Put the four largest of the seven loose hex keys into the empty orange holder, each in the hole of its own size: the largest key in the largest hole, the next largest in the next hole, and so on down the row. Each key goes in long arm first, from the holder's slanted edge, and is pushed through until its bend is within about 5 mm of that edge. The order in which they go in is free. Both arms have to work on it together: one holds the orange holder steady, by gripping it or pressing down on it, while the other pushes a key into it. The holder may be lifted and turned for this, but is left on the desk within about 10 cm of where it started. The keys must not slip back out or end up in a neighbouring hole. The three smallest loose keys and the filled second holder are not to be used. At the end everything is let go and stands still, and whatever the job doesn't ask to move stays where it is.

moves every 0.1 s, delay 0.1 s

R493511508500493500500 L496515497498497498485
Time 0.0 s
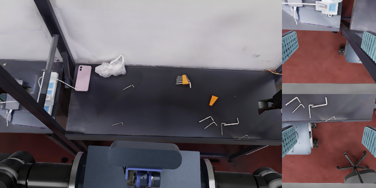C567 R634745333500600499600500496086 L385743343499600500600501503085

R486520517500486500500 L492528496496494497485
R478532525500480500495 L492544492494492495467
R473539531500476500495 L494555489493492493481
R471542532500474499493 L497559485494491492473
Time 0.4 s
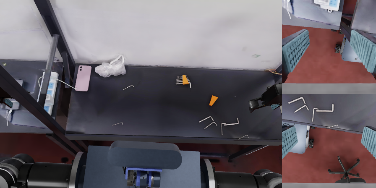C567 R628755342499600499598501519083 L383757341505600494599496511052

R471542532500474499500 L500559484494491492487
R471542532500474500500 L502558482494492493490
R471542532500474500500 L503558481495491494500
R471542532500474500495 L504558479496491495500
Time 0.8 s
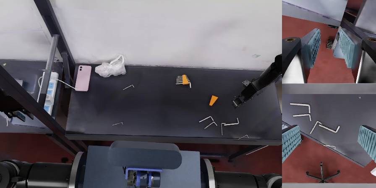C567 R617773356499600499583501555079 L383782335516598486596487524028

R470542532500474500495 L503557477496491496500
R472544530500471500493 L504556475496492497500
R474545527500469499500 L504555475496492498500
R481541518500479499500 L506555473497493499500
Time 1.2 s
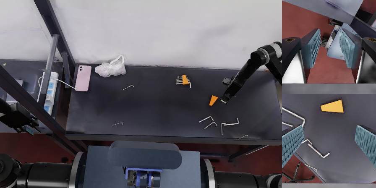C567 R608789369499600499558501581072 L384803326523596484592484535028

R487537511500489500500 L508554472498494500500
R493528506500493500500 L513552471498495500500
R496520502501494500500 L517551471498497500500
R498509500501496500500 L518540478499498499500
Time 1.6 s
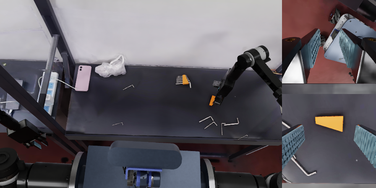C567 R603806375499600499538501592070 L388829313525595483588485544028

R498501500 L517530483
R499498501 L509515492
R499498501 L503504499
R498498501 L500500502
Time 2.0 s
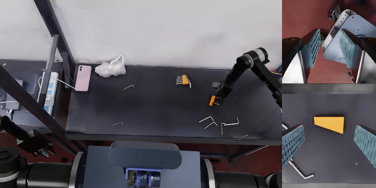C567 R603808374499600500536501593070 L393839306526595482588485546028

R498498500 L500499502
R499498500 L499500502
R499498501 L500500502
R498498501 L500500502
R498498501 L499500502
R499498501 L499500502
R499498500 L499500502
R498498500 L500500502
R498498501 L500500502
R498498501
R498498501
R499498501
R499498501
R498498500
R498498500
R499498501
R499498501
R498498501
R498498501
R499498501
R499498500
R498498500
R497503501
R496509502
R495516501
R495521501
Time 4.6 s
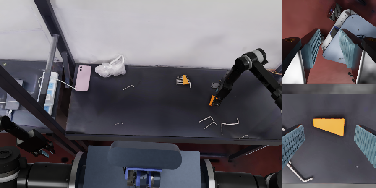C567 R602811375499600500536500593070 L393839306526595482588485546028

R497519501
R498514500
R498509500
R498505501
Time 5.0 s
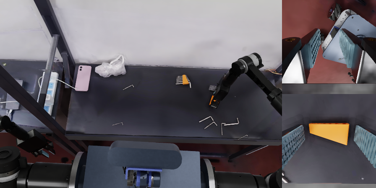C567 R602819375499600500536500593070 L393839306526595482588485546028

R498502501
R498499501
R498498500500500499495
R499498501500500499495
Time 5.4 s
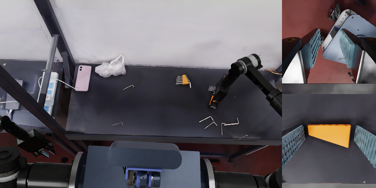C567 R601820375500600500536500593070 L393839306526595482588485546028

R498498501500500500493
R498498501500500500493
R498498501501499500495
R498498501501499500493
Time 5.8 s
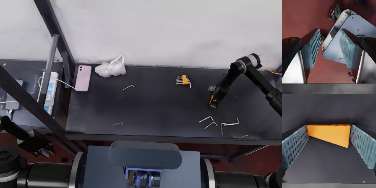C567 R602820375500600499537500593060 L393839306526595482588485546028

R499498500500500500493
R498498501500500500495
R498498501500499500493
R498498500500499500507
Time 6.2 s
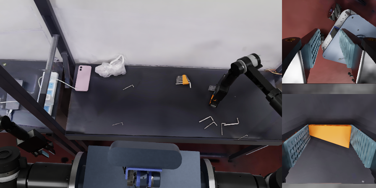C567 R602820375500600500536500593056 L393839306526595482588485546028

R498498500
R498498500
R498498501
R498498501
R498498500
R498498500
R498498501
R498498501
R498498500
R498496500 L511510494501500499500
R498494501 L522521488
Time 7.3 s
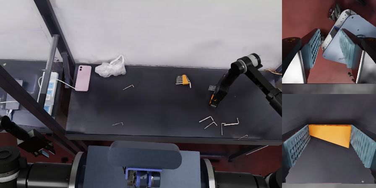C567 R602820375500600500536500593056 L394840307526595482588484546028

R498490501 L539528483502501496500
R499487501 L552530483503503494500
R498480501501499499500 L561524485503503493500
R498475501501498498500 L564518489504503492500
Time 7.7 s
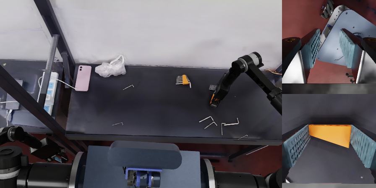C567 R602816375500600499536501593056 L410851301531594485587478544028

R497473500 L566511494505502491500
R496473499501498499500 L568505497506502490500
R495474497 L568498501507502490500
R494474496501498499500 L567494503507502490500
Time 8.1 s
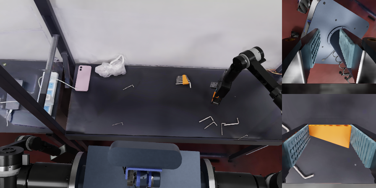C567 R601806374502600500534500594056 L438854298543590491584463539028

R493475496502493497500 L567489506507502489500
R492475495502489494500 L567486508507502489500
R492476493502489494500 L564482510507502489500
R491476493502490495500 L563478511508502489500
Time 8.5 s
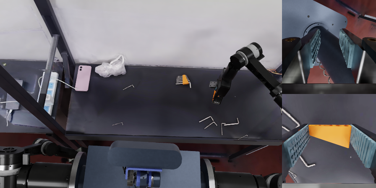C567 R598797372507600502524497597056 L465850300557582499578447533028

R491477493502491495500 L561474513508501489500
R490477492502491495500 L561471514508501488500
R490477492501492495500 L559468515508500488500
R490477492501492495500 L557467515509500488500
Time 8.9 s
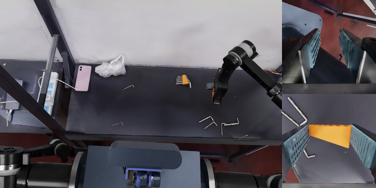C567 R595789369512599504512494599056 L488840304568573505569433526028

R490477492501491495500 L555464516509500488500
R490477492501491494500 L553461516508500487500
R490477491501492494500 L551458517509500487500
R490477491501492495500 L549457518508499487500
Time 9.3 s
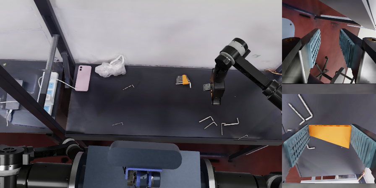C567 R591779365520598506499494600056 L513823310582556514554417517028

R490477492501492495500 L548455518509499487500
R491477492501492495500 L546453518509499486500
R491477491500492495500 L544452519508499485500
R491476492500492494500 L543451520509499485500
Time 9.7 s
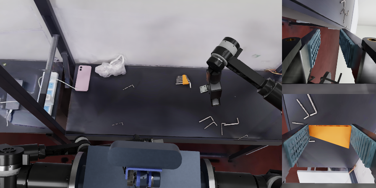C567 R587771361526596509487495599056 L533805317591537521535407509028

R490477492500492494500 L541449520510499484500
R490477491500492494500 L539448521508498483500
R490478491500490493500 L537448523509498483500
R490479491500488492500 L536448525509497481500
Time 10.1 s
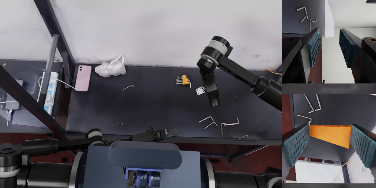C567 R583763358531594510477497597056 L548786325595514526515401499028

R486482490500490493500 L532449531508496478500
R484485489500494495500 L529451536507496477500
R484492490500496497500 L520463536507496478500
R486498492500497498500 L511474535506495479500
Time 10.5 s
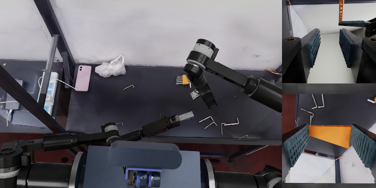C567 R577756353538591513463502593056 L562764340592478532480403489028

R489501494 L503487528504496485500
R492501496 L500493519502497489500
R497500498 L499497509501498494500
L501498501
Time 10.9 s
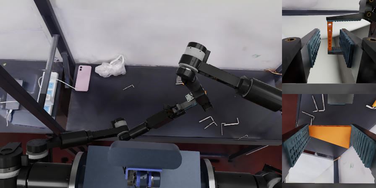C567 R573756352539591514462502592056 L564759351583458536462409483028

hold
hold
hold
R496500497500499499500
R493502494
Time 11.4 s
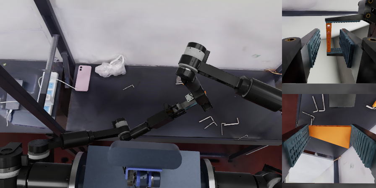C567 R573756351539591514461503592056 L564758351583457536461410483028

R490504493
R488505492
R490505494
R492505495
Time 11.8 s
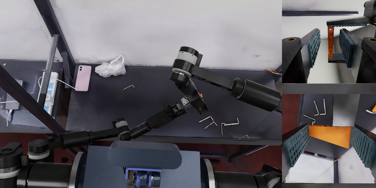C567 R569758348540591514461503592056 L564758351583457536461410483028

R494503497
R496502498
R498501499
hold
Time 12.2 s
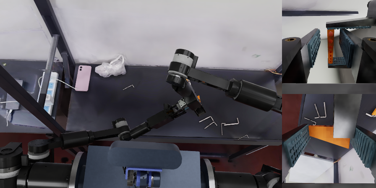C567 R567759347540591514461503592056 L564758351583457536461410483028

L500500500500500500472
L499500501500500500472
L500501500500500500482
L500500500500500501492
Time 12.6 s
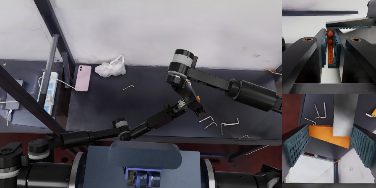C567 R566759347540591514461503592056 L564758351583457536461410482009

L500500500500500501492
L500500500500500500492
hold
hold
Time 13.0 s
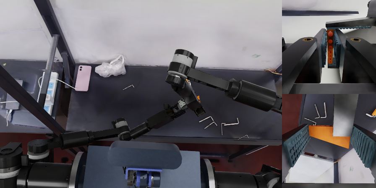C567 R567759347540591514461503592056 L564758351583457536461409483009

hold
hold
R500500500500500499517
R500500500500500499517
R500500500501500500514
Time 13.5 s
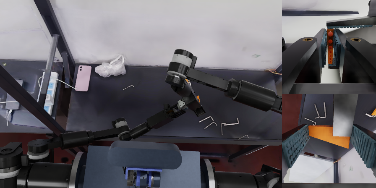C567 R566759347540591514461503592059 L564758351583457536461410483009

hold
hold
hold
hold
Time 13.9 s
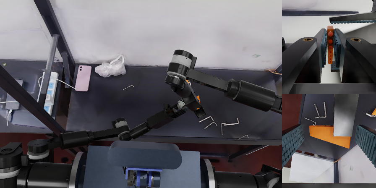C567 R566759347540590514461503592072 L564758351583458536461409483009

R498496500 L500501500492504496492
R496492499 L499502500484509492492
R498485499 L498503501476512489492
R500478500499499500500 L498503501471515486492
R515477508498497501495 L498504501470515485492
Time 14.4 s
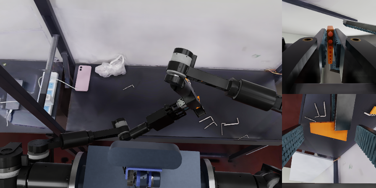C567 R566755347540590514461503592072 L564759351583457536450415516009

R530478515497495501495 L498504501470515486492
R544493516494490503493 L498504501469515486492
R551507513492485504493 L499503500469516485492
R550526507491484505493 L498504501474513487492
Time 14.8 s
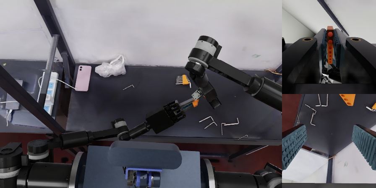C567 R579749352536593513448508585064 L563761352583458536445446564009

R546539502490482505493 L498503501479511490492
R545544500490481505494 L501498500478512489492
R545544499491481506495 L504493499477512488492
R544544499492481506494 L504493499483509491492
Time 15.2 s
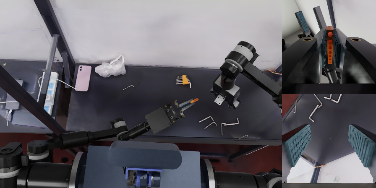C567 R599765352525596509424514564052 L563762352583458537453483587009

R544544499493481506500 L503494499488506494492
R545545498493481507495 L503496499494503497492
R545544498493481507500 L502497499
R543545498494479507494
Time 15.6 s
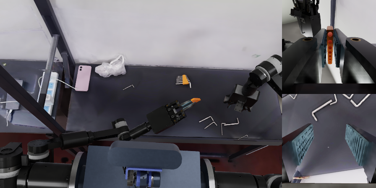C567 R616783351513599505407510534046 L564760351583458537460500592009

R539546498494475508500
R530543498496484506500
R519540498498493504500
R508531499498495502500
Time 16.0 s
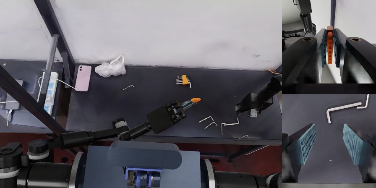C567 R631801351502600502400502506040 L564760351583458537460500592009

R503522499498496502500
R500511499499497501500
R500503499
hold
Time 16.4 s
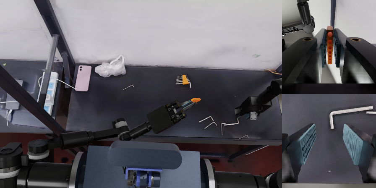C567 R632808350500600500400500501040 L564760351583458537460500592009

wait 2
R499506499500500500495
R498512498500499501495
R497517498500499501493
R498519498500499500493
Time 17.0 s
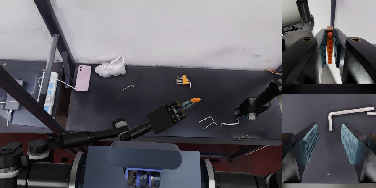C567 R631812350500600500400500500034 L564760351583458537460500592009

R499516498500499500495
R499513499500500500493
R500509500
R500506499
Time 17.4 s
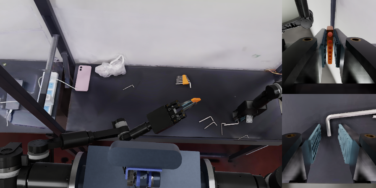C567 R631818350500600500400500500025 L564760351583458537460500592009

R500504499
R500503500
hold
hold
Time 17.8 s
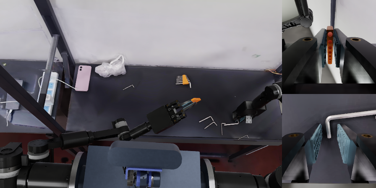C567 R631819349500600500400500500023 L564760351583458537460500592009

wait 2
R500495499
R500490498
R501488499
R501493500
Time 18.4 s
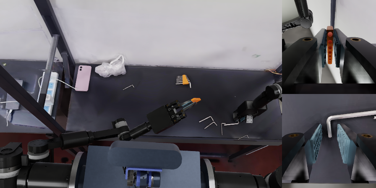C567 R631817349500600500400500500023 L564760351583458537460500592009

hold
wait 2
R499502500
R499504501
R500504501
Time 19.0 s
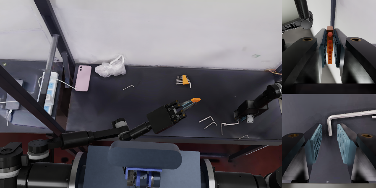C567 R631816349500600500400500500023 L564760351583458537460500592009

R500503501
hold
hold
hold
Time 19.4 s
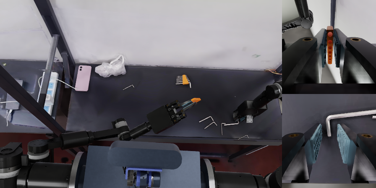C567 R631817349500600500400500500023 L564760351583458537460500592009

hold
hold
R500501499
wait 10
R500501500
hold
hold
hold
hold
hold
R500501500
hold
hold
hold
hold
hold
R500501500
hold
hold
hold
hold
hold
R500501500
hold
hold
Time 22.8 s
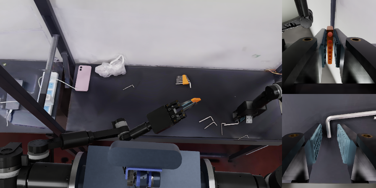C567 R631818349500600500400500500023 L564760351583458537460500592009

hold
hold
hold
R500501500
hold
hold
hold
hold
hold
R500501500
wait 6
R500501500
hold
hold
hold
hold
R500500500499500500495
R500500500499500500495
R500500500500500500495
R500500500500500500495
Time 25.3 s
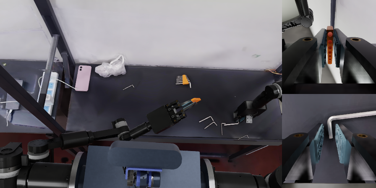C567 R632819349500600499400500500017 L564760351583458537460500592009

R500500501500500500495
R500500501500499500495
R499500500500499500495
R499500500501500500495
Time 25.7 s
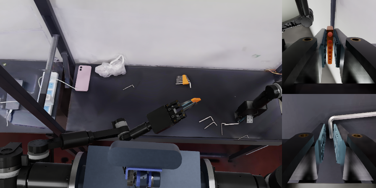C567 R632819349500600499400500501011 L564760351583458537460500592009

R499500500501500500495
hold
hold
hold
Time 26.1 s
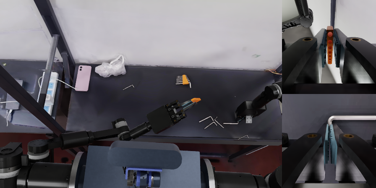C567 R631819350500600500400500500001 L564760351583458537460500592009

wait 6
R500500500500500500510
R500500500500500500510
R500500501500500500508
hold
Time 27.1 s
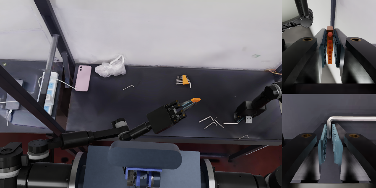C567 R631819350500600500400500500008 L564760351583458537460500592009

hold
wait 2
R500500500500500500495
R500500500500500500495
R500500500500500500495
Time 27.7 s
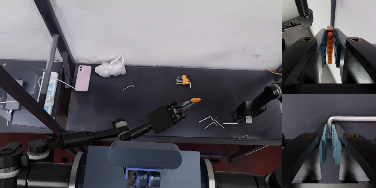C567 R631819350500600500400500500006 L564760351583458537460500592009

hold
hold
hold
R500500500500500500509
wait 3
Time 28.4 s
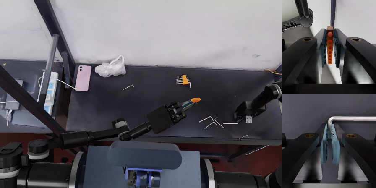C567 R631819350500600500400500500005 L564760351583458537460500592009

R499488500500500500490
R499477500
R490461505501497497496
R482449509503493494496
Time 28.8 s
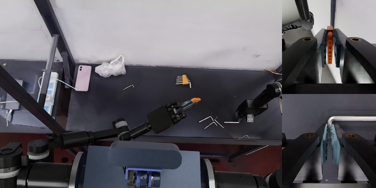C567 R631812350501600500400501499005 L564760351583458537460500592009

R474446513504491492496
R471448514504491491496
R468448515504490491496
R468448515503490491496
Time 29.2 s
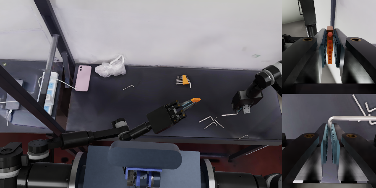C567 R621793354511599504401511489005 L564760351583458537460500592009

R467448515503491491496
R467448515503491491496
R467448515502490490496
R467449514502491490496
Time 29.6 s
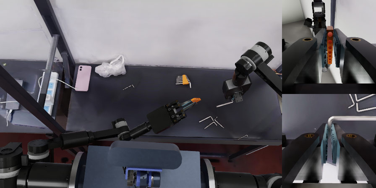C567 R607769361525596510407527475005 L564760351583458537460500592009

R468451513502490490496
R469453512502490489496
R468471504501494493496
R467488496501497497496
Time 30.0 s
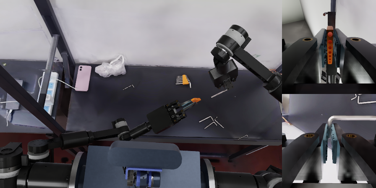C567 R594750367537592515415540464005 L564760351583458537460500592009

R477499494
R485503495
R492503497
R495503497
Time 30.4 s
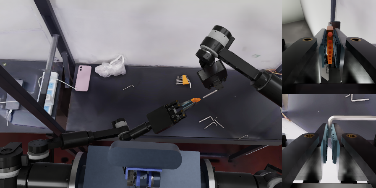C567 R586749365538591517417541463005 L564760351583458537460500592009

R498501499
hold
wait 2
R497502499500501500496
R495503498500502501496
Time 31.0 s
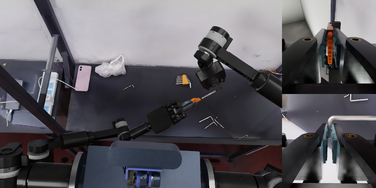C567 R585750365538591517417542464005 L564760351583458537460500592009

R496502498
hold
hold
hold
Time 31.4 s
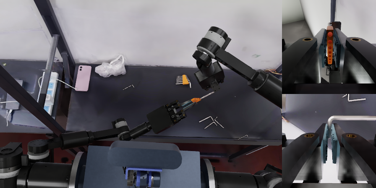C567 R584750364538591516416541465005 L564760351583458537460500592009

R500498500499499499496
R499497501499498498496
R498499500
R498500499
R498501499
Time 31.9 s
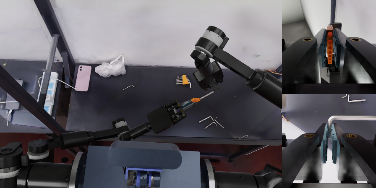C567 R583750364538591516417542463005 L564760351583458537460500592009

R498501499
R499501500
R499501501
R499501502
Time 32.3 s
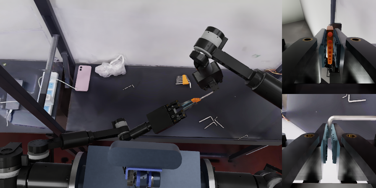C567 R583750364539591516417542463005 L564760351583458537460500592009

R499501502
R500502501
R501502500
R500502498
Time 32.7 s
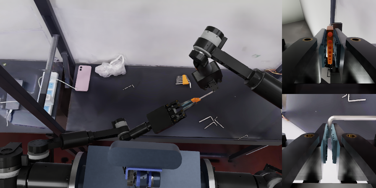C567 R582750365539591516417542463005 L564760351583458537460500592009

R500502497
R499501499
R497501500
R498501499
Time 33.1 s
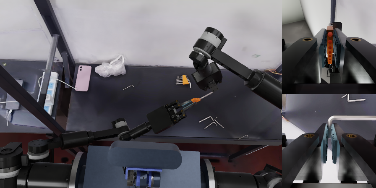C567 R582751364539591516417542463005 L564760351583458537460500592009

R499500499
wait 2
R495503498
R489506495
R484508492
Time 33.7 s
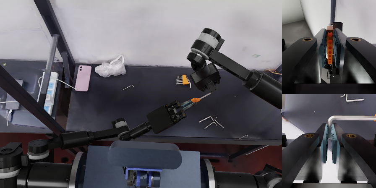C567 R580752363539591516417542463005 L564760351583458537460500592009

R481509491
R481510491
R481510491
R485508492
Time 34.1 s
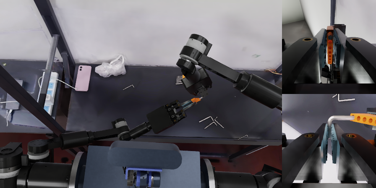C567 R572756360539591516417542463005 L564760351583458537460500592009

R488506494
R492504497
R495503498
R498501499
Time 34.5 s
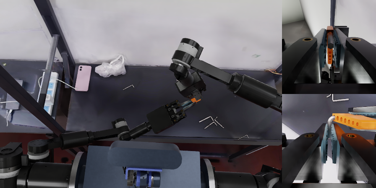C567 R568758358539591516417542463005 L564760351583458537460500591009

hold
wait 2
R500500500500500500514
R500500500500500500509
R500500500500500500508
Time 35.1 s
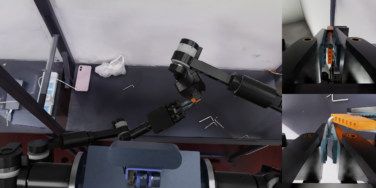C567 R568758358539591516417542463009 L564760351583458537460500591009

hold
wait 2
R498496499
R496492498
R503486502502504501500 L496507502500495500492
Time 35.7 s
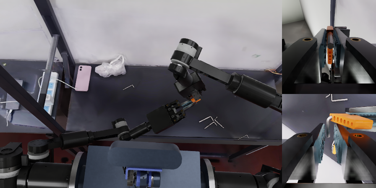C567 R567758358539591516417542463013 L564760351583458537460500591009

R512482506503508503500 L492513503500489501492
R528483512505514505509 L497507501499492500492
R540487516506518506509 L502497499499496499492
R541506513509530509513 L504493499
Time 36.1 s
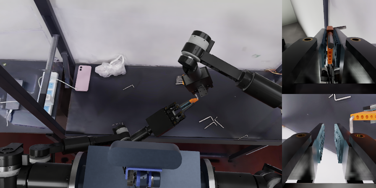C567 R575751361537592515411539478017 L563762352579458545450499587009

R537525508512541513508 L503494500
R536540504512544513510 L502496500
R539547503511545513507 L501497500
R537549501510545512510 L501499500
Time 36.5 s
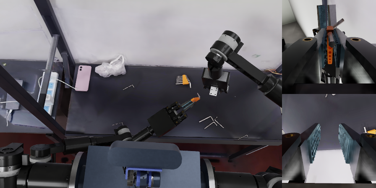C567 R590762363529595512411522540028 L564760352578458546449500586009

R535547500509546512507
R526542495507546512508
R520538492506546511505
R511533488505547510500
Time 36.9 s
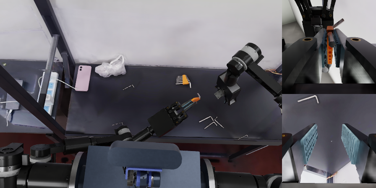C567 R602779363521597509450503587036 L564760352578458546449500586009

R505528485504547510500
R498524483503546509500
R495522482502546508500
R494520484501547508500
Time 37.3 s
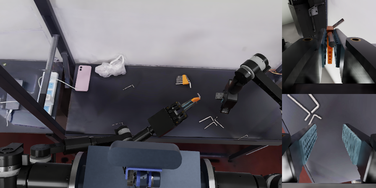C567 R604792356511599504529493595038 L564760352578458546449500586009

R495518486500547508500
R495525487500538506500
R496532488499528504500
R498529492499520503500
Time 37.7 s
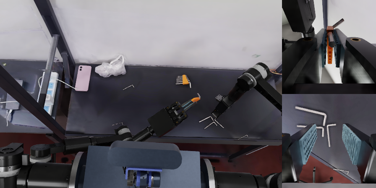C567 R601802351502600501580498560038 L564760352578458546449500586009

R499523496499514502500
R500512498499507501500
R501503499
R500500500
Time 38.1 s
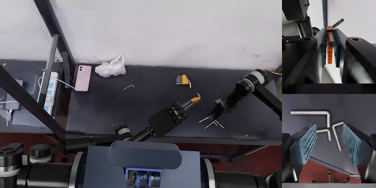C567 R600809348500600500589500545038 L564760352578458546449500586009

hold
hold
R498504502500500500480
R496508504500500500480
R495513504500500500474
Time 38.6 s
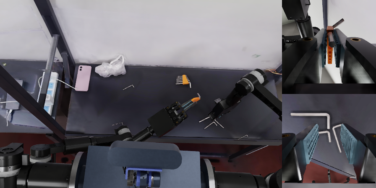C567 R600809349500600500589500545033 L564760352578458546449500586009

R496516503500500500492
R498513501
R499510500500500500506
R500507500500500500506
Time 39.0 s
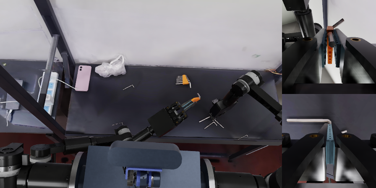C567 R598815350500600500589500545000 L564760352578458546449500586009

R500506500500500500506
R500504500500500500506
R500502500500500500505
R500501500500500500505
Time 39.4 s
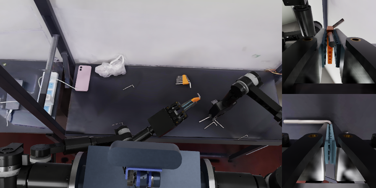C567 R598817350499600500589501545001 L564760352578458546449500586009

R500500500500500500505
R500500500500500500505
R500500500500500500506
R500501500500500500506
R500501500500500500505
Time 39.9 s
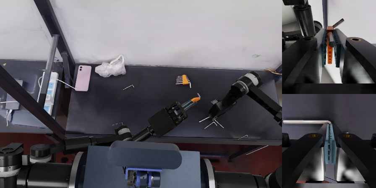C567 R598818351499600500589501545001 L564760352578458546449500586009

R500501500500500500505
R500500500500500500505
R500500500500500500505
R500500500500500500505
R501500500500500500506
R501501500500500500506
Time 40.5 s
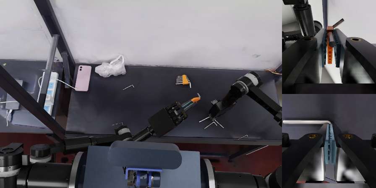C567 R598818351499600500589501545001 L564760352578458546449500586009

R500501500500500500505
R500500500500500500505
R500500500500500500505
R500500500500500500505
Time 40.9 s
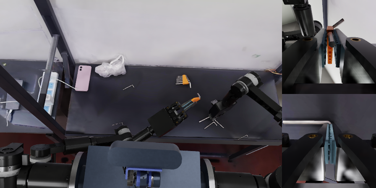C567 R598818351499600500589501545001 L564760352578458546449500586009

R497500500500500500505
R495500500500500500506
R495500500500500500506
R494500500500500500505
R494501500500500500505
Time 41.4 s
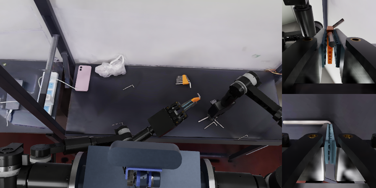C567 R597818351500600500589500545001 L564760352578458546449500586009

R494500500500500500505
R497499500500500500505
R499499500500500500505
R499494499500500500512
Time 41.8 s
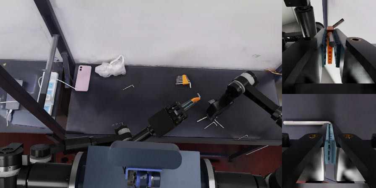C567 R595818351500600500589500545001 L564760352578458546449500586009

R500489499500500500512
R501484498500500500531
R503482496500500499524
R503486497500500499525
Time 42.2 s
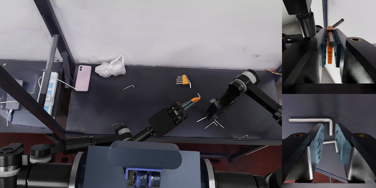C567 R595813350500600500589500545024 L564760352578458546449500586009

R502490498500500500512
R501495499500500500507
hold
hold
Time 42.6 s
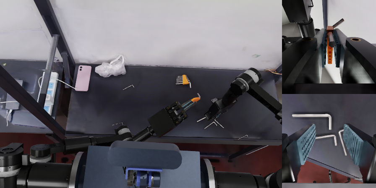C567 R596810349500600500590500545041 L564760352578458546449500586009

hold
R500507500500500501473
R501513500500500501473
R502515500500500500481
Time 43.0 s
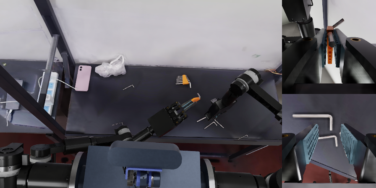C567 R596811349500600500589500545023 L564760352578458546449500586009

R501513500
R500510500500500500506
R500507500
R500504500
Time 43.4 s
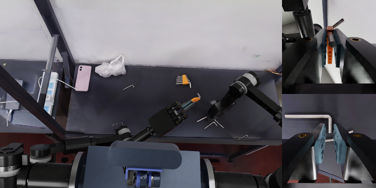C567 R596816349500600500589500545012 L564760352578458546449500586009

hold
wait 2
R500501500
R500502501
R500504501
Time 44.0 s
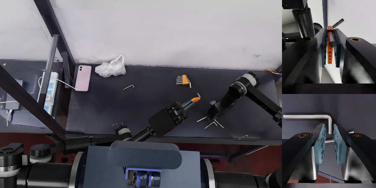C567 R596817349500600500589500545012 L564760352578458546449500586009

R500505501
R500504500
R500503500
hold
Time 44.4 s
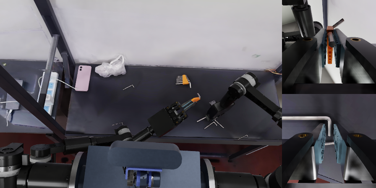C567 R596818350500600500589500545012 L564760352578458546449500586009

hold
hold
hold
hold
hold
R500501500
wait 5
R500500500500500500495
R501501500500500500495
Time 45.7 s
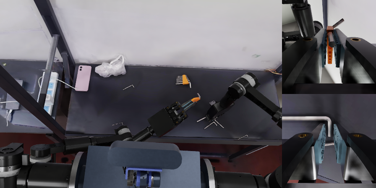C567 R596819350500600500589500545011 L564760352578458546449500586009

R500501499500500500495
R500499500500500500496
R501498500
hold
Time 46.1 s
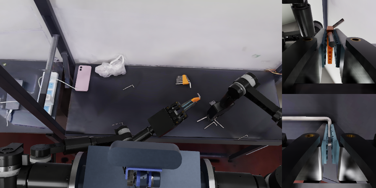C567 R596819350500600500589500545004 L564760352578458546449500586009

hold
R500500500500500500509
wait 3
R500487500500500500490
R500475501
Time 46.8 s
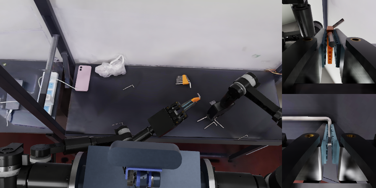C567 R597818350500600500589500545004 L564760352578458546449500586009

R508457510503499496497
R516445518505498491497
R518440523507498489497
R518440525508498488497
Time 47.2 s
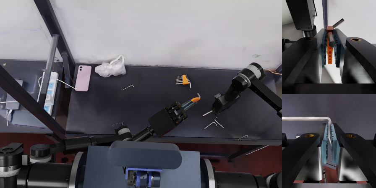C567 R600803353506600503589493546004 L564760352578458546449500586009

R507438520508498489497
R496436515507498490497
R485436509506498491497
R477437503505498492497
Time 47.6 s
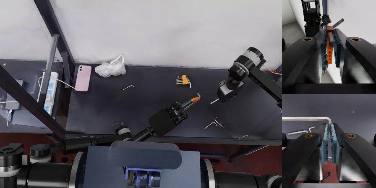C567 R603774361524596514584473547004 L564760352578458546449500586009

R474440500504498492497
R474442500504498492497
R471461495503498495497
R469479489502499497497
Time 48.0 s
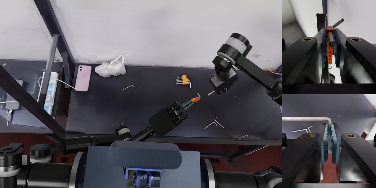C567 R593750361534592519579461547004 L564760352578458546449500586009

R477494489
R485502492
R491504495
R495503497
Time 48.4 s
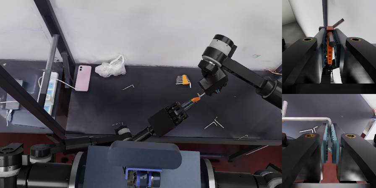C567 R585747358536591520579459546004 L564760352578458546449500586009

R498501498
hold
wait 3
R498501498502500498497
R497502496504500497497
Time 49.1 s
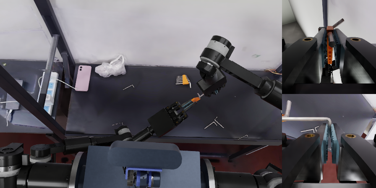C567 R583748357536591520578459546004 L564760352578458546449500586009

R497502497503499498497
R498501498
R498501500
R498501501
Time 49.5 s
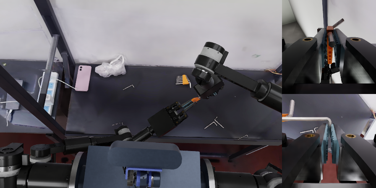C567 R582749356538589524577455545004 L564760352578458546449500586009

R499501502
R499500502
R500501501
R501502500
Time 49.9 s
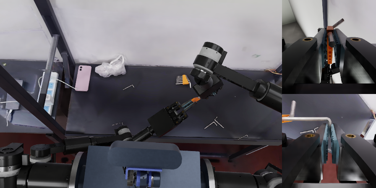C567 R582749357538589523577455546004 L564760352578458546449500586009

R501502499
R501502498
R499501498
R497501499
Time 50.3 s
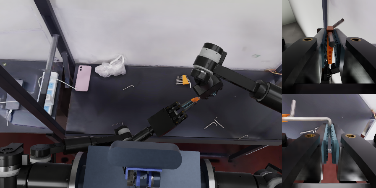C567 R582750356538589524577455545004 L564760352578458546449500586009

R498501500
hold
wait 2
R495502497
R490505495
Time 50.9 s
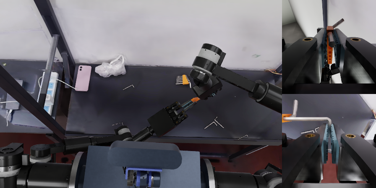C567 R581750356538589524577455545004 L564760352578458546449500586009

R486508492
R485509490
R484509490
R484509490
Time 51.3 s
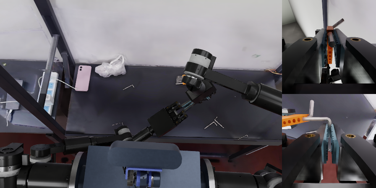C567 R575753353538589524577455545004 L564760352578458546449500586009

R488508492
R491506494
R493504496
R495503497
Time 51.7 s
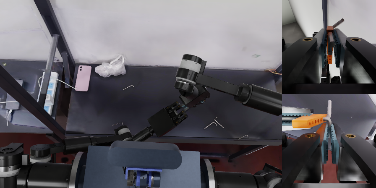C567 R570756350538589524577455545004 L564760352578458546449500586009

R498501499
hold
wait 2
R500500499499500500514
R500500500500500500510
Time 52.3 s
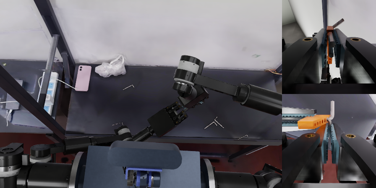C567 R570756350539589524577455545004 L564760352578458546449500586009

R500500500500500500509
hold
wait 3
R498496499
R496492497
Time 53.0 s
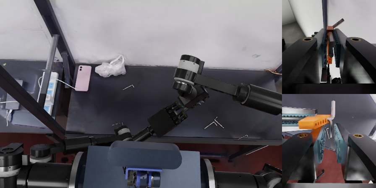C567 R569756349538589523577455546013 L564760352578458546449500586009

R503486502
R511482507499500501500
R527485512498500503510
R539490514498500504510
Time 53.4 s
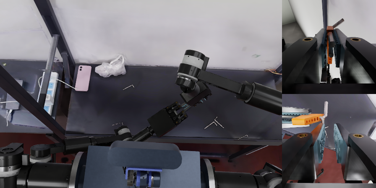C567 R572751351537590522577457547014 L564760352578458546449500586009

R538517498497500506515 L496506500500504500492
R532543481495499507509 L493512500500508500492
R528554472494499507512 L497506501501507500492
R527554472494500507508 L502496500501504500492
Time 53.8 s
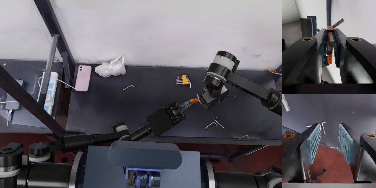C567 R585758349530594519579465550027 L563762351581458541455501589009

R527556476494499508511 L503494499500503500492
R526558482491499508507 L503494499
R516534490493501504505 L502497500
R506510496
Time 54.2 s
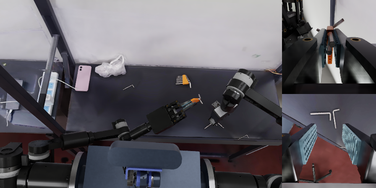C567 R595781339519598510581479555038 L564760351583458537459500591009

hold
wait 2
R504511504499499504500
R509522508497498507500
R514535509494499511500
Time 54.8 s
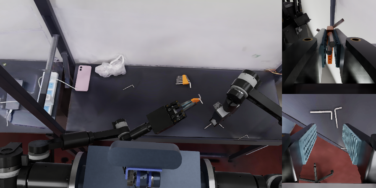C567 R597787339514599507581484556038 L564760351583458537459501591009

R515544510493498513500
R513541506495500508500
R508535503498501503500
R503526501
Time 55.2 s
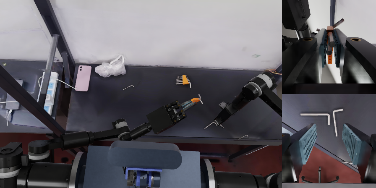C567 R603801343501600501581498558038 L564760351583458537459501591009

R501519500
R501509500
R500502499
hold
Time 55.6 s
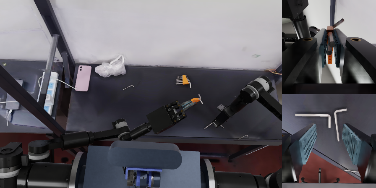C567 R603809342500600501581500558038 L564760351583458537459501591009

hold
R499505502499500501477
R498510503499500501477
R498514502499501500475
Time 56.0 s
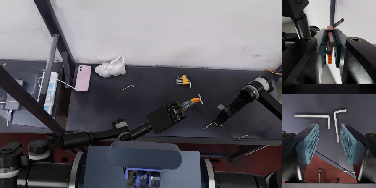C567 R603810343499600500581500558022 L564760351583458537459501591009

R498516501499500500494
R499514500
R499511500500500500505
R500507500500500500506
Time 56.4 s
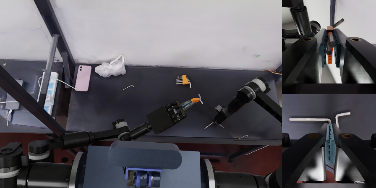C567 R603816343499600499581501558000 L564760351583458537459501591009

R500505500500500500506
R500503500500500500506
R500502500500500500505
R500501500500500500505
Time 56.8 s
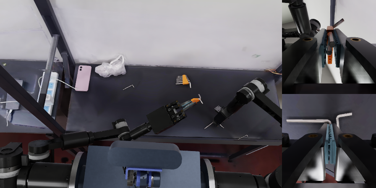C567 R603818343499600499581501558001 L564760351583458537459501591009

R500501500500500500505
R500500500500500500505
R500500500500500500506
R500501500500500500506
R500501500500500500505
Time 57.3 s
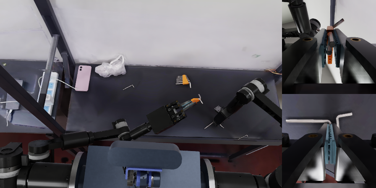C567 R602818343499600499581501558001 L564760351583458537459501591009

R500500500500500500505
R501500500500500500505
R500500500500500500505
R500500500500500500506
R500501500500500500506
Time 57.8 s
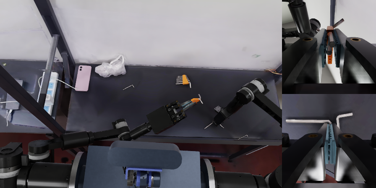C567 R602818343499600499581501558001 L564760351583458537459501591009

R500501500500500500505
R500501500500500500505
R501500500500500500505
R500500500500500500505
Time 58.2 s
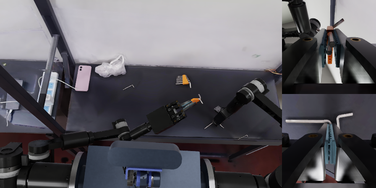C567 R602818343499600499581501558001 L564760351583458537459501591009

R500500500500500500506
R498500499500500500506
R497500498500500500505
R497500497500500500505
R497500497500500500505
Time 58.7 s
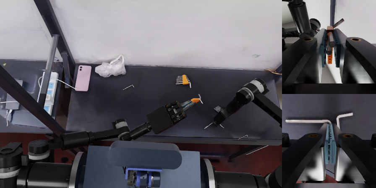C567 R602818343499600499581501558001 L564760351583458537459501591009

R498499498500500500505
R499499499500500500506
R500494500500500500512
R500489500500500500512
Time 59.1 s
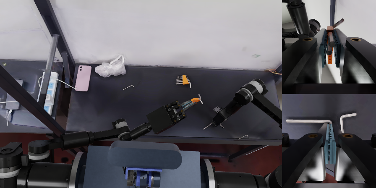C567 R601818342499600499581501558002 L564760351583458537459501591009

R502484498500500499530
R504481497500501499524
R503485498501501500525
R502490499501500500512
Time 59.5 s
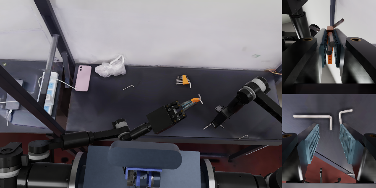C567 R602811342500600499582501558033 L564760351583458537459501591009

R501495499500500500507
hold
hold
hold
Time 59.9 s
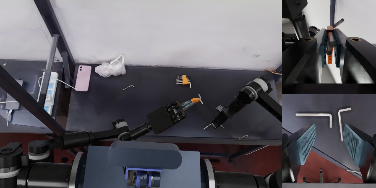C567 R602810341500600500582500558041 L564760351583458537459501591009

R501504500500500500482
R501508501500500500482
R501512501500500500477
R501514501500499499495
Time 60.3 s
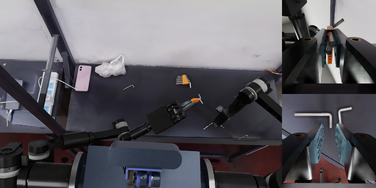C567 R602811341500600500582501558018 L564760351583458537459501591009

R500511500
R499509500
R500506500
R500505500
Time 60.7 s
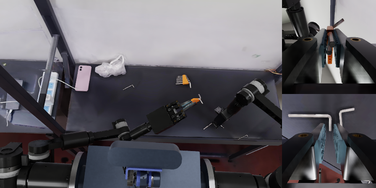C567 R602816341500600500581500558012 L564760351583458537459501591009

R500502500
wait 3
R500502501
R499503501
R499504501
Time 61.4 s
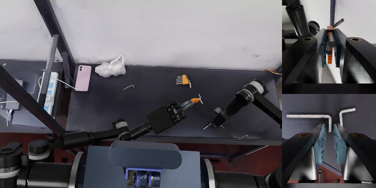C567 R602817341500600500581500558012 L564760351583458537459501591009

R500505500
R500504500
R500503500
hold
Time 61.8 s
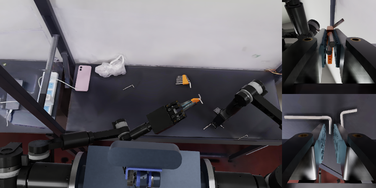C567 R602818342500600500581500558012 L564760351583458537459501591009

R500502500
hold
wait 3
R500500500500500500495
R500500500500500500495
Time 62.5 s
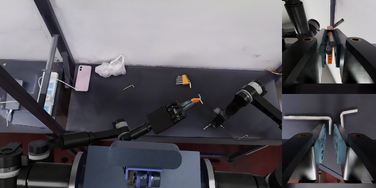C567 R602819342500600500581500558012 L564760351583458537459501591009

R500500500500500500495
R501499500500501500496
hold
hold
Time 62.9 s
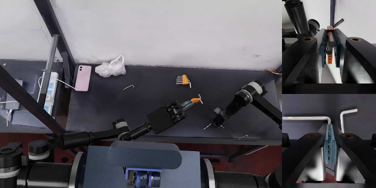C567 R602819342500600500581500558001 L564760351583458537459501591009

hold
hold
R500500500500500500509
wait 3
R500500500500500500514
R500500500500500500509
R500500501500500500506
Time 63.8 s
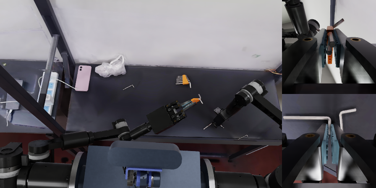C567 R602819342500600500582500558007 L564760351583458537459501591009

hold
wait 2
R500500499500500500495
R500500499500500500495
R500500500500500500495
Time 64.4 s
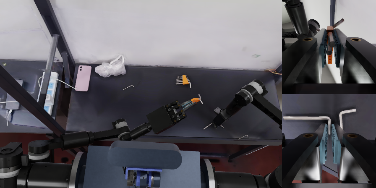C567 R602819342500600500582500558004 L564760351583458537459501591009

hold
hold
hold
R500500500500500500509
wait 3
R500500500500500500514
R500500500500500500507
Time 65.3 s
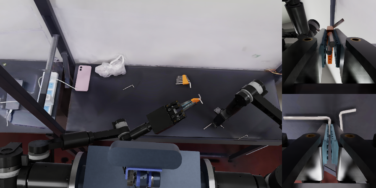C567 R602819342500600500582500558004 L564760351583458537459501591009

hold
hold
hold
hold
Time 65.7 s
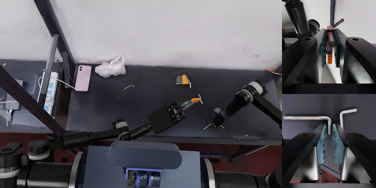C567 R602819342500600500582500558009 L564760351583458537459501591009

hold
hold
R500501500
R500502500
R500501500500500500495
R500500500500500500495
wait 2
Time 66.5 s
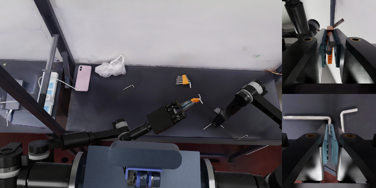C567 R602819342500600499582500558003 L564760351583458537459501591009

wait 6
R500500500500500500507
R500500500500500500507
R500501500500500500506
hold
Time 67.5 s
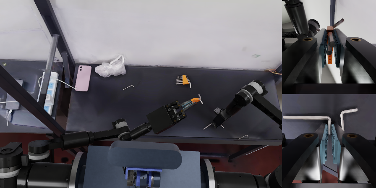C567 R602819342500600499582500558006 L564760351583458537459501591009

hold
hold
R500500500500500500495
R500500500500500500495
hold
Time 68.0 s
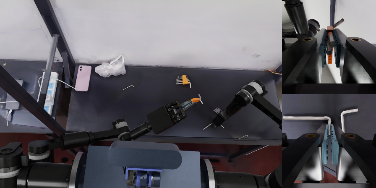C567 R602819342500600499582500558003 L564760351583458537459501591009

hold
hold
R500500500500500500509
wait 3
R501488500500500500490
R501477501
R505461510503502496498
R509449517505504492498
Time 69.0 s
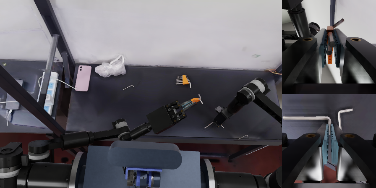C567 R603815342500600499582500558003 L564760351583458537459501591009

R511445524506504490498
R512446527507504490498
R505445524507505490498
R498443520507505490498
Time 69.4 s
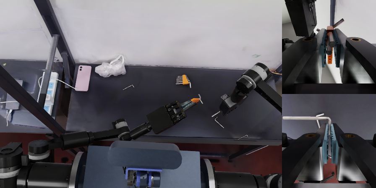C567 R608790351516598507584483551003 L564760351583458537459501591009

R486442513506503491498
R478443508505502492498
R474445504505502493498
R471446501505502494498
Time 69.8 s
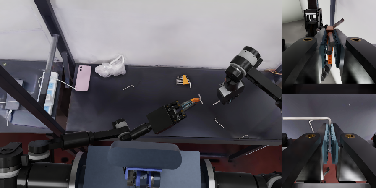C567 R602767356529595513584468544003 L564760351583458537459501591009

R471450500505502494498
R471452500505502493498
R470471495503501496498
R470489491
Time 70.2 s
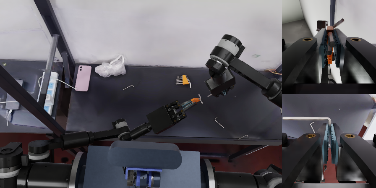C567 R590747356538591517583458538003 L564760351583458537459501591009

R479499492
R486503494
R492504496
R495503497
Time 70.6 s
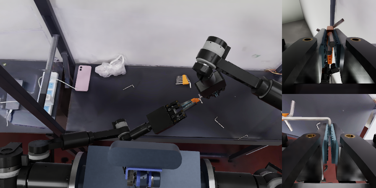C567 R582746354538591518582458538003 L564760351583458537459501591009

R498501499
hold
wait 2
R498500498501501498498
R496501497501501497498
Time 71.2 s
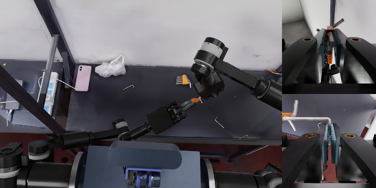C567 R581747353539590518582457537003 L564760351583458537459501591009

R496501498
R497501499
R498501500
R499501501
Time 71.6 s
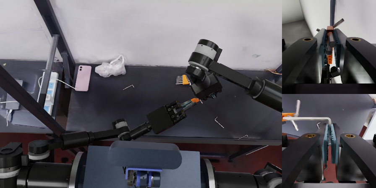C567 R580747353541589518582455536003 L564760351583458537459500591009

R499501501
R499501502
R499502501
R500502500
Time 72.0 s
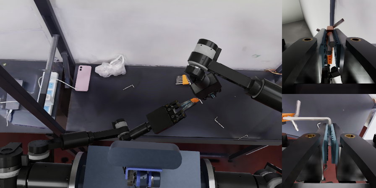C567 R580747353541589518582455537003 L564760351583458537459500591009

R501502499
R501502498
R499501498
R497501499
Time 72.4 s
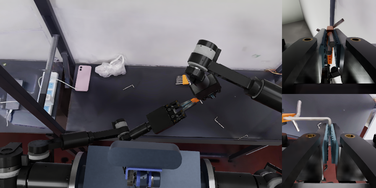C567 R580748353541589518582455536003 L564761351583458537459500591009

R497501500
R499500500
hold
hold
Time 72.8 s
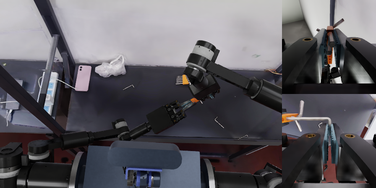C567 R579749353541589518582455537003 L564760351583458537459500591009

R495503497
R491505496
R487507494
R484509492
R484509492
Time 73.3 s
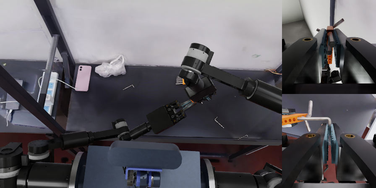C567 R575751351541589518582455536003 L564760351583458537459500591009

R485508492
R488507494
R490506495
R493503497
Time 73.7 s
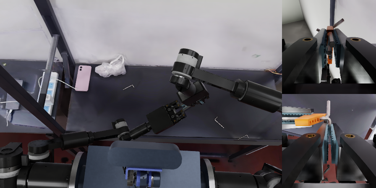C567 R570754348541589518582455537003 L564760351583458537459500591009

R496502498
R498501499
hold
hold
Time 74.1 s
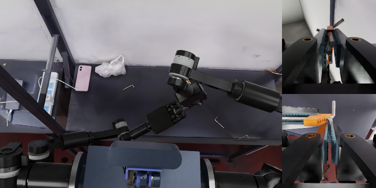C567 R568754348541589518581455537003 L564760351583458537459500591009

hold
R500500500500500500514
R500500500500501500511
R500501500500500500510
hold
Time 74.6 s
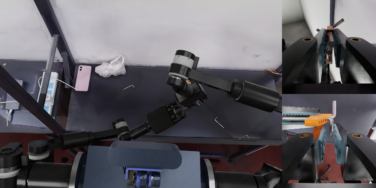C567 R568755348541589518582455536012 L564760351583458537459500591009

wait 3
R498496499
R497492498
R502487500499498500500
R508483504498497500500
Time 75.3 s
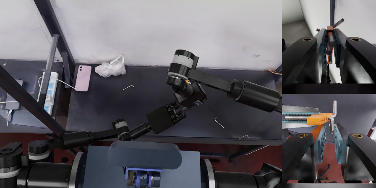C567 R567753347541590518581456538012 L564760351583458537459500591009

R521482511496494500508
R532483515495491501508
R540504516492484501513
R544524516488476501509
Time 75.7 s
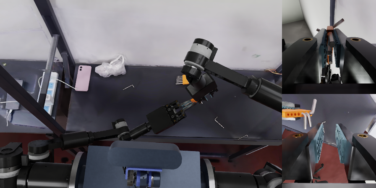C567 R577747352538591517575459552019 L564760351583458537459500591009

R543539514487475502511
R540545511488476502507
R538548510489476502509
R537549510489475503507
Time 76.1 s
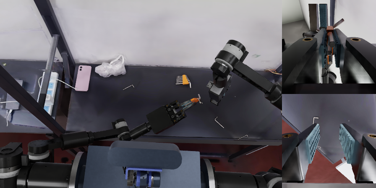C567 R594763357529595513548474583030 L564760351583458537459500591009

R533550506488469504509
R529551502487464504507
R517546495488462505505
R507541490489460506500
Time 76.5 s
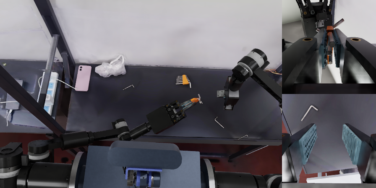C567 R606783358517598508500492600039 L564760351583458537459500591009

R501535490491458507500
R498531490492459507500
R498532491494471506500
R498536493496482504500
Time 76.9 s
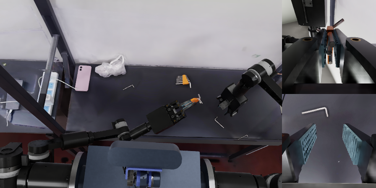C567 R606798355504600503442500582039 L564760351583458537459500591009

R499530495498488503500
R500522497499492502500
R501511499499496501500
R500503500
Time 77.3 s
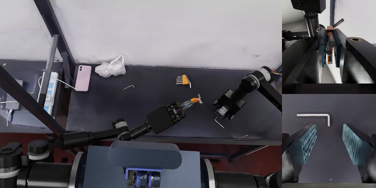C567 R605809353499600500429499571039 L564760351583458537459500591009

hold
hold
hold
hold
R500505500500500499486
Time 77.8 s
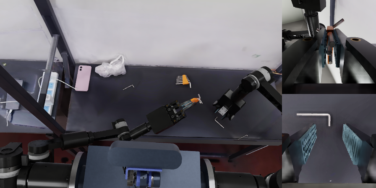C567 R605809353499600500429500570039 L564760351583458537459500591009

R500510499500500499486
R500515499500500500482
R500517500
R500515500
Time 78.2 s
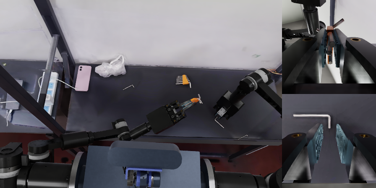C567 R605814353500600500429500571019 L564760351583458537459500591009

R500512499
R500508499
R500505500
R500503500
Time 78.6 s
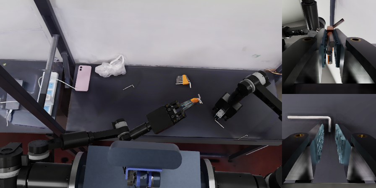C567 R605818353500600500429500570017 L564760351583458537459500591009

R500502500
hold
hold
hold
hold
R500501500
hold
hold
hold
hold
hold
R501501500
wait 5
R500500500500501499495
R500500500500501499495
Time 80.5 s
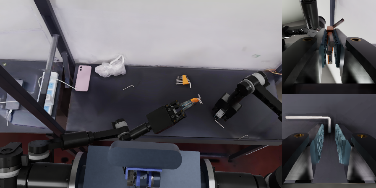C567 R605819353500600500429500570017 L564760351583458537459500591009

R500501500500500500495
R500501500500499500495
R500500500500500500495
R500498499500500500495
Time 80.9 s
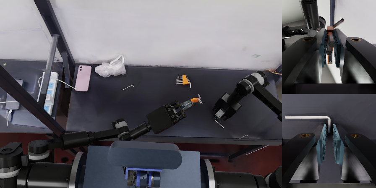C567 R605819353500600500430500571006 L564760351583458537459500591009

R500498500
hold
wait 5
R500500500500500500508
R500500500500500500508
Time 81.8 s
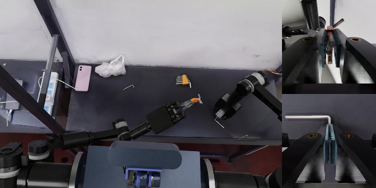C567 R605819353500600500430500571002 L564760351583458537459500591009

R500500500500500500507
hold
hold
hold
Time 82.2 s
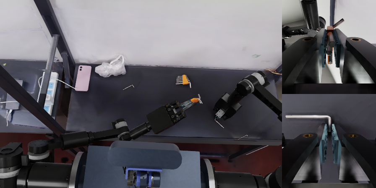C567 R605819353500600500430500571006 L564760351583458537459500591009

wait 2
R499501500
R499501500500500500495
R500500499500500500495
R500500500
hold
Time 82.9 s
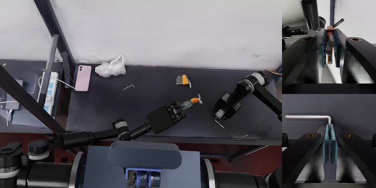C567 R605819353500600500430500571002 L564760351583458537459500591009

hold
hold
R500500500500500500509
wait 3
R500488500500501500490
R500477500500502500498
R496464501502512498499
R494455501503522496499
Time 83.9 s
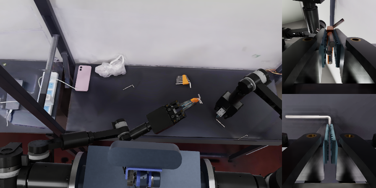C567 R605812353501600500434501575002 L564760351583458537459500591009

R489448502506532494499
R486445503508540493499
R484443503510541494499
R484442503512541494499
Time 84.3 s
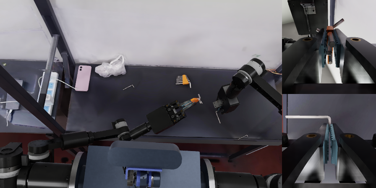C567 R601791353512599505482497598002 L564760351583458537459500591009

R484441502513542495499
R484441502514541496499
R484441502515540496499
R484442502517540497499
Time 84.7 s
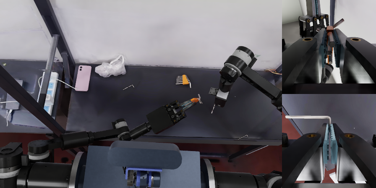C567 R594767354525596512544478587002 L564760351583458537459500591009

R484448502518539498499
R485454501519537498499
R480471496512522499499
R475485492505508500499
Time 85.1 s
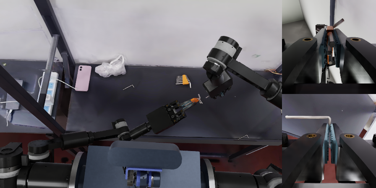C567 R588747355537591518581459543002 L564760351583458537459500591009

R480497492502503500499
R487503494
R492504496
R495503498
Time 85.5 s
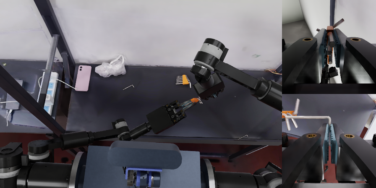C567 R581745352538590519583457537002 L564760351583458537459500591009

R498501499
hold
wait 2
R497502499500501499499
R495503499499502498499
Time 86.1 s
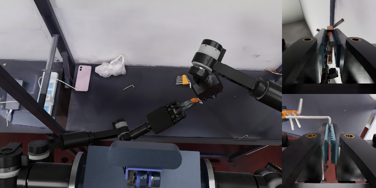C567 R580746352538590519582457537002 L564760351583458537459500591009

R495503499
R497502499
R498501500
R498501501
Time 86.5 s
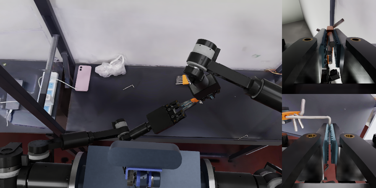C567 R578746352540590517582456536002 L564760351583458537459500591009

R499501502
R499501502
R499502501
R500502500
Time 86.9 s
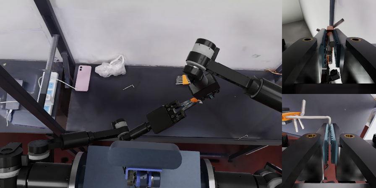C567 R578747352540590517582456536002 L564761352583458538459501591009

R501502498
R501502498
R499501498
R496501499
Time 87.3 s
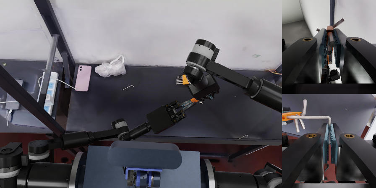C567 R578748352540590517583456536002 L564761351583458537459500591009

R497501500
hold
hold
hold
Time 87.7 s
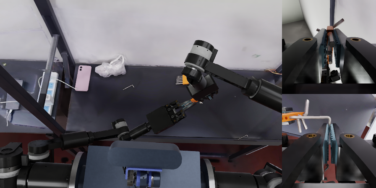C567 R577748351540590517582456536002 L564761351583458537459500591009

R496502498
R492504496
R488506494
R486507493
R485507493
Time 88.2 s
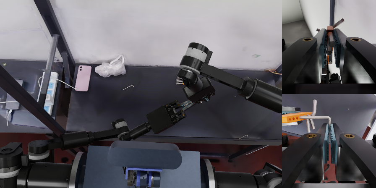C567 R573750350540590517582456536002 L564760351583458537459501591009

R485507493
R488506495
R491505496
R494503497
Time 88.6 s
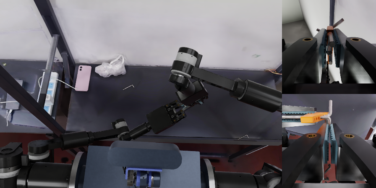C567 R568752348540590517582456536002 L564760352583458537459501591009

R496502498
R498501499
hold
hold
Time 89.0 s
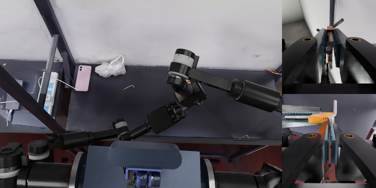C567 R566753347540590517582456536002 L564760352583458537459501591009

hold
R500500500500500500514
R500500500500500500512
R500500500500500500510
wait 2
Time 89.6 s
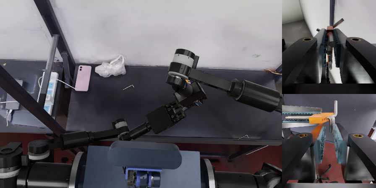C567 R566753347540590517582456536013 L564760352583458537459501591009

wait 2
R498497499
R497493498
R495488497498493499509 L500500500490505495492
R493484497494486498509 L500501500481510490492
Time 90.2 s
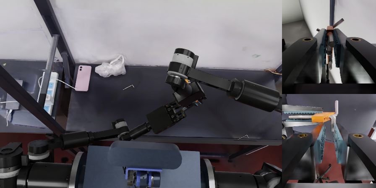C567 R565751346540590517581457539013 L564760351583458537461504592009

R492487500489475495523 L500500500472515486492
R493492502485465493518 L500500500466518483492
R493497503485463492523 L500500500465518482492
R494499505485463493513 L500500500464519482492
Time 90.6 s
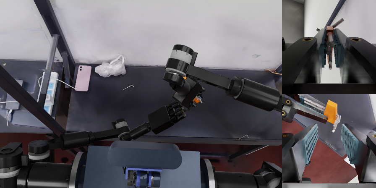C567 R562747346539590517553462576037 L564760351582457537488552585009

R493501507484463493518 L500500500465519483492
R493502508484464492512 L500500500465519483492
R492502508485463492519 L500500500470516485492
R492502508485463493513 L500500500475513488492
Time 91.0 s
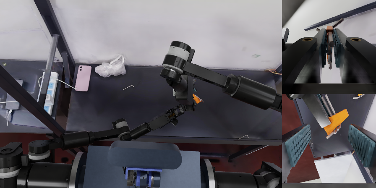C567 R560747349538591517505479598055 L564760351583457537522585548009

R494502507488471494514 L500500500482509491492
R496502505491479496508 L499500500488506494492
R498501502496490498505 L499501500494503497492
L500500500
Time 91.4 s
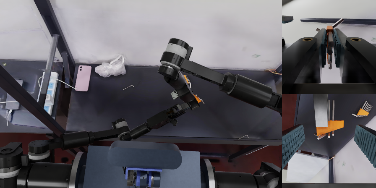C567 R557748352538591518459499591071 L564760351583457537539590517009

hold
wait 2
R509504504
R518509507500502499500
R521515508
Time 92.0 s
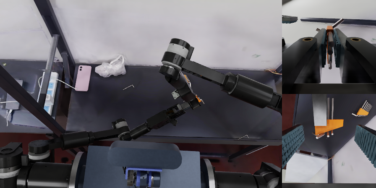C567 R560749353538591518459499591071 L564760351583457537539590517009

R519519507
R508511510
R498503514
R493499513
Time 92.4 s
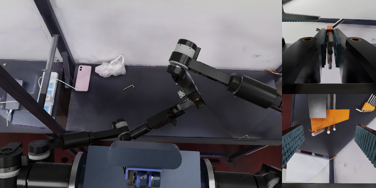C567 R565754357539591517460500592071 L564760351583457537539590517009

R492498511
R494498508
R497499505
R503501494
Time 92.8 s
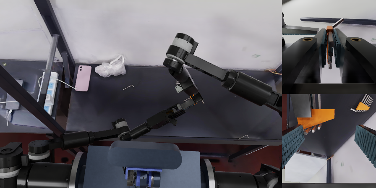C567 R563753361539591517460500592071 L564760351583458537539591517009

R508503484
R504507485
R498511489
R496512493
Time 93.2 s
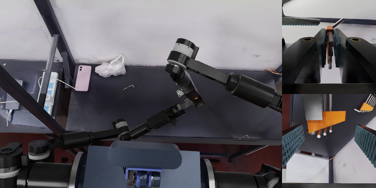C567 R564755357539590517461499592071 L564760351583458537539591517009

R497512497
R498508499
R499504500
R500502500500500500477
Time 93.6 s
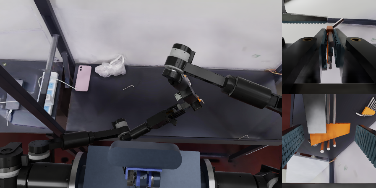C567 R563759355539591517461500592071 L564760351583458537539591517009

R500501500500500500477
R500500500500500500484
R500500500500500500494
R500500500500500500493
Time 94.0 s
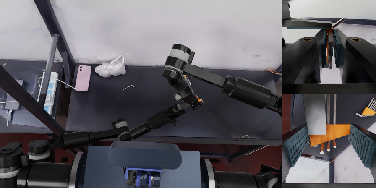C567 R563760355539591517461500592056 L564760351583458537539591516009

R500500500500500500493
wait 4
L500501500500500500520
L500501500500500500520
L500500500500500500519
L500500500500500500507
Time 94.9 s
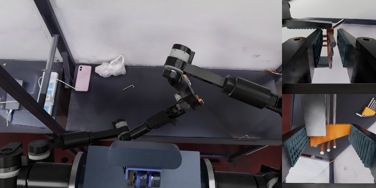C567 R563760355539591517461500592056 L564760351582457537539590517024

hold
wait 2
R506497503 L495503498
R512493506 L489506495
R518490509 L485507493
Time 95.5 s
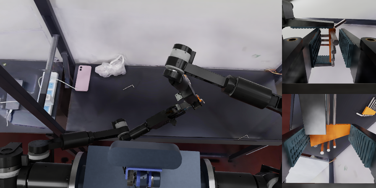C567 R564759355539591517460500592056 L563760350582457537539590517026

R521489511 L484509492
R526499512500500501490 L491506496
R531509513499500502490 L497502499
R534528512495501508504
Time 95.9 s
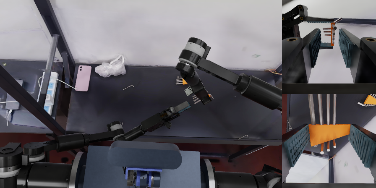C567 R574757360538591517460500592056 L558763348582457537539590517026

R535544509492501513500
R537550508492501514500
R537551508493501513500
R537552507492502513500
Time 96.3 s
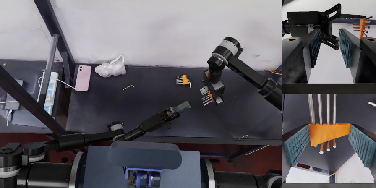C567 R589775364521597509459501591056 L558762348582457537540590517026

R537552507492502513490
R532551506493502511504
R527551505494502510500
R515546504496501505500
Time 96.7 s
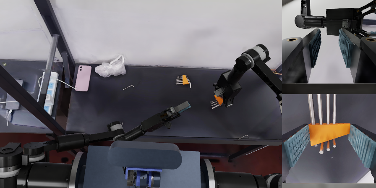C567 R602793366506600500460502592056 L558762348582457537539590517026

R506540503499501501490
R498529504
R497522506499500500504
R495515509
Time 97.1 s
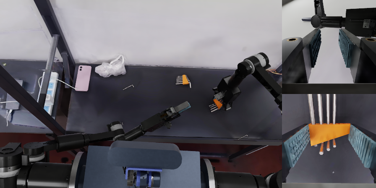C567 R605811368501600497460503592056 L558762348582457537539590517026

R494511510
R494509509
R495510508
R497509506
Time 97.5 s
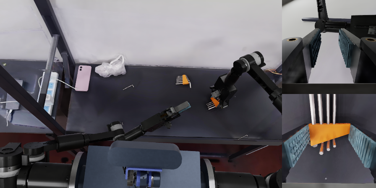C567 R603815372501600497461503592056 L558762348582457537539590517026

R497507504
R498506502500500500490
R499505501500500500504
R500504501
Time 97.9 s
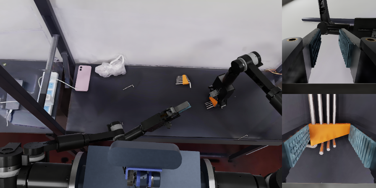C567 R602818374501600497460503592056 L558762348582457537539590517026

R500503500
R500502500500500500490
hold
R499500500500500500504
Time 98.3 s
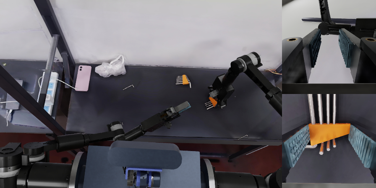C567 R602819374501600497461503592056 L558762348582457537539590517026

hold
hold
hold
hold
R500500500500500500515
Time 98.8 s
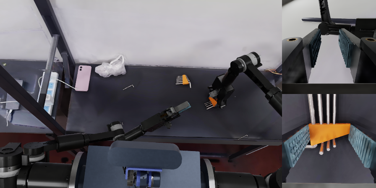C567 R602819374501600497460503592056 L558762348582457537539590517026

R500500500500500500515
R500500500500500500513
R500500500500500500505
hold
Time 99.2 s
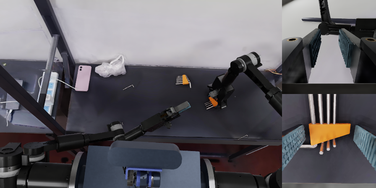C567 R602819374501600497460503592069 L558762348582457537539590517026

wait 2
R500494500
R500488500
R500476501
R501467501
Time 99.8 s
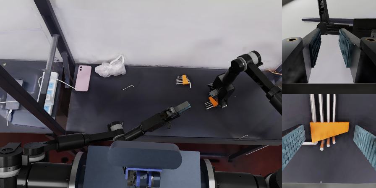C567 R602816374501600497460503592069 L558762348582457537539590517026

R501467501
R500471500
R500482500
R500490501
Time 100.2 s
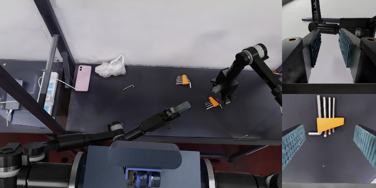C567 R602804374501600497460503592069 L558762348582457537539590517026

R500496500
hold
hold
hold
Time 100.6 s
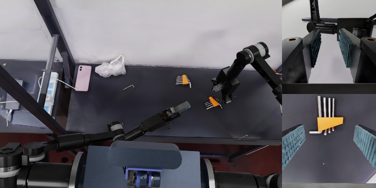C567 R602802374501600497460503592069 L558762348582457537539590517026

hold
hold
hold
hold
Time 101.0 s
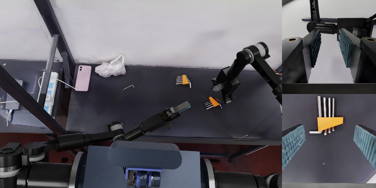C567 R602802374501600497460503592069 L558762348582457537539590517026

hold
hold
hold
hold
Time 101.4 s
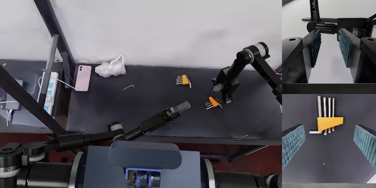C567 R602802374501600497461503592069 L558762348582457537539590517026

hold
hold
hold
hold
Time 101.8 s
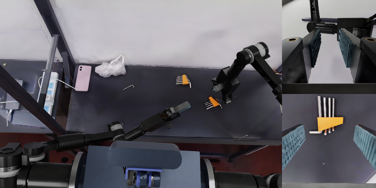C567 R602802374501600497461503592069 L558762348582457537539590517026

done
